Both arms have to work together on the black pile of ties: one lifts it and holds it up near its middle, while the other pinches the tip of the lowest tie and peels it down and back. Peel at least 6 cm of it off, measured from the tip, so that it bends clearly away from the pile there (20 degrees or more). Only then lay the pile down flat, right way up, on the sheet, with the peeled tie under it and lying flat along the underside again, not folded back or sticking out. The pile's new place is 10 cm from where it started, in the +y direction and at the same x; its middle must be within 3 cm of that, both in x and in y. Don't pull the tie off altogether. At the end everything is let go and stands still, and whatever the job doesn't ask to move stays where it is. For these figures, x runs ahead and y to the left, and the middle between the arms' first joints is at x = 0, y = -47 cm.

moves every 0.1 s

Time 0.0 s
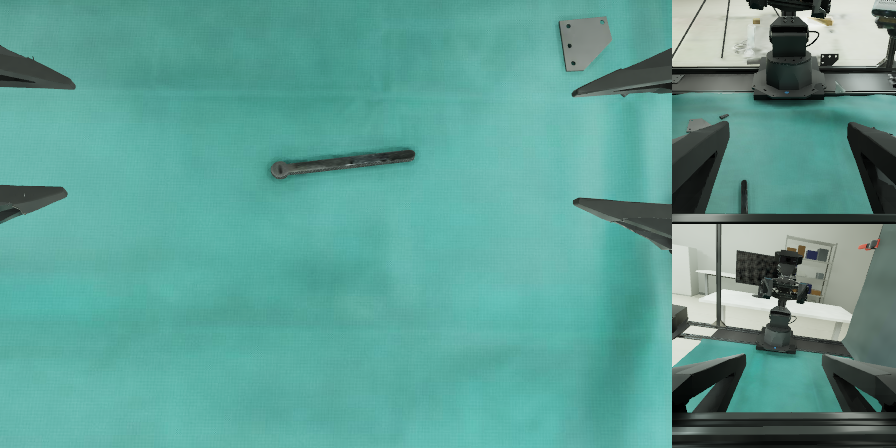C577 R542620287400501501499516401066 L458620288600499500500502400066

L509511504500499504474
L518521508500499507474
L523527513501498509485
L525527515502498510500
L526525513502498510500
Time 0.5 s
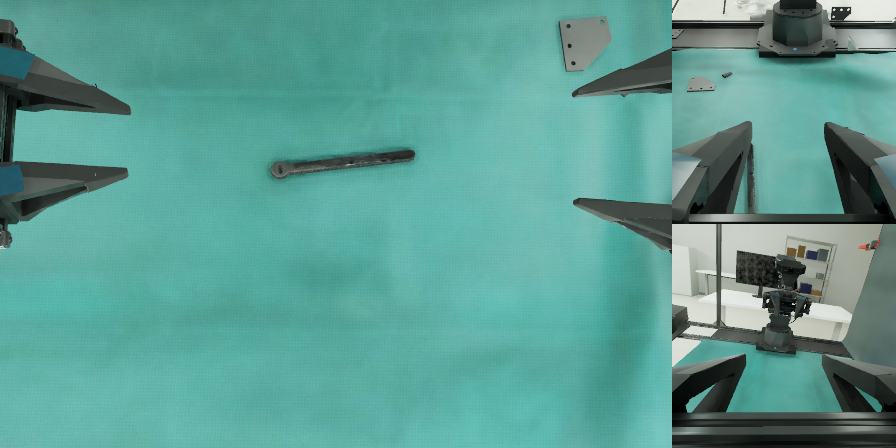C577 R543620287400500501499516401066 L465631291599512502502502400040

L519514509501498506500
L519513509500498505500
L522518510500498507500
L526523513500498508500
L519513511500498505500
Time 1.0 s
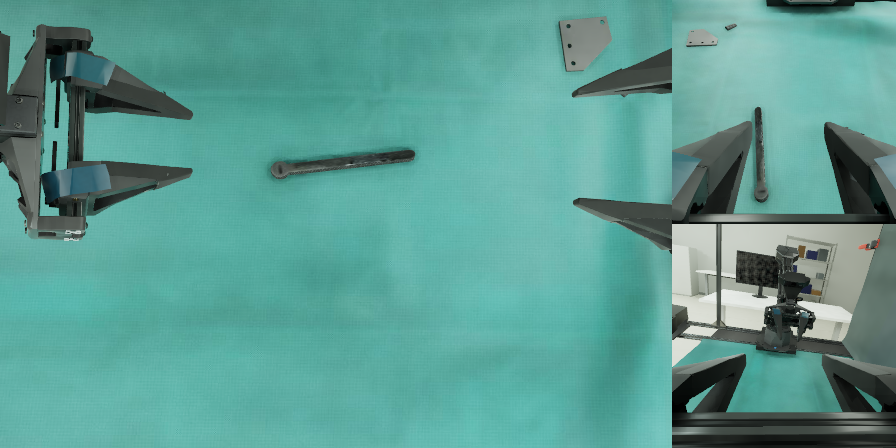C577 R543620287400500501499516401066 L475645295596529504504503400040

L519514510500498505500
L522518510499497507500
L525524512499497509500
L519515510500498506500
L518516510500498506500
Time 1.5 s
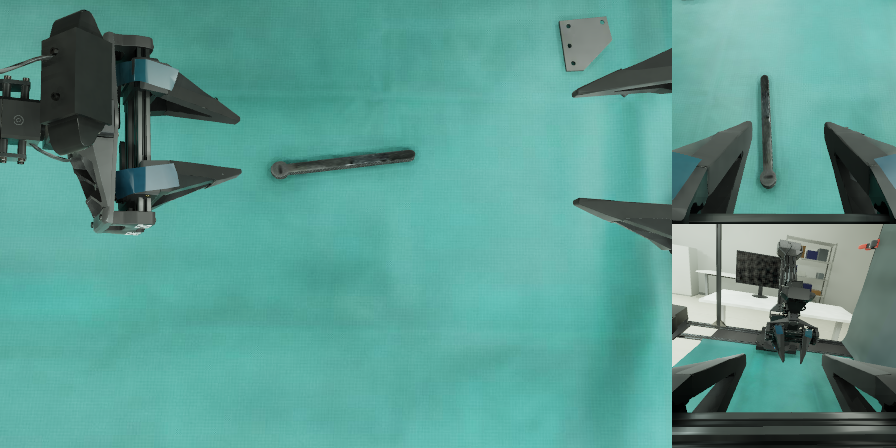C577 R543620287400501501499516401066 L483656298591542506506502400040

L521518510500497507500
L521521510499497508500
L519515508499497507500
L516511507500498505500
L514507506500498503500
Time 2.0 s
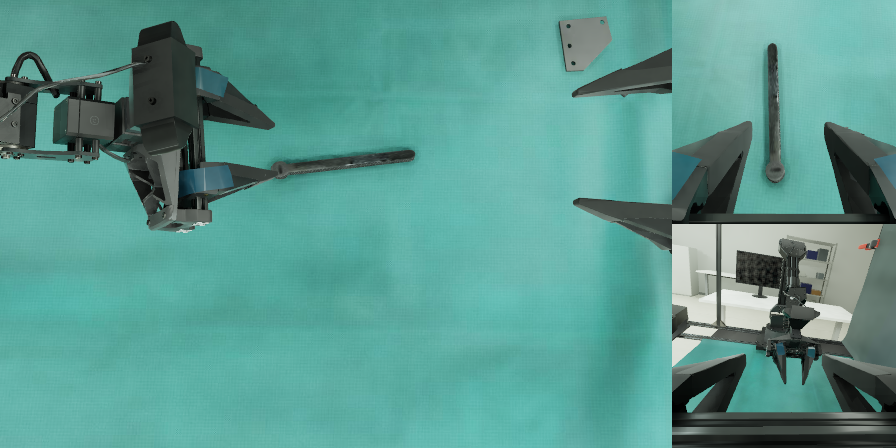C577 R543620287400501501499516401066 L489667301583554508509502400040

L512505505500499502500
L511502504500499501500
L509499504500499501500
L508498504
L508497504500499500500
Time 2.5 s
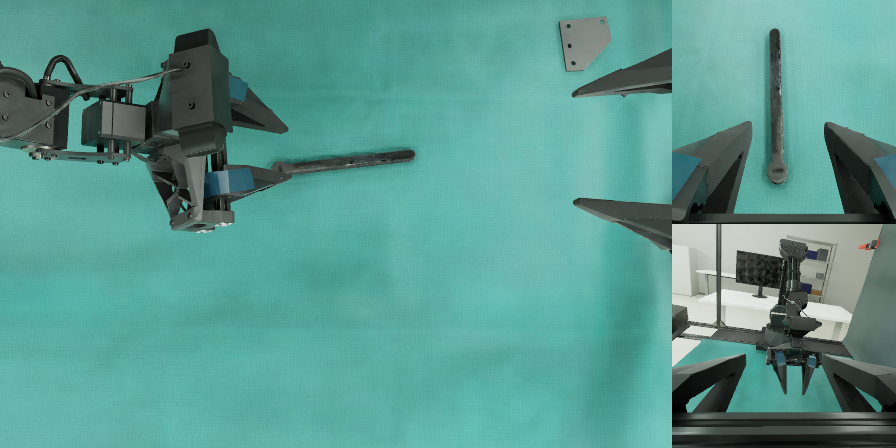C577 R543620287400501501499516401066 L492672302580559509509502400040

L508497504500499500500
L508497504500499500500
L507494504
L506492503
L505489503500499497500
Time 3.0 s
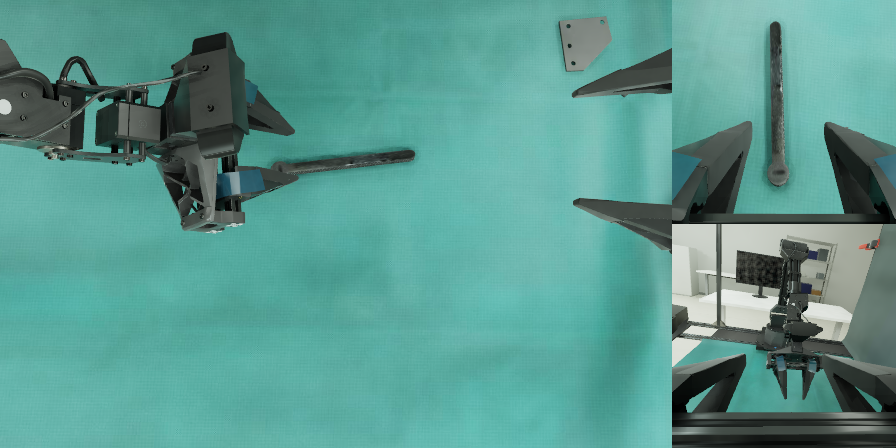C577 R543620287400501501500516401066 L493675302578562509509502400040

L504489503500499497500
L505488503500499497500
L505489503500499497500
L503490503
L502492502
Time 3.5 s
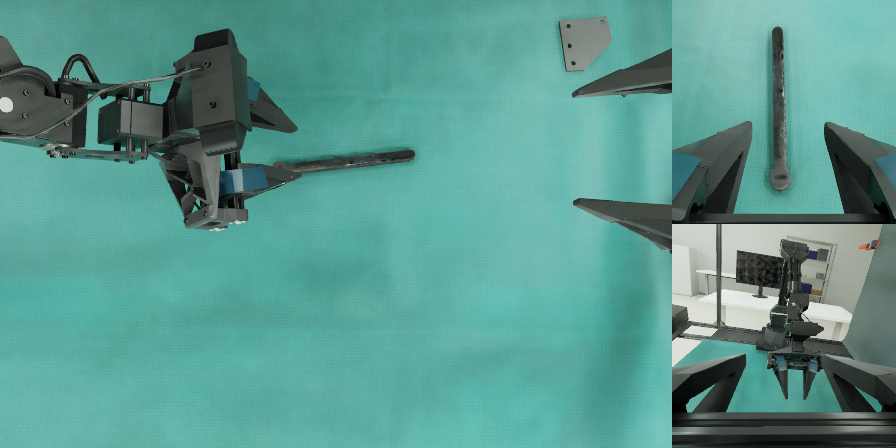C577 R543620287400501501500516401066 L494674303579561509510502401040

L501492501
L501494500
L500497500
hold
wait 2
L509512502
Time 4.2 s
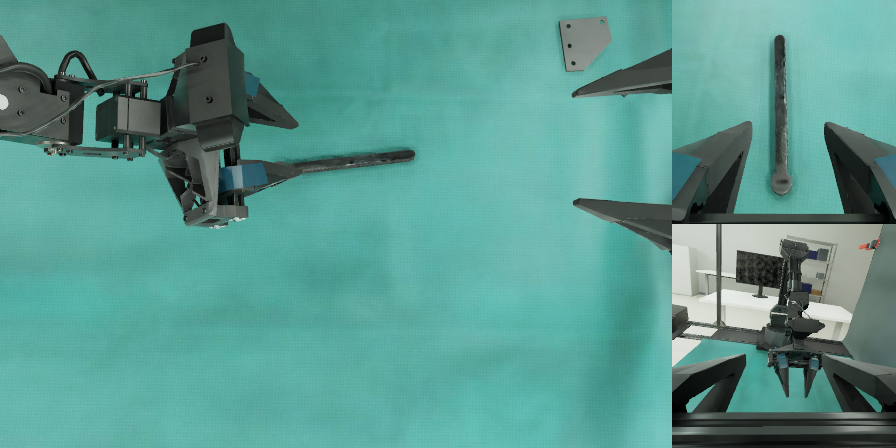C577 R543620287400501501500516401066 L494672303580560509510502401040

L517524504500499500500
L514524505
L513529504
L514531504500499501500
L514533504
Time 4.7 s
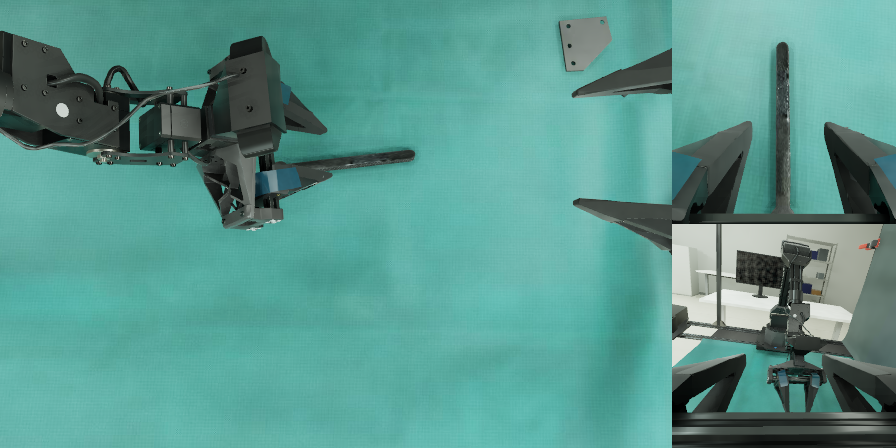C577 R543620287400501501500516401066 L501681304580559510512501401040

L509525503
L506522503
L505521502500499502500
L504521503
L503518501
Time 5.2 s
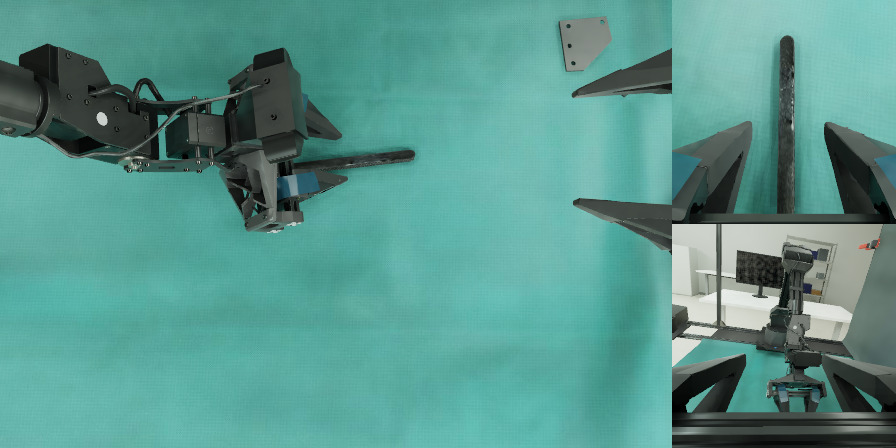C577 R543620287400501501500516401066 L505688306580559511513501401040

L502516500
L501512500
L500512500
L499513500
L499515500
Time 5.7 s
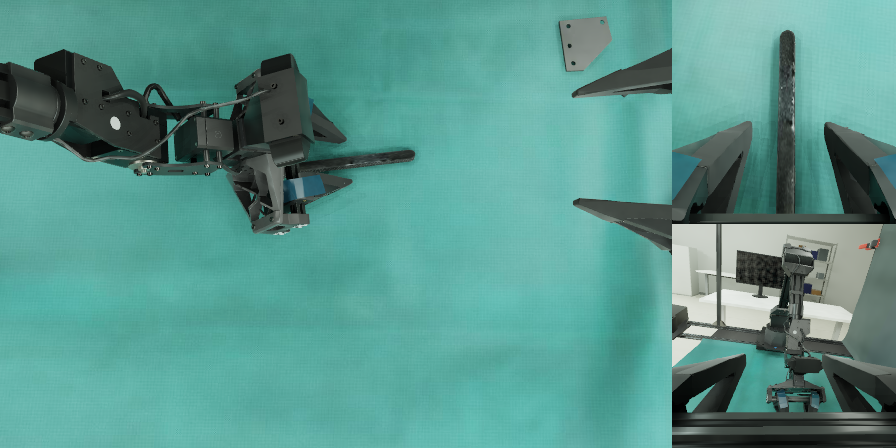C577 R543620287400501501500516401066 L506691306580559511514501401040

L500513500
L499511500
L498507500
L498507500
L498506500
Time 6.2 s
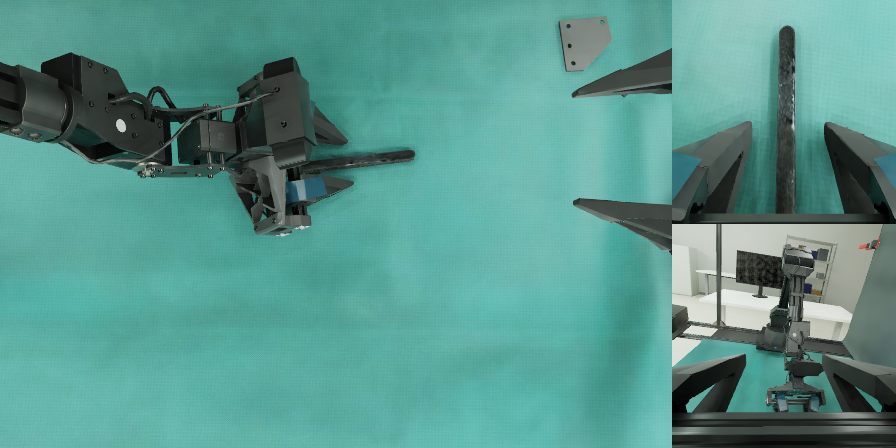C577 R543620287400501501500516401066 L506693306580559511513501401040

L498507499
L498505500
L499503500
L499502499
L499502500
L499502499
L499502499
L499502499
L499502500
L499502499
L499501500
hold
L500500500500500500486
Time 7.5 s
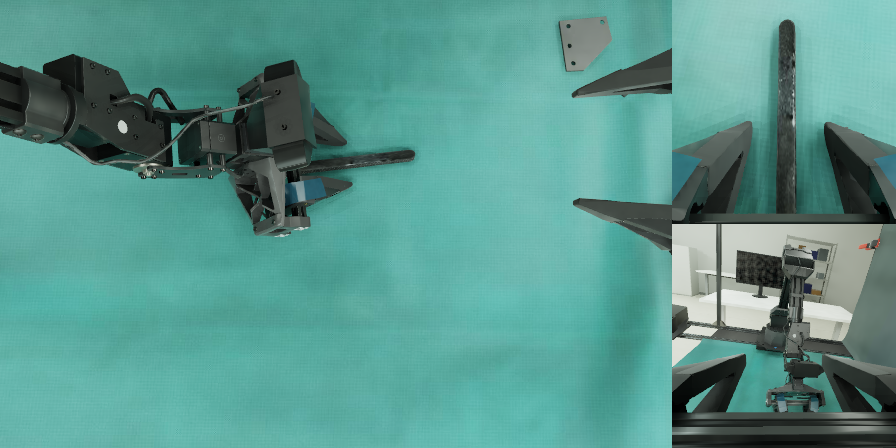C577 R543620287400501501500516401066 L506694306580559511513501401040

L500499500500499500486
L500500499500500500466
L500500497500501500473
L500500496500501500487
L500500496500501500493
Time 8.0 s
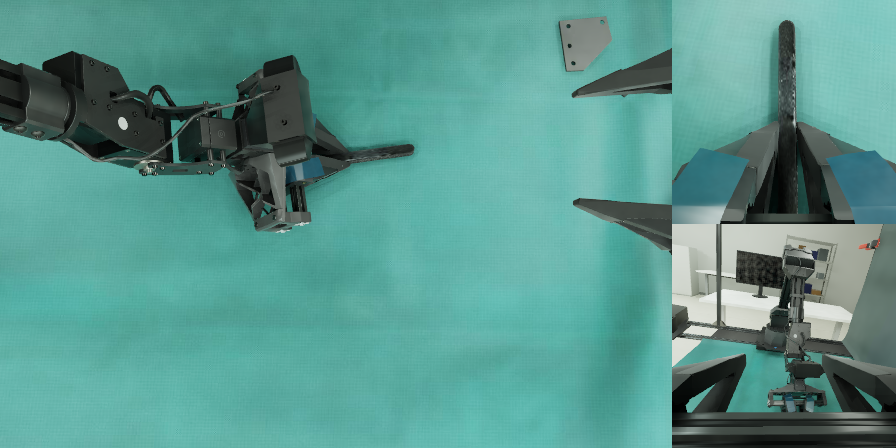C577 R543620287400501501500516401066 L506694307580559512514502401008

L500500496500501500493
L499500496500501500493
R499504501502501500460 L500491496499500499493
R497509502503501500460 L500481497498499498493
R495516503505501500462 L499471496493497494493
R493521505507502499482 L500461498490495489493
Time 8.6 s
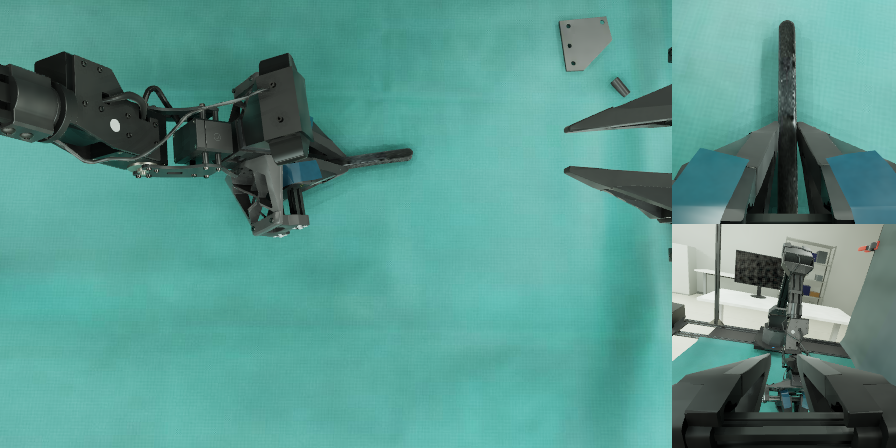C577 R541623287400500501499520402019 L505691305580559510516495401008

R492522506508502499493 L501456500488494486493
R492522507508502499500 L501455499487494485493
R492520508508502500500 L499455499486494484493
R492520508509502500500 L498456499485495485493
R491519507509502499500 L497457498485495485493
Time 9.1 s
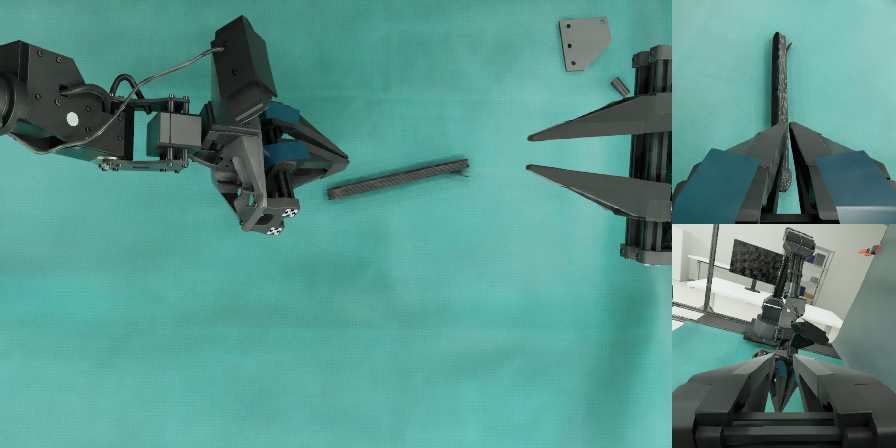C577 R537631289400500503497531405015 L505676301589545505521469407000

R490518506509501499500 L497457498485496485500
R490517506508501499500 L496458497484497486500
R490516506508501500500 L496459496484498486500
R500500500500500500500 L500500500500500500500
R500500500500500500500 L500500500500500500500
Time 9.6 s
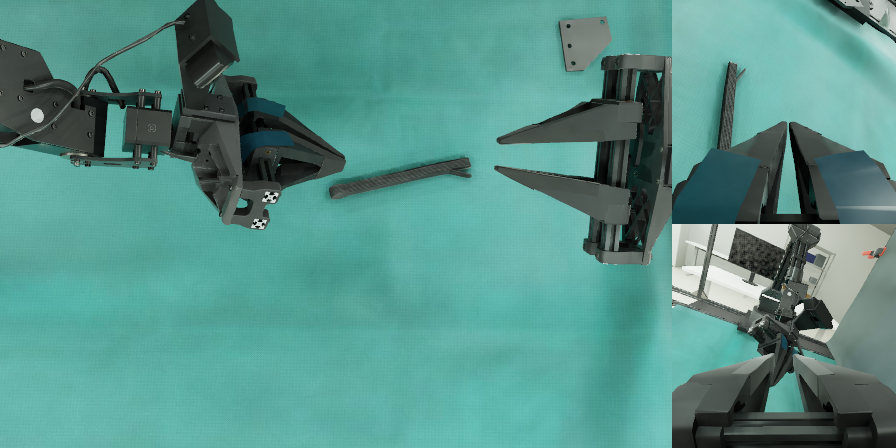C577 R534636291400500504497539408015 L504667298594535500519450415000

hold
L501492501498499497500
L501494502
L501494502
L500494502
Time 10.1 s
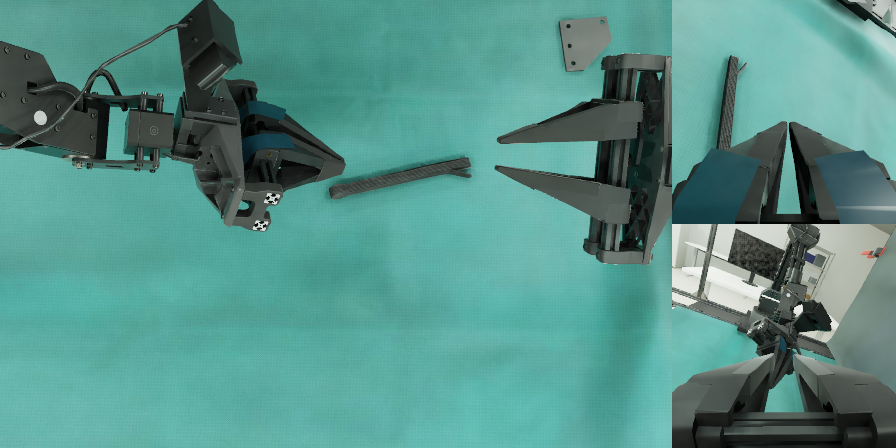C577 R534636291400500504497539408015 L504667298594535500519448417000

L500495503
L500495503
L500496502
L500496501
L500496501
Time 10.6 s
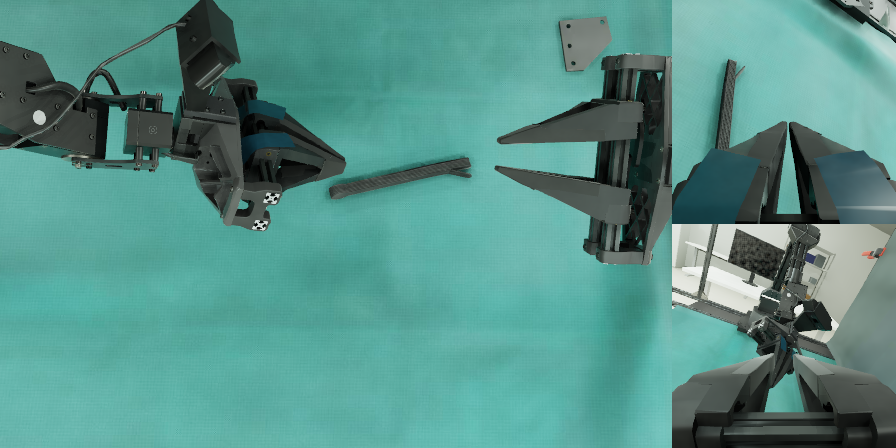C577 R534636291400500504497539408015 L504667298594534500519449416000

L500498502
hold
hold
hold
hold
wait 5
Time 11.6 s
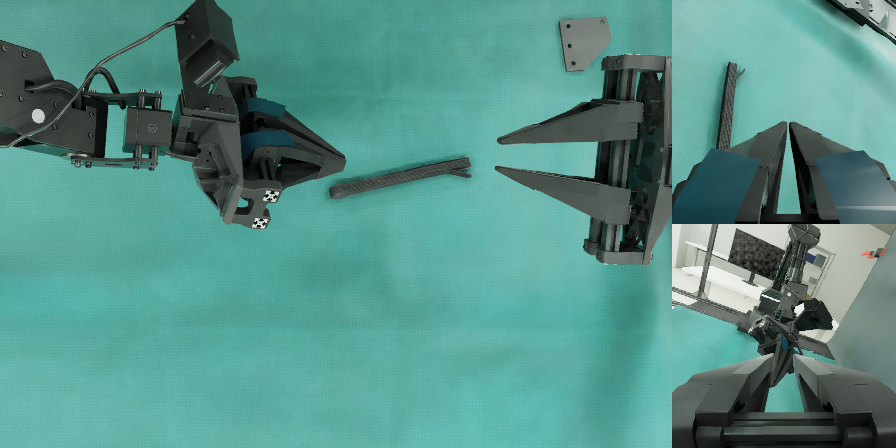C577 R534637291400500504497539408015 L504666298594534501519449416000

R499512504499499497521
R498525509499498493521
R497536514498497489512
R496540516497497487500
R496540514496497487500
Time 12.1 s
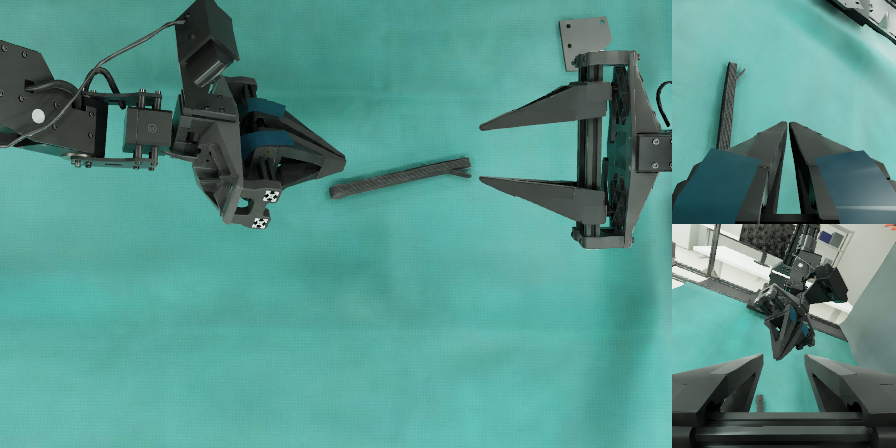C577 R533647294401511500504538407035 L504666298594534501519449416000

R496540512495497487500
R494538512494497487500
R494530511495497489500
R493530511494498487500
R493533511493498485500
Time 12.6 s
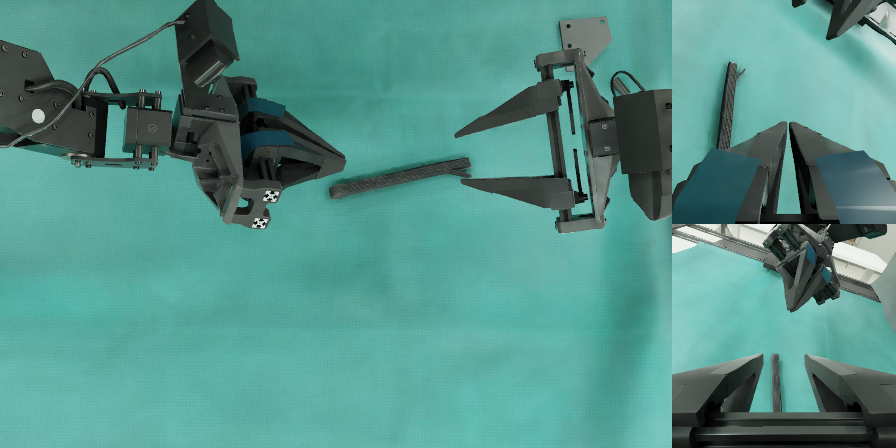C577 R531666299406533493517527405035 L504666298594534501519449416000

R494524510495499489500
R495524509494499488500
R494528509492499486500
R494532509491500483500
R494529508492500485500
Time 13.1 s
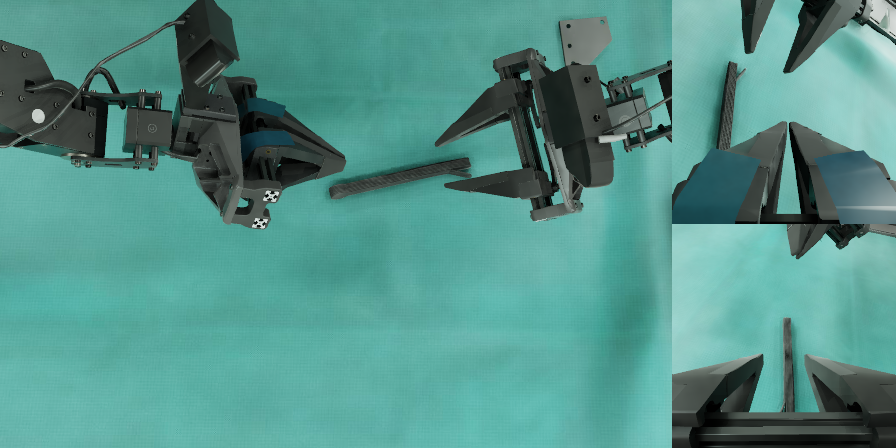C577 R529679301416552485523510403035 L504666298594534501519449416000

R495519506494500489500
R496515506497500493500
R496513506498501495500
R495511505498501496500
R495509505498501497500
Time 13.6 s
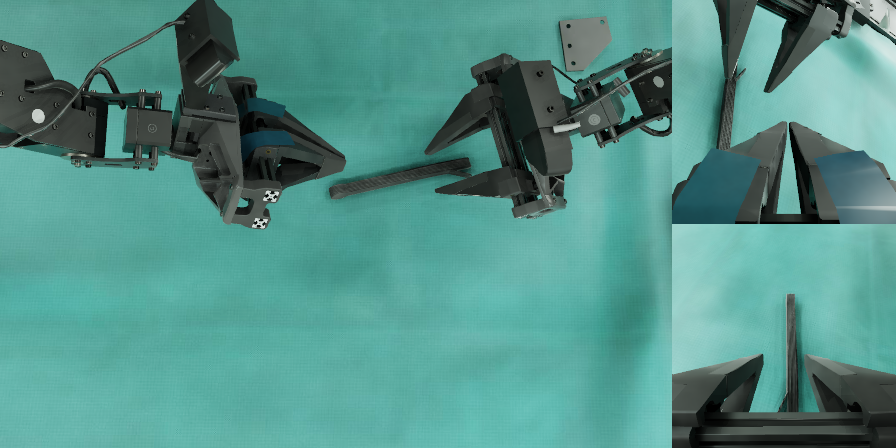C577 R528686302422560482525502403035 L504666298594534501519449416000

R495507504
R496505505
R496505504
R495505504
R495503504
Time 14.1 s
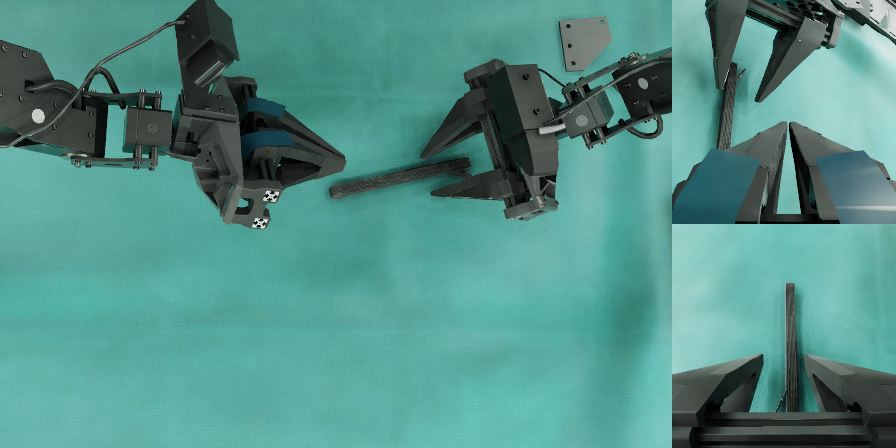C577 R528691302424562481524500403035 L504666298594534501519449416000

R495500504
R496498502
R496496502
R497496502
R497496503
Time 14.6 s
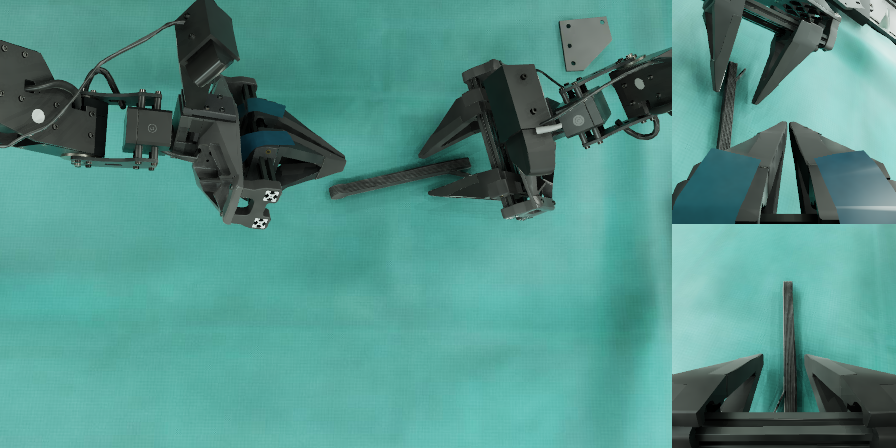C577 R527691303423561481524500403035 L504666298594534501519449416000

R497496502
R498497501
R499497501
R499498501
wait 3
R500501501
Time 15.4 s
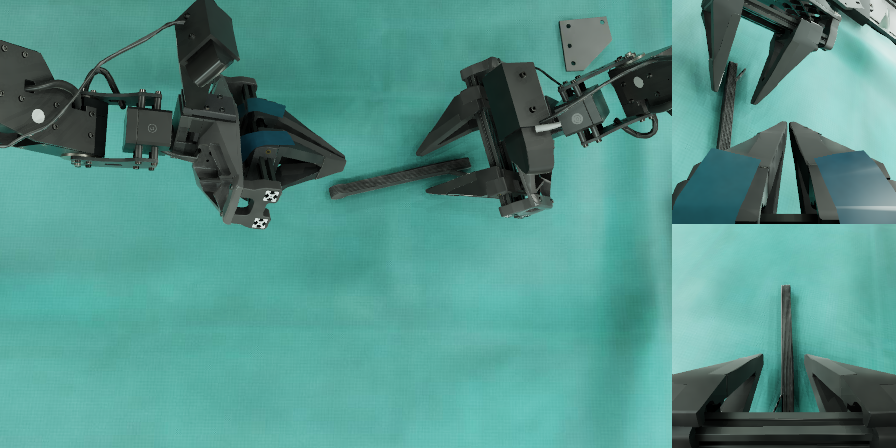C577 R527690303423561482524501403035 L504666298594534501519449416000

R500502501
R500504501
R501505500
R501507500
R501507500
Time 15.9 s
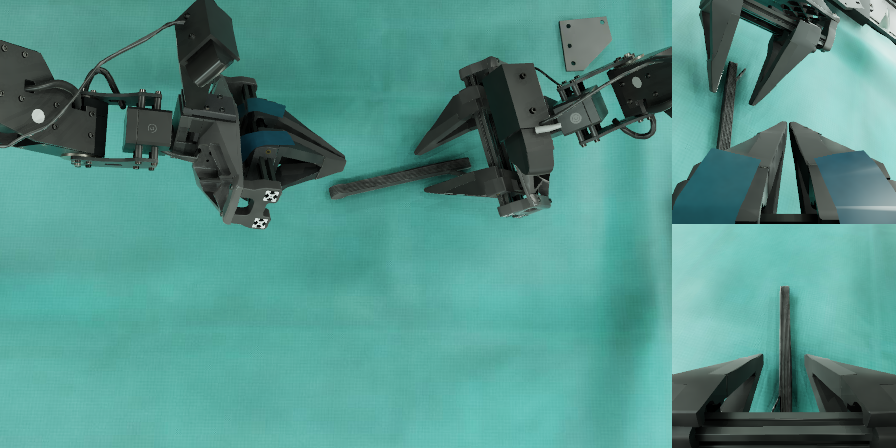C577 R526691303422560482524502403035 L504666298594534501519449416000

R502507500
R502507499
R502508499
R502507500
R501507500
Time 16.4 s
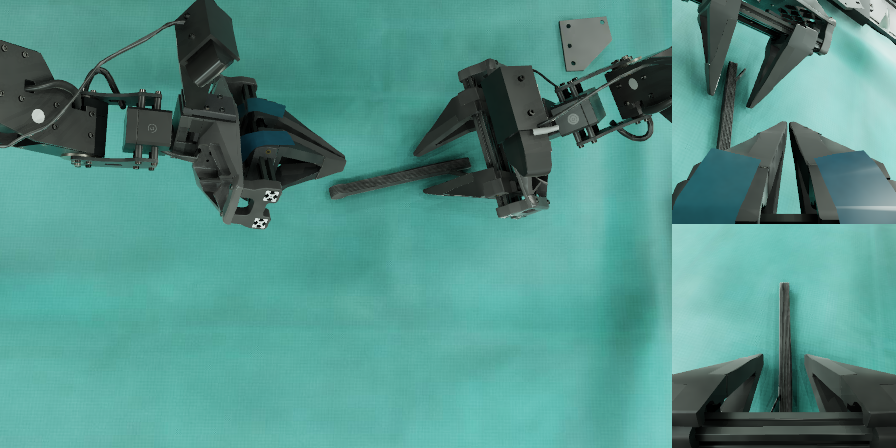C577 R526692303422560482524502403035 L504666298594534501519449416000

R502508499
R502507500
R502507499
R502507499
R502507500
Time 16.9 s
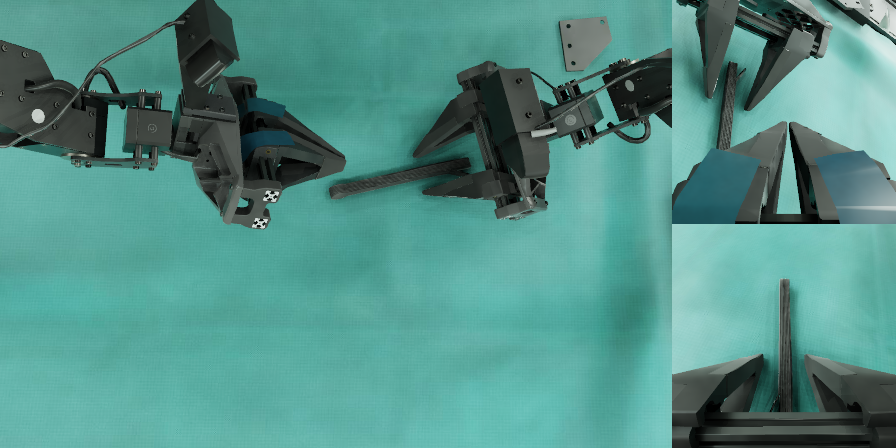C577 R526693303422560482524502403035 L504666298594534501519449416000

R502508500
R500500500500500500500
R500500500
hold
hold
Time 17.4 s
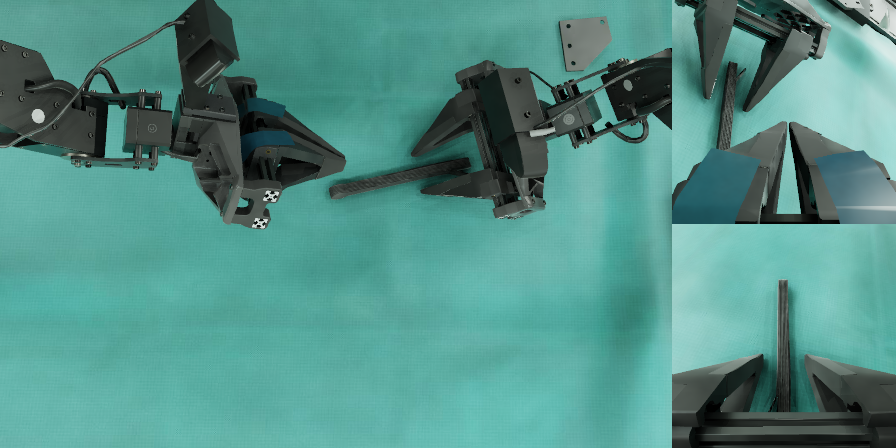C577 R526693304422560482524502403035 L504666298594534501519449416000

hold
hold
R501500499500500500464 L499501500500500501534
R500500499499500500464 L500500500500500500534
R500494498499500500478 L495494500495500500524
R499488497500500500493 L491488501491500500505
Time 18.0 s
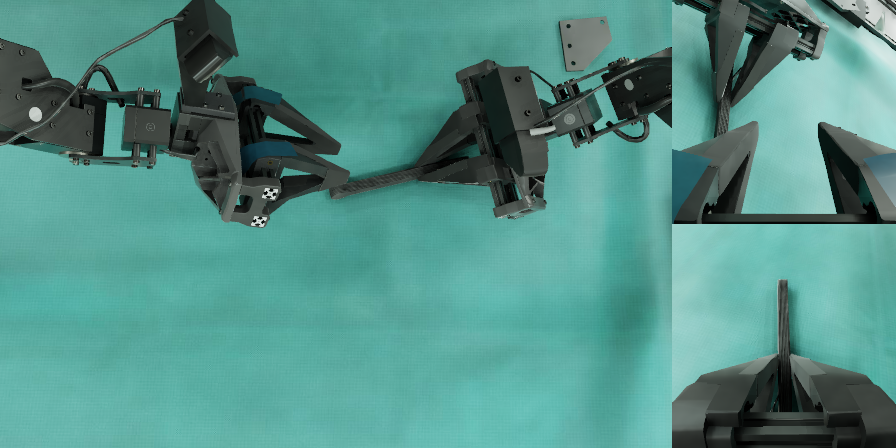C577 R526692304422560482523502403008 L504664298594533499519445418033

R496478493503497502493 L485484503485500501500
R493472489506495504493 L481483503482500502500
R488469486508494506493 L482486502482499504500
R484467485509493507493 L484490499483499504500
R485473488507495506493 L488496498488500504500
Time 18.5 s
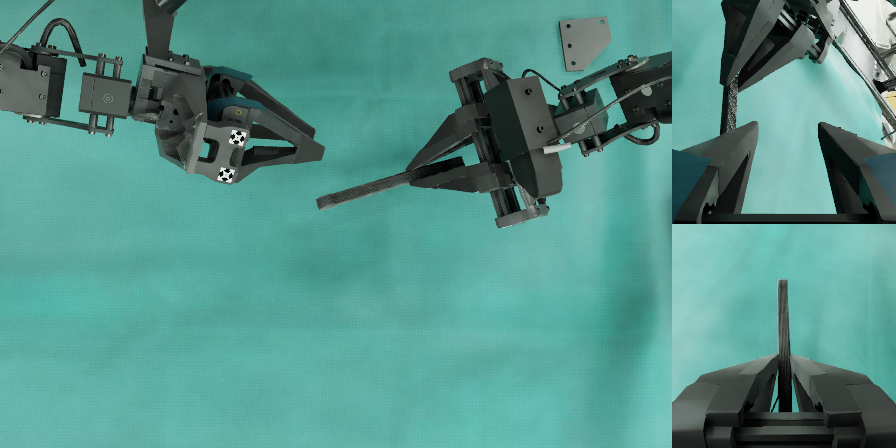C577 R522680299419556482530513406008 L498656299594533492521425437033

R482473489508495506493 L491498498488499504500
R479472488508495507493 L492498498486498505500
R480475489507496507493 L493500498488498505500
R479474490508495508493 L496501498488498505500
R479474493508496508493 L499502496488498505500
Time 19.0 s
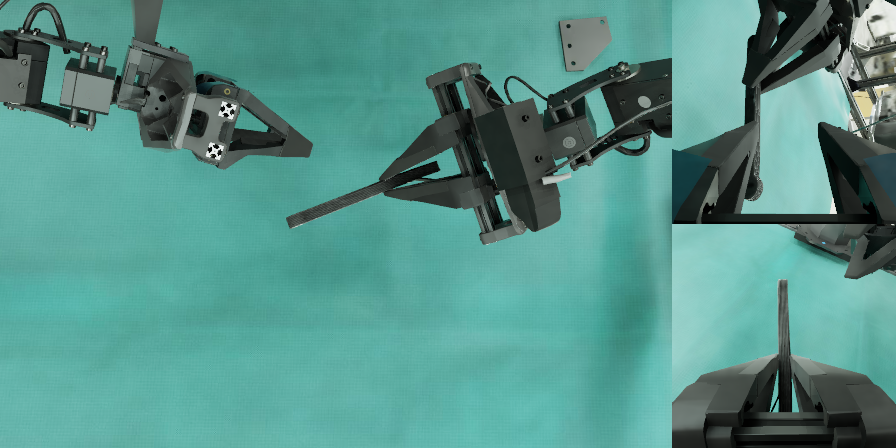C577 R514669294415550482535527410008 L495654298592536488527415455033

R479474494508496508493 L501501497489497505500
R485482496505497505493 L501500498494498503500
R488484499504498505493 L503500497495498502500
R489484501504498506493 L503501497495498502500
R489484500504498506493 L504502496494499502500
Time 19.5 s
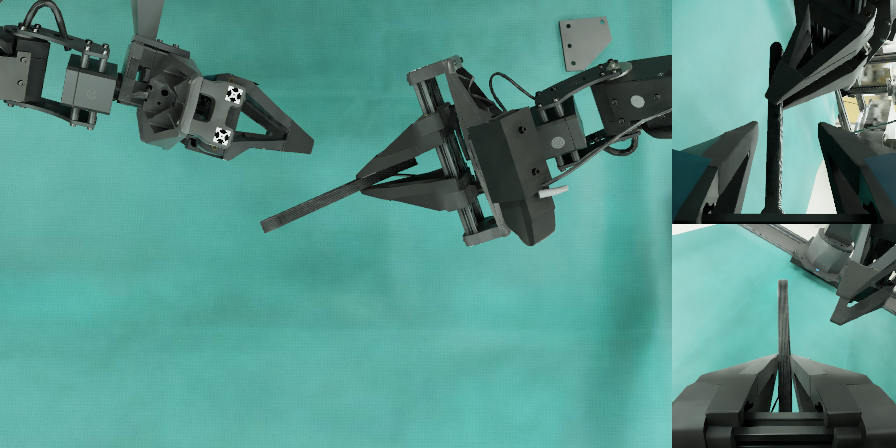C577 R509662292412545482536536414008 L496653298592538488532412466033

R490485500504498505493 L504502495495499502500
R492488499503498504493 L503503495497500502500
R493489501502499503493 L502505495
R494490502 L502504496
R494490503 L502504496
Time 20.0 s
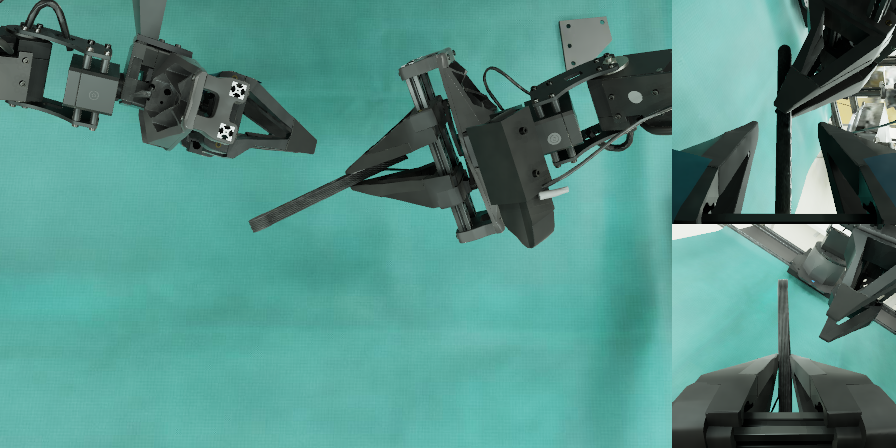C577 R507659292411542481537541417008 L496653298591539488533411469033

R494489505 L502503496
R495492504 L501504497
R496494504 L501505498
R496495504 L501503499
R497496504 L500503500
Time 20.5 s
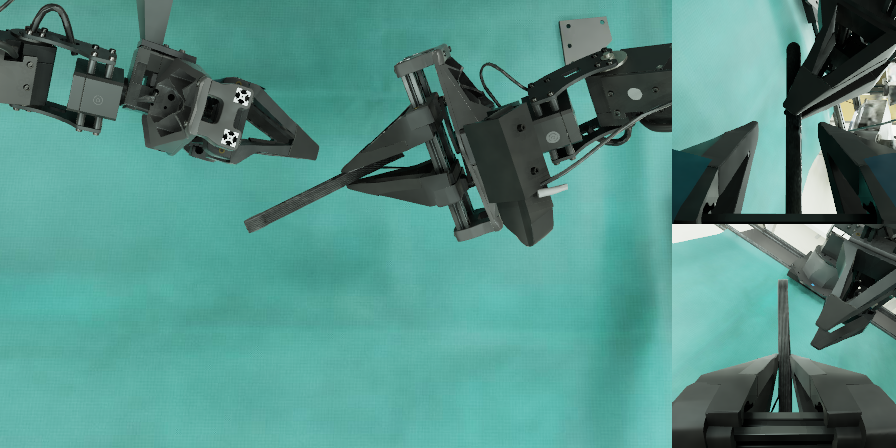C577 R506657292411542481538541417008 L497654297591539487534411469033

R497496505
R497496505
R498497504
R499498502
hold
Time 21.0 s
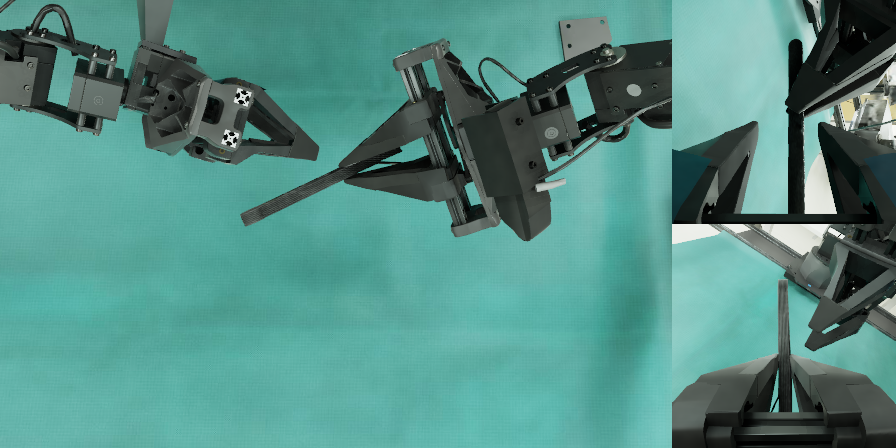C577 R506656293411542482537541417008 L497654297591540487534411469033

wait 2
L502501497
L505500493
L506501490500500500496
L506502489
L505502491
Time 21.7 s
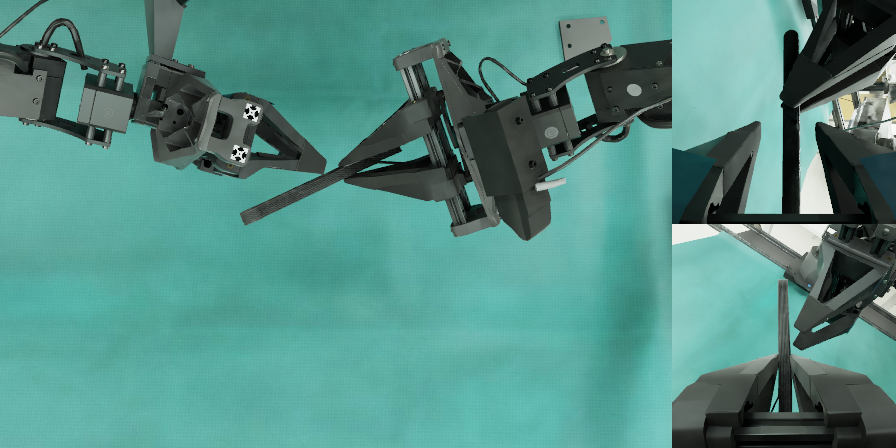C577 R506656293411542482536541416008 L498654294591539487534411469030

L505501494
L504502495
L504503494
L504502494
L502502496
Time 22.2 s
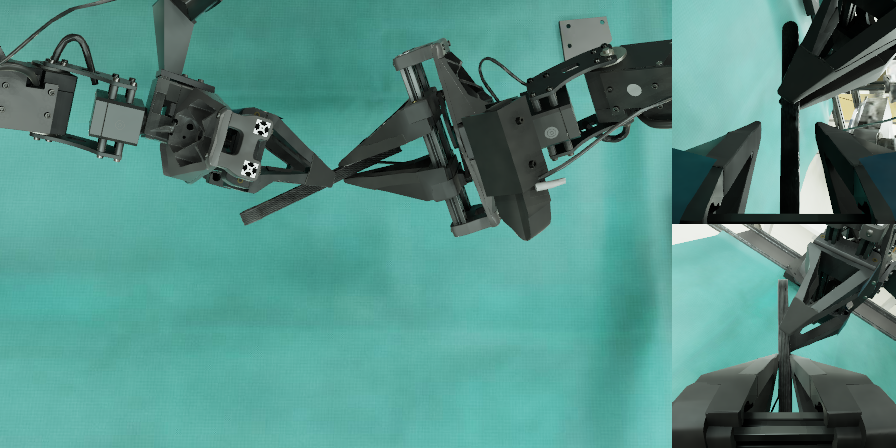C577 R506656293411542482536541416008 L500656291591539487534411470030

L501501498
hold
hold
hold
L500499499501500500488
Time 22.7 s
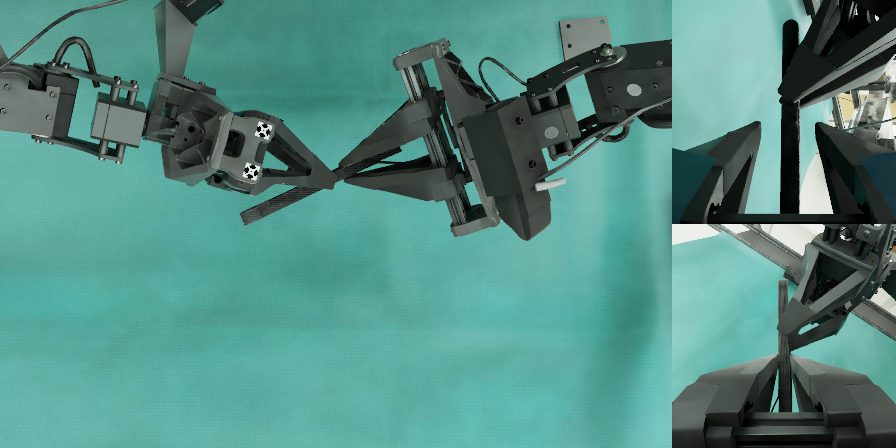C577 R506656293411542482536541416008 L500656291591539487534411470030

L500498500500500500488
L500497500500500500476
L500497500500500500481
L500498501500500500493
L500498501500500500493
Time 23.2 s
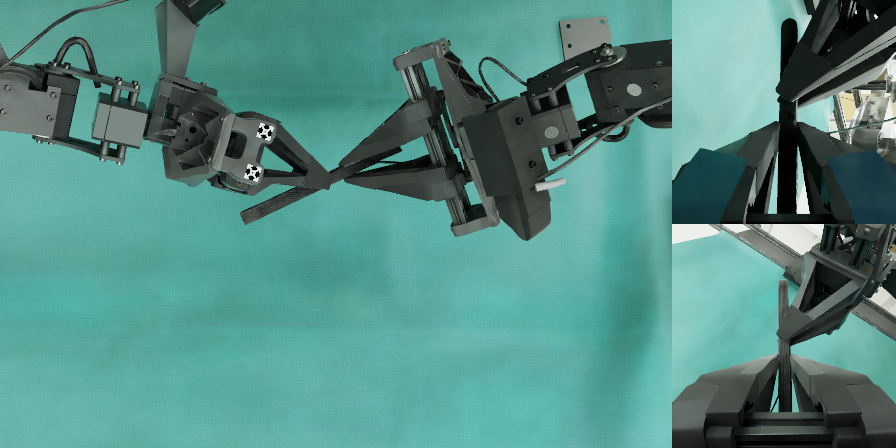C577 R506656293411542482536541416008 L500656291591540487535411469008

L500498501500500500493
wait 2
L499498501
L500498501
hold
L500498501
L500498501
L500497500
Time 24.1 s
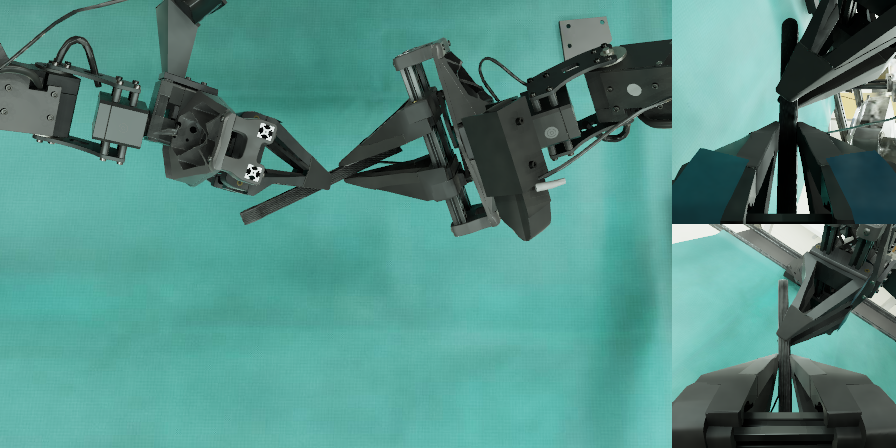C577 R506656293411542482536541417008 L500656291591540487535411469008

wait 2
R500500500499500500517 L500498501
R499499499499500500517
R500500500499500500512
hold
L500498500
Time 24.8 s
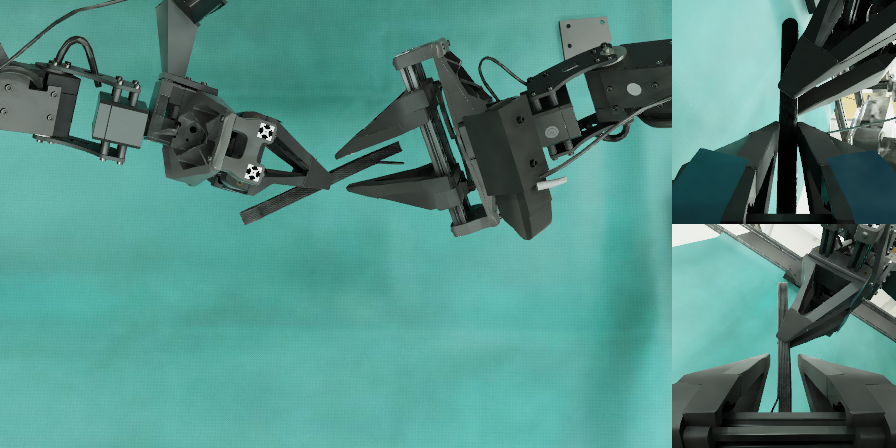C577 R505656293411541481536541416023 L500656291591540487535411469008

hold
L500498500
R508498502 L500498500
R515495503
R525490503
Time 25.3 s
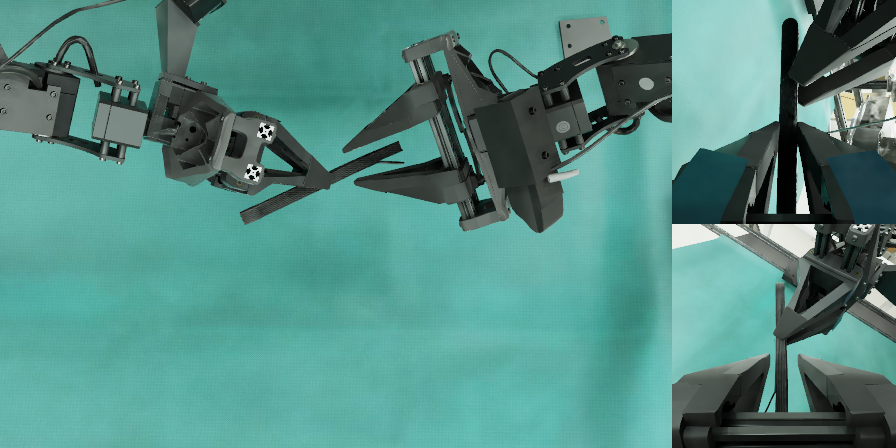C577 R508654294411541481536541416023 L500655291591540487535411469008

R531489503
R535488501500499503491
R537489501499498507491
R537488498498499511495 L498497499502502496493
R534490496499500513500 L496494498503503493493
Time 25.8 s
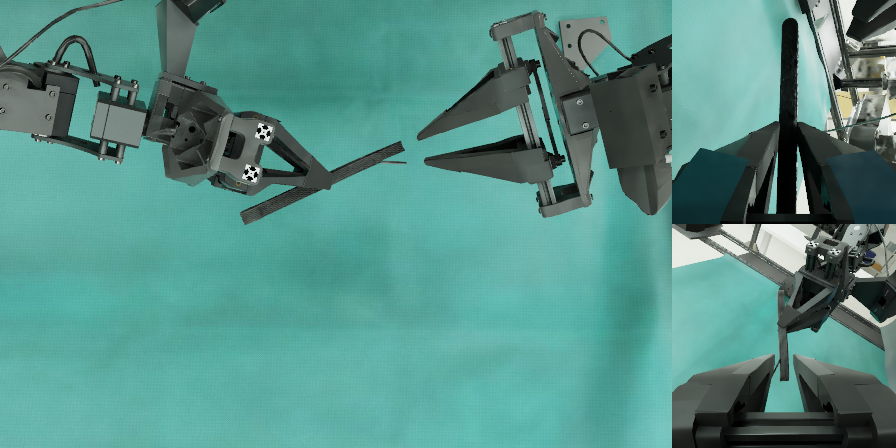C577 R521647295408533480533543416015 L501655291591539486533411468008

R522495496499501509500 L495496499503503495493
R516497495499503509500 L494495500505503492493
R515496495500505512500 L493493501508503489493
R510497494501507513500 L494490500509502486493
R504498493501509513500 L496488501510500485493
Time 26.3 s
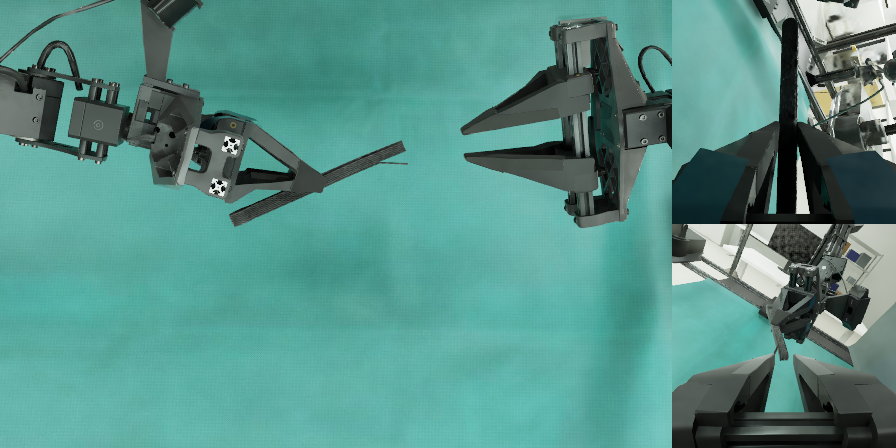C577 R528642294402513486518550416015 L499650289595525483516411458008

R497502494501509510500 L498491501509499487493
R494506496501509506500 L499496499507498491493
R494507498500507503500 L499501497505499495493
R495509497500504501500 L499505496504499497493
R495510498500503500500 L499507498503499498493
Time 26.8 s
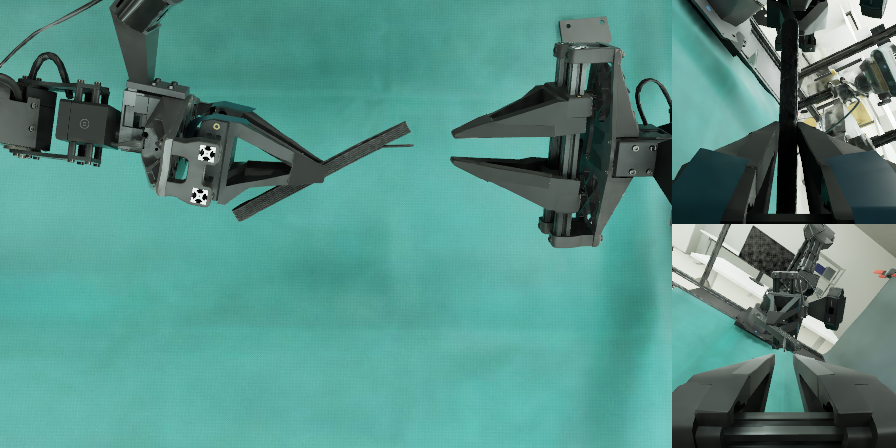C577 R526640293400499498501554416015 L499644289599509488501415447008

R494509498 L500508498503499499493
R494507497 L500509498502499500493
R494505496 L499510499502499501493
R495505496 L499511499
R497505496 L499512498
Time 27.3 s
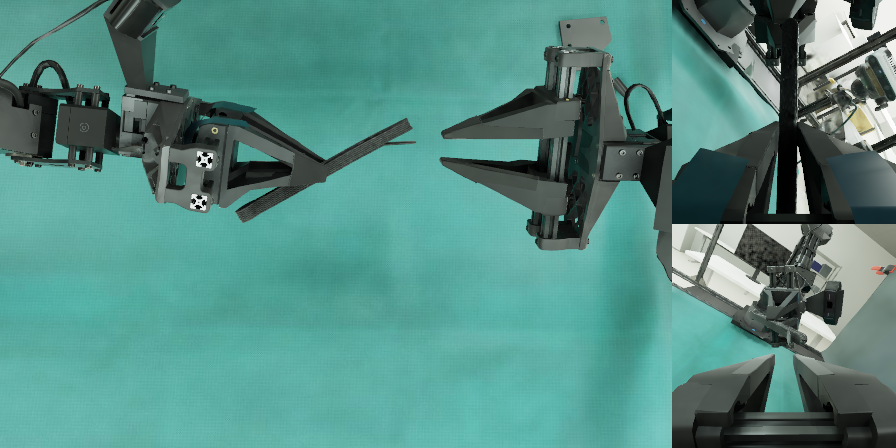C577 R524641293400500500500554416015 L500643289599506489500417445008

R498504496 L499511498
R498504497 L498512498
R498504497 L499509499
R499505497 L499506500
R499503497 L500503500
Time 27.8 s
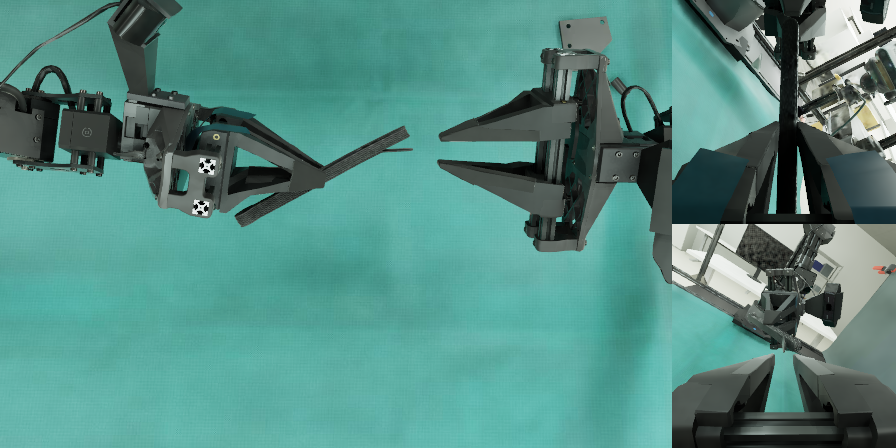C577 R524642293400500500500554416015 L499645289599509489501417445008

R499502498
R500501498
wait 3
R498500500
R497500502
R495501502
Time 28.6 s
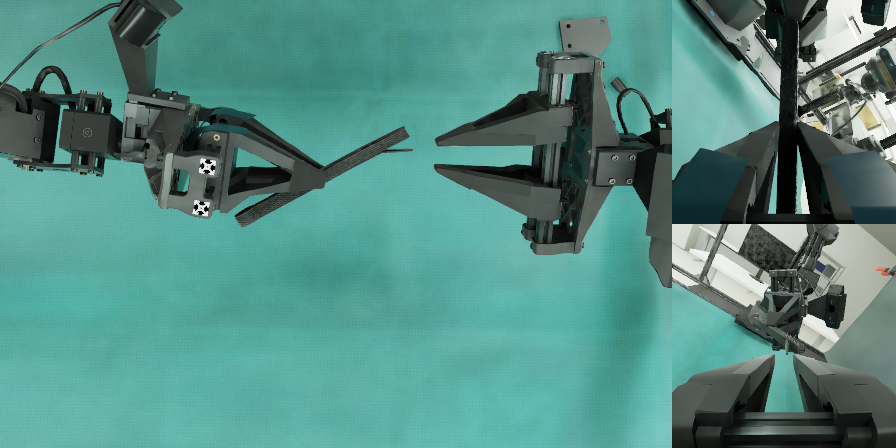C577 R523642292400501499502555416015 L499646289599509489501417445008

R494501503
R494501503
R494500503
R494500503
R494500503
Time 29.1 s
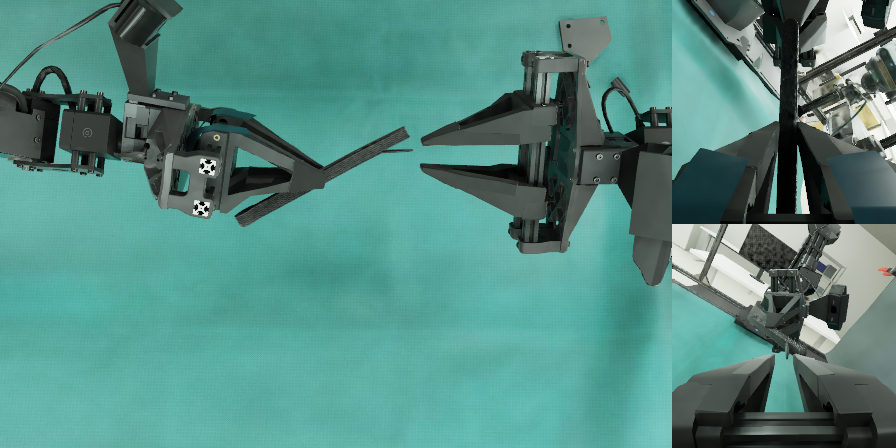C577 R520642292400501498502555416015 L499646289599509489501417445008

R495500502
R495500503
R495500502
R495500500
R496500499
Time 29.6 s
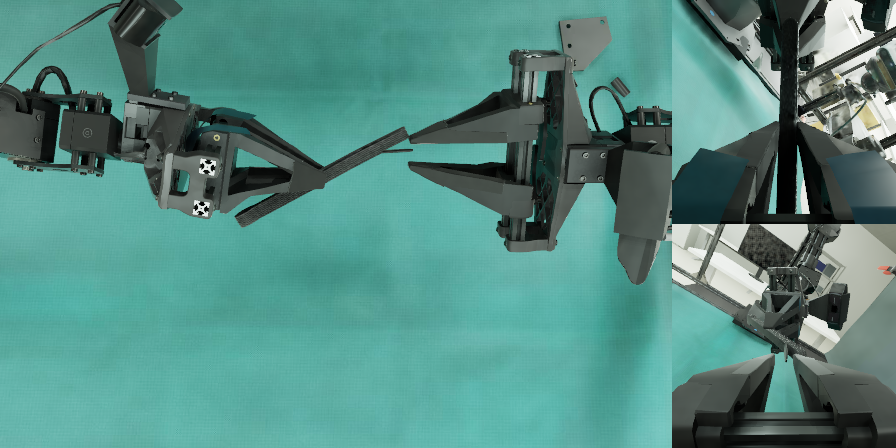C577 R518643292400501499502555416015 L499646289599509489501417445008

R496501499
R495500499
R495501499
R497500499
hold
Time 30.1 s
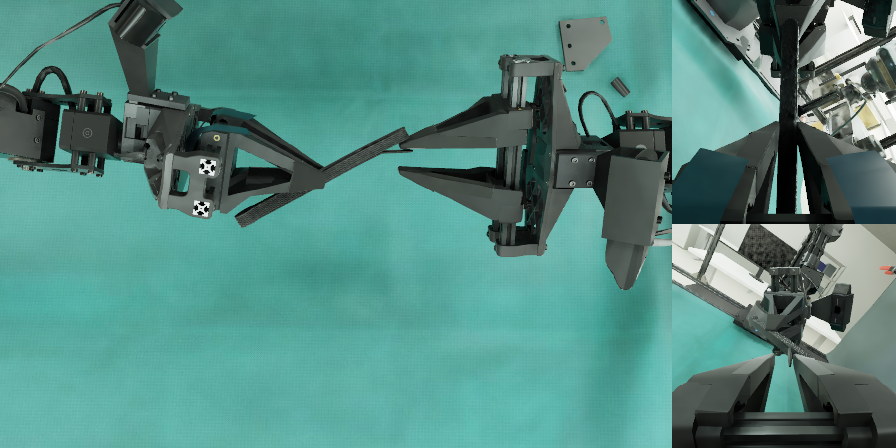C577 R516643292400501499502555416015 L499646289599509489501417445008

hold
hold
hold
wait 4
R500500500500500500485
R499500500500500500485
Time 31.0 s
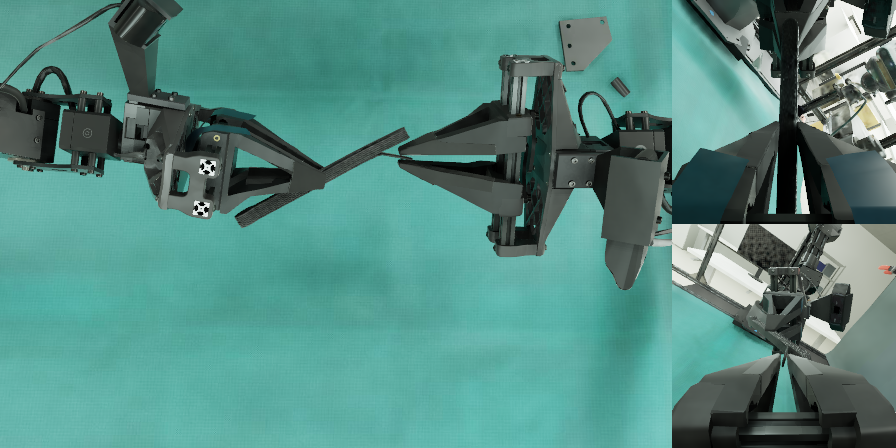C577 R516643292400501499501554416003 L499646289599509489501417445008

R500500501500501500495
hold
hold
hold
R500501497
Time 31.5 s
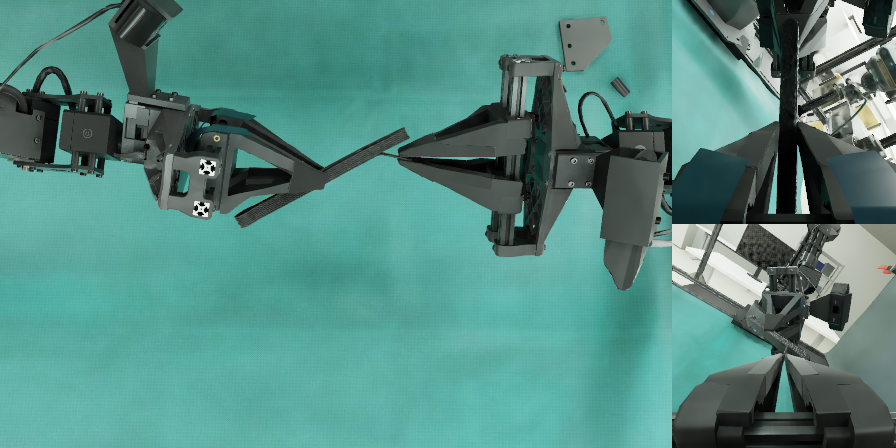C577 R516643292400501500500554416001 L499646289599509489501417445008

R500503494
R500507489
R500510485
R501512483
R502513483
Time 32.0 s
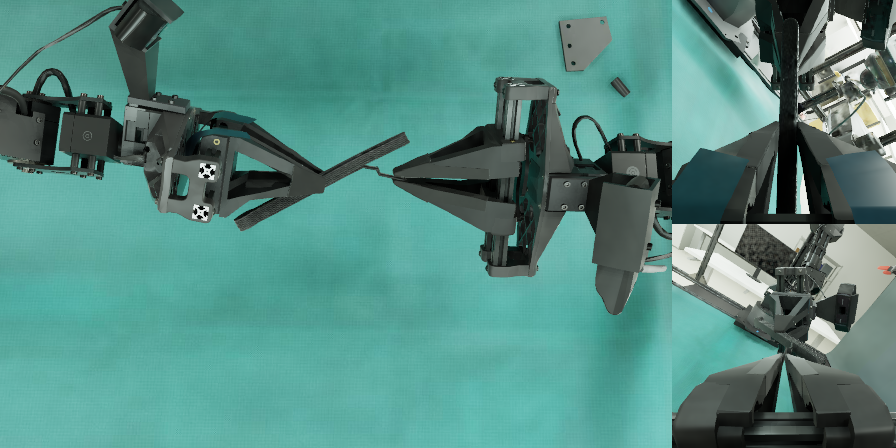C577 R515645288400500501499555416001 L499646288599509488501417444008

R503512485 L500499502
R503508490 L500500502
R503507491 L500499502
R504507492 L500500502
R504508491
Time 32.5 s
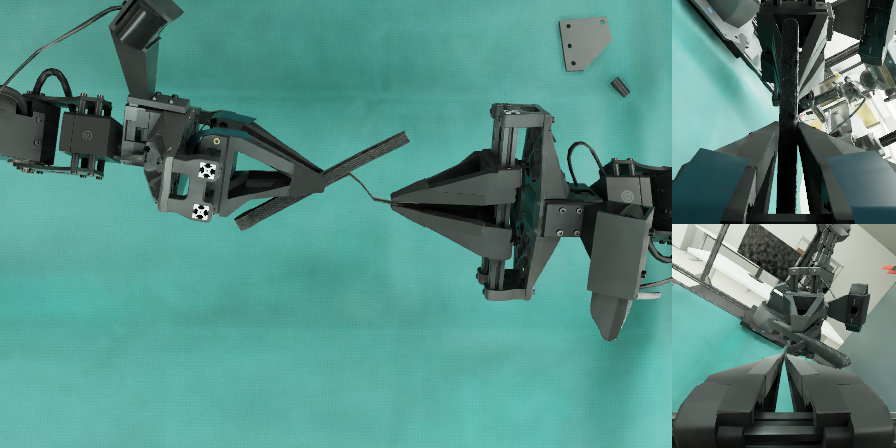C577 R515647284400500501499554416001 L499646288599509489501417445008

R504508490
R504508490
R504506493
R503504495
R504504497
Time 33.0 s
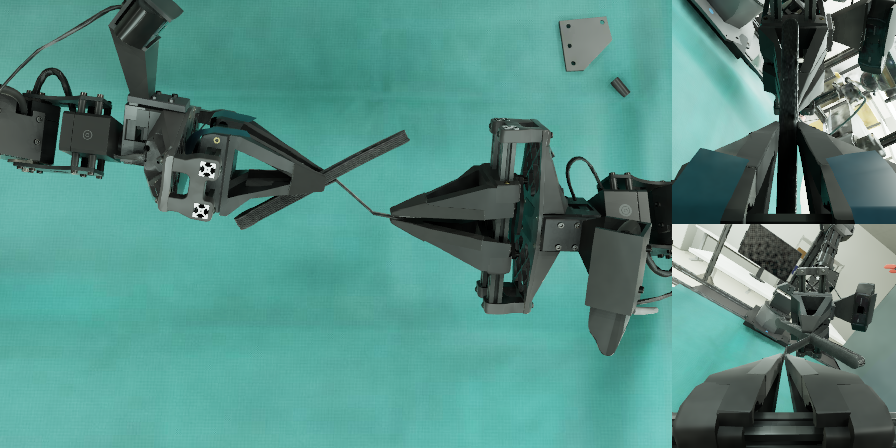C577 R515649282400500501499554416001 L499646288599509489501417445008

R504504498
R503502498
R504503498
R503502498
R502501499
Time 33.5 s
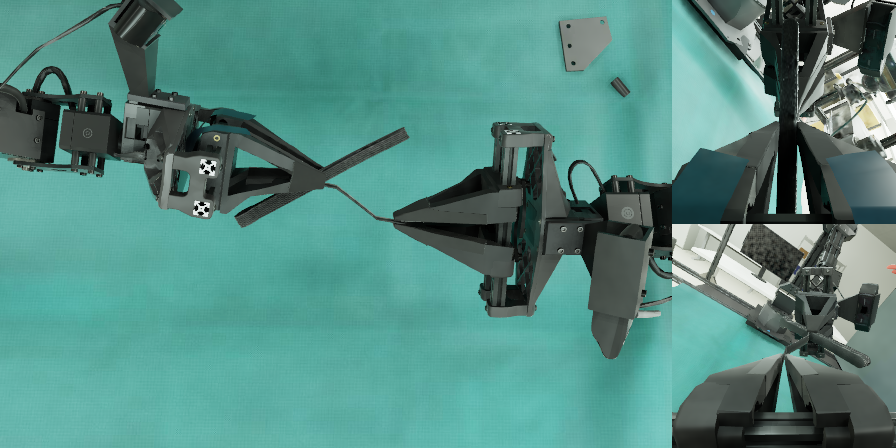C577 R516650281400501500501554416001 L499646289599509489502417445008

hold
hold
hold
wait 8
R500500501500500500520
R500500500500500500520
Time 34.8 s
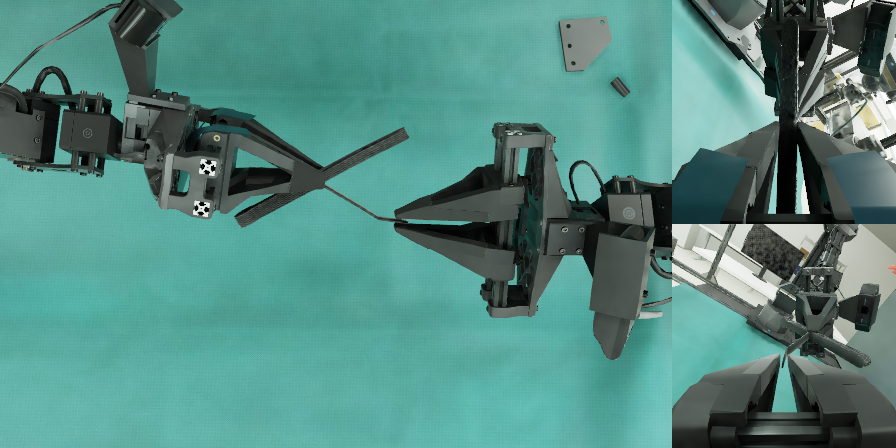C577 R516650281400501500501555416012 L499646289599509489502417445008

R500500500500500500514
hold
hold
hold
hold
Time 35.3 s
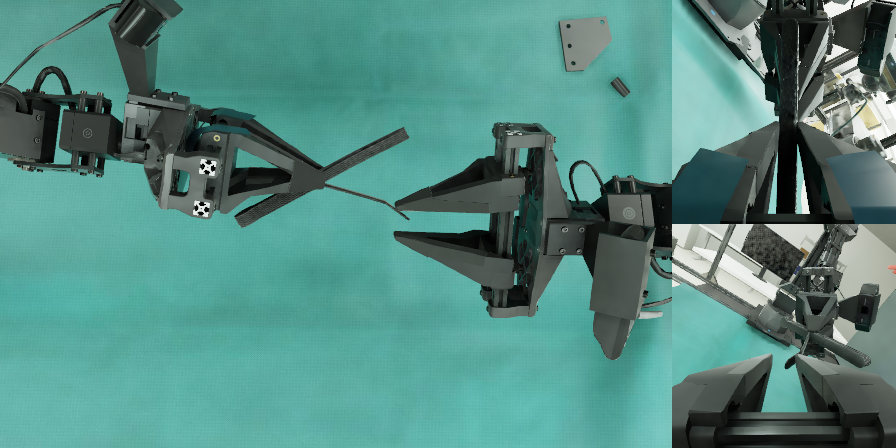C577 R516650281400501500501555416019 L499646289599509489502417445008

R512500501500500500510
R525500501500500500510
R535495500500500501516 L497505503504500501493
R538490498500499501511 L495510507507499503493
R532492499500499500506 L494513508507498503493
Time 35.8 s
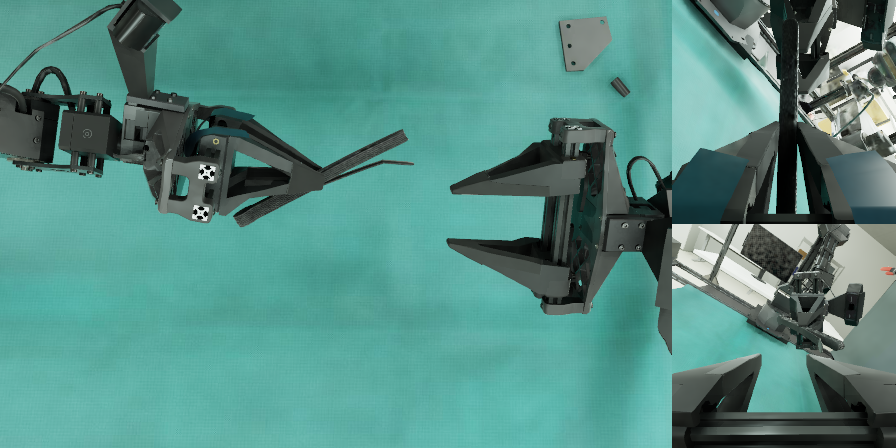C577 R527648281400500500500554416038 L499646289599510489502419441008

R528486499 L491521515511497506493
R527480499 L487528518516497508493
R520474499 L485534521519497511493
R513474498 L485536520519497512493
R506485499 L486537519519498513493
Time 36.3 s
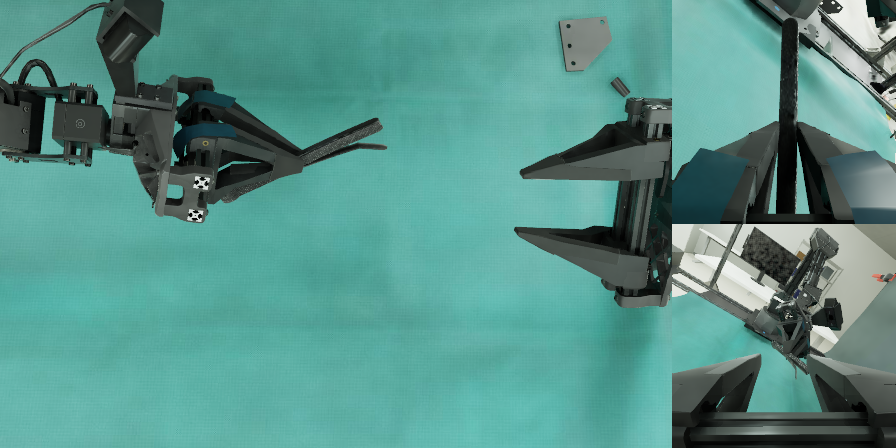C577 R538637282400500499501555416039 L495657296597523497511440421008

R500491498 L485538517518499514493
R496496498 L485538516518500514493
R495497498 L485537515518500514493
R495497498 L486536514517501515493
R495497498 L486536513516501515493
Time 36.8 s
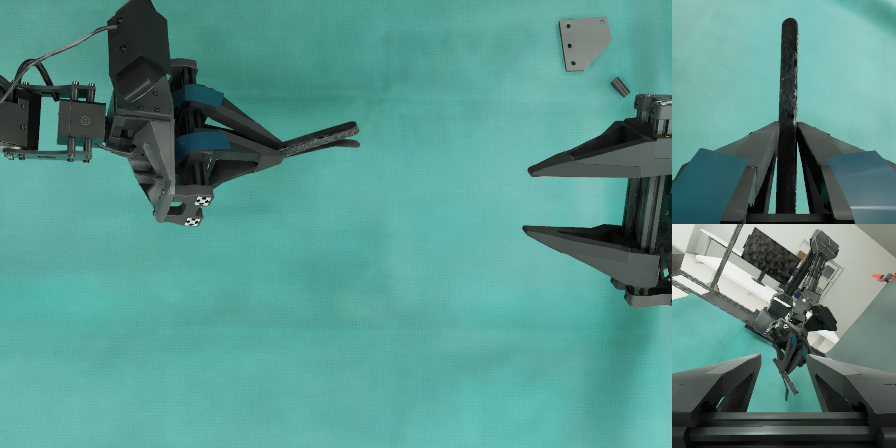C577 R538636282400500499501554416039 L490669301592539504517469407008

R496498498 L486535512516502515493
R498500499 L486535511516503516493
L486535509515504516493
L487533508514505516493
L487536506509503512493
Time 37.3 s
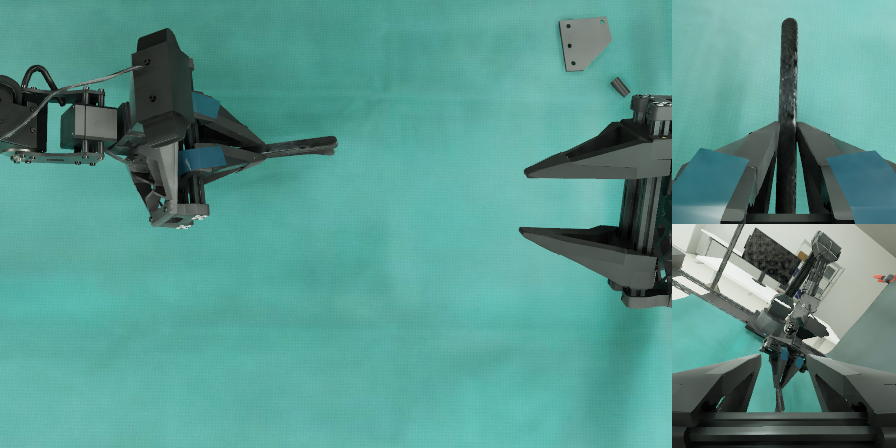C577 R538636281400501499501554416039 L485680304583555509514496401008

L487538504505501508493
L488533503502500504493
L486528501500499503493
L489521501499499503493
L491516502499498505493
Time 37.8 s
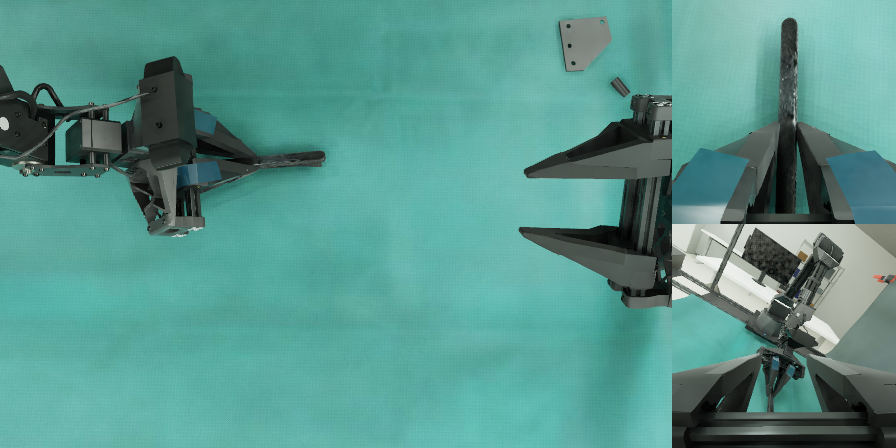C577 R538636281400500499501554416039 L483691305580559510511502401008

L492513502499499506493
L493511502498499507493
L495507502498499505493
L497504502499498503493
L497503503499498502525
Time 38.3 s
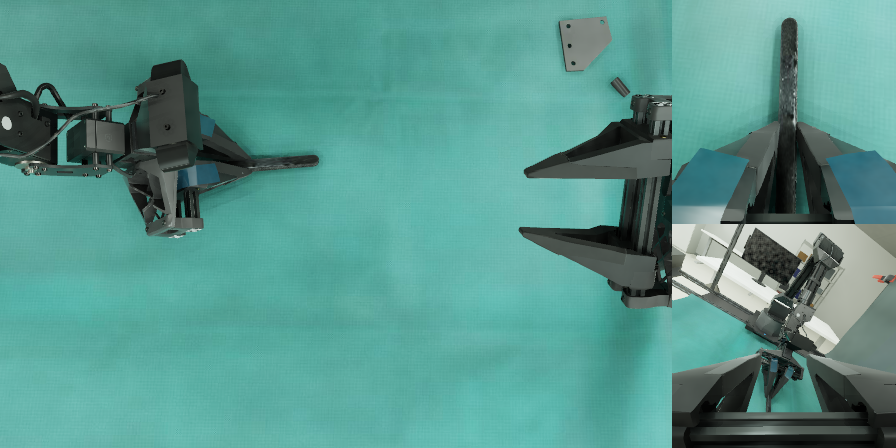C577 R538636281400500499501554416039 L481694305577563510512502401011

L497502502499499501525
L498501501499499500518
L498501502
L499501502
L498501502
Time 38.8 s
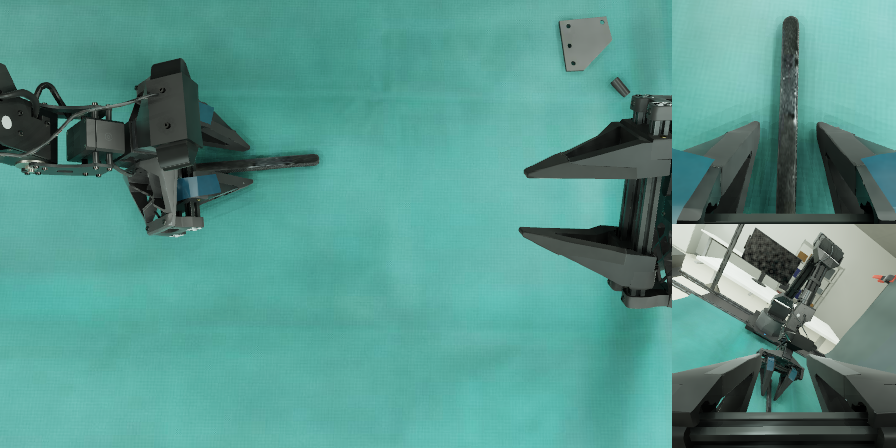C577 R538636281400500499501554416039 L481693305577563510512501401031

hold
L497494500500500499500
L496485499500500497500
L491472498501500492500
L487464498502500488500
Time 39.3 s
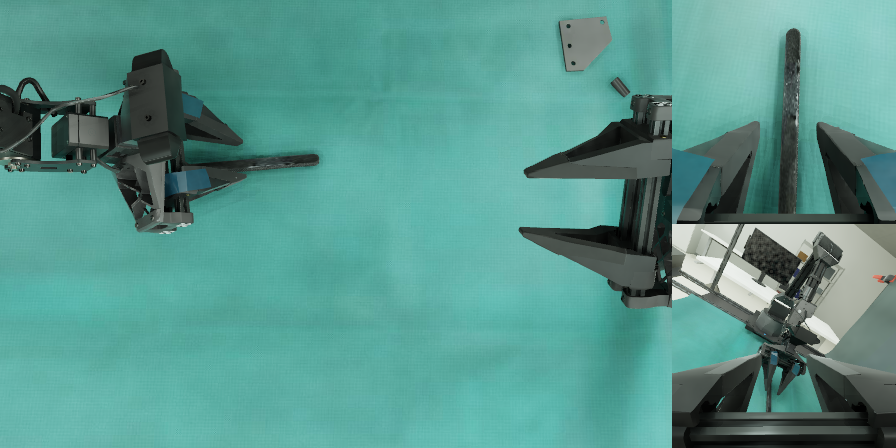C577 R538636281400500499501554416039 L480689305579560511513501401031

L485465498502500488500
L485470498502500490500
L486476498502501492500
L487482498501501493500
L489487498501500495500
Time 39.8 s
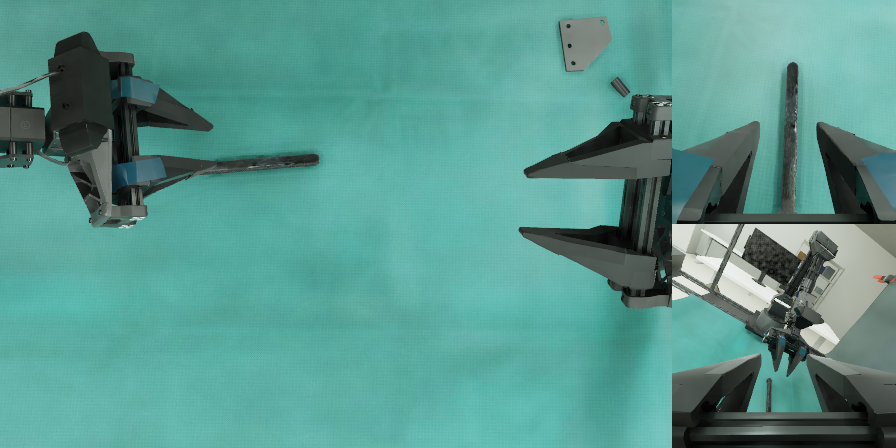C577 R538636281400500499501554416039 L473676305588546512513501401031

L492489498501500496500
L493491498500500497500
L494493498500501498500
L494494498500501498500
L495494499501500498500
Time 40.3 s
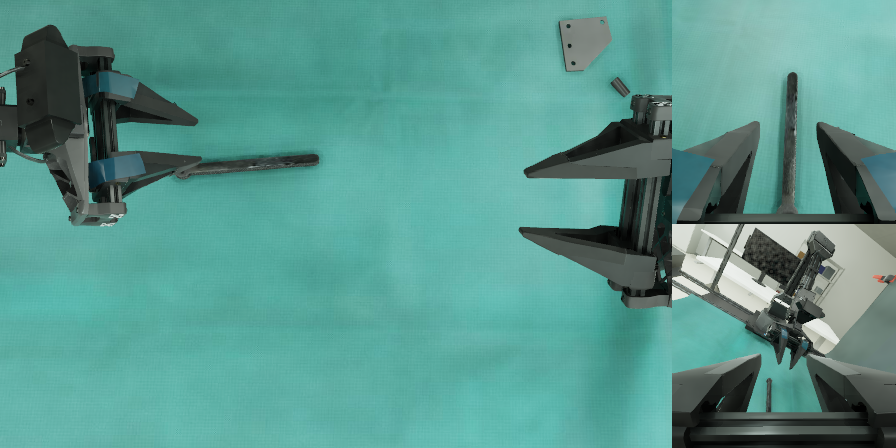C577 R538636281400500499501554416039 L471672304590542512513501401031

L495494499501500498500
L496497499
L498500498
L499501498
L499501498
L499502498
L499502498
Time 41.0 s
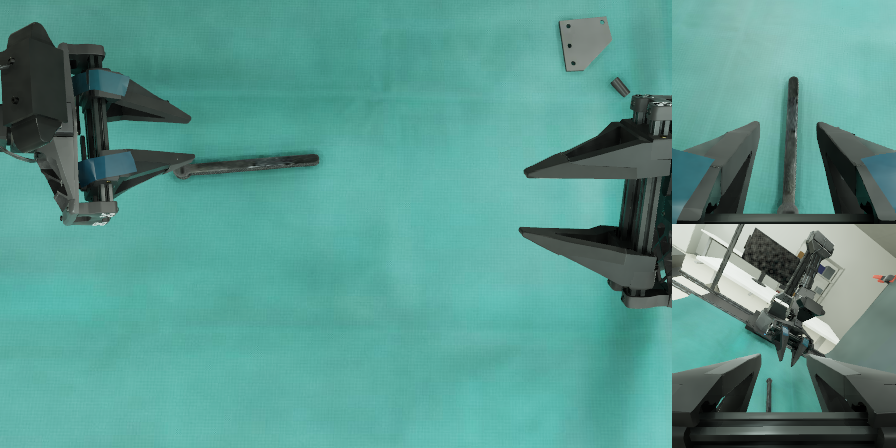C577 R538636281400500499501554416039 L470670304591540513514501401031

L500501498
hold
L500501498
L500502499
hold
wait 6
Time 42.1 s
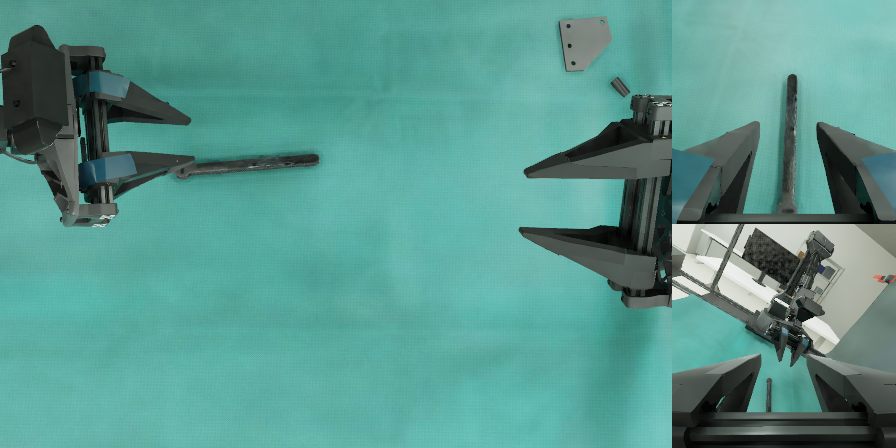C577 R538636281400500499501554416039 L470671304590541513513501401031

hold
hold
hold
hold
hold
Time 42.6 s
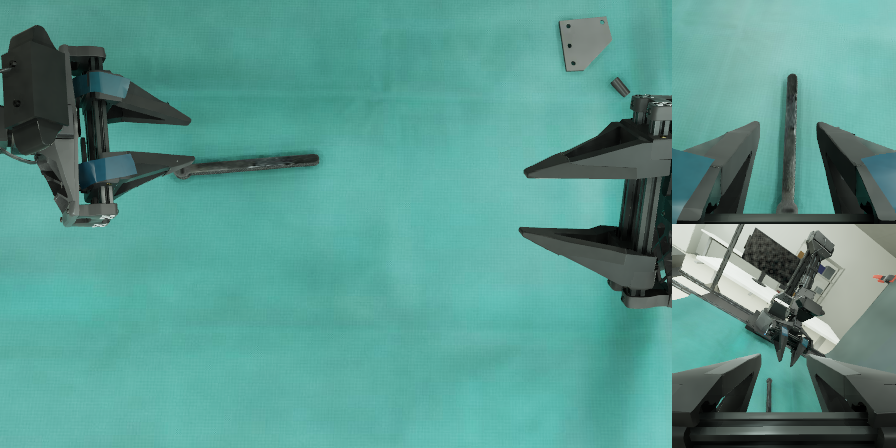C577 R538636281400500499501554416039 L470671304590541513513501401031

hold
hold
hold
hold
hold
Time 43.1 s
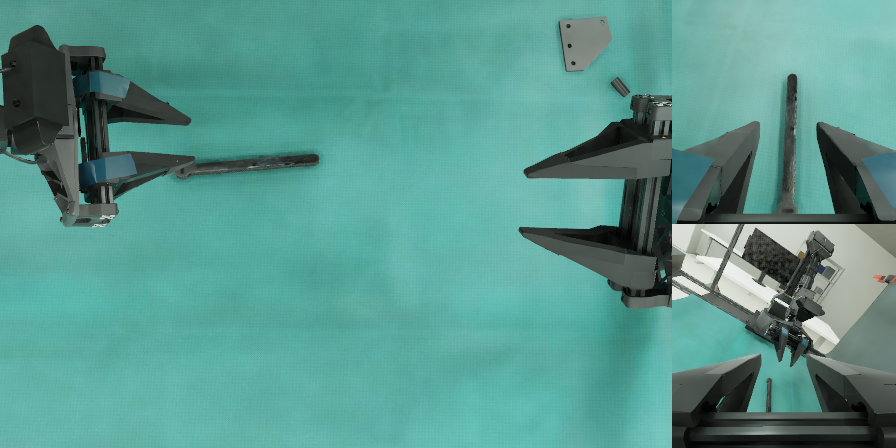C577 R538636281400500499501554416039 L470671304590541513513501401031

done
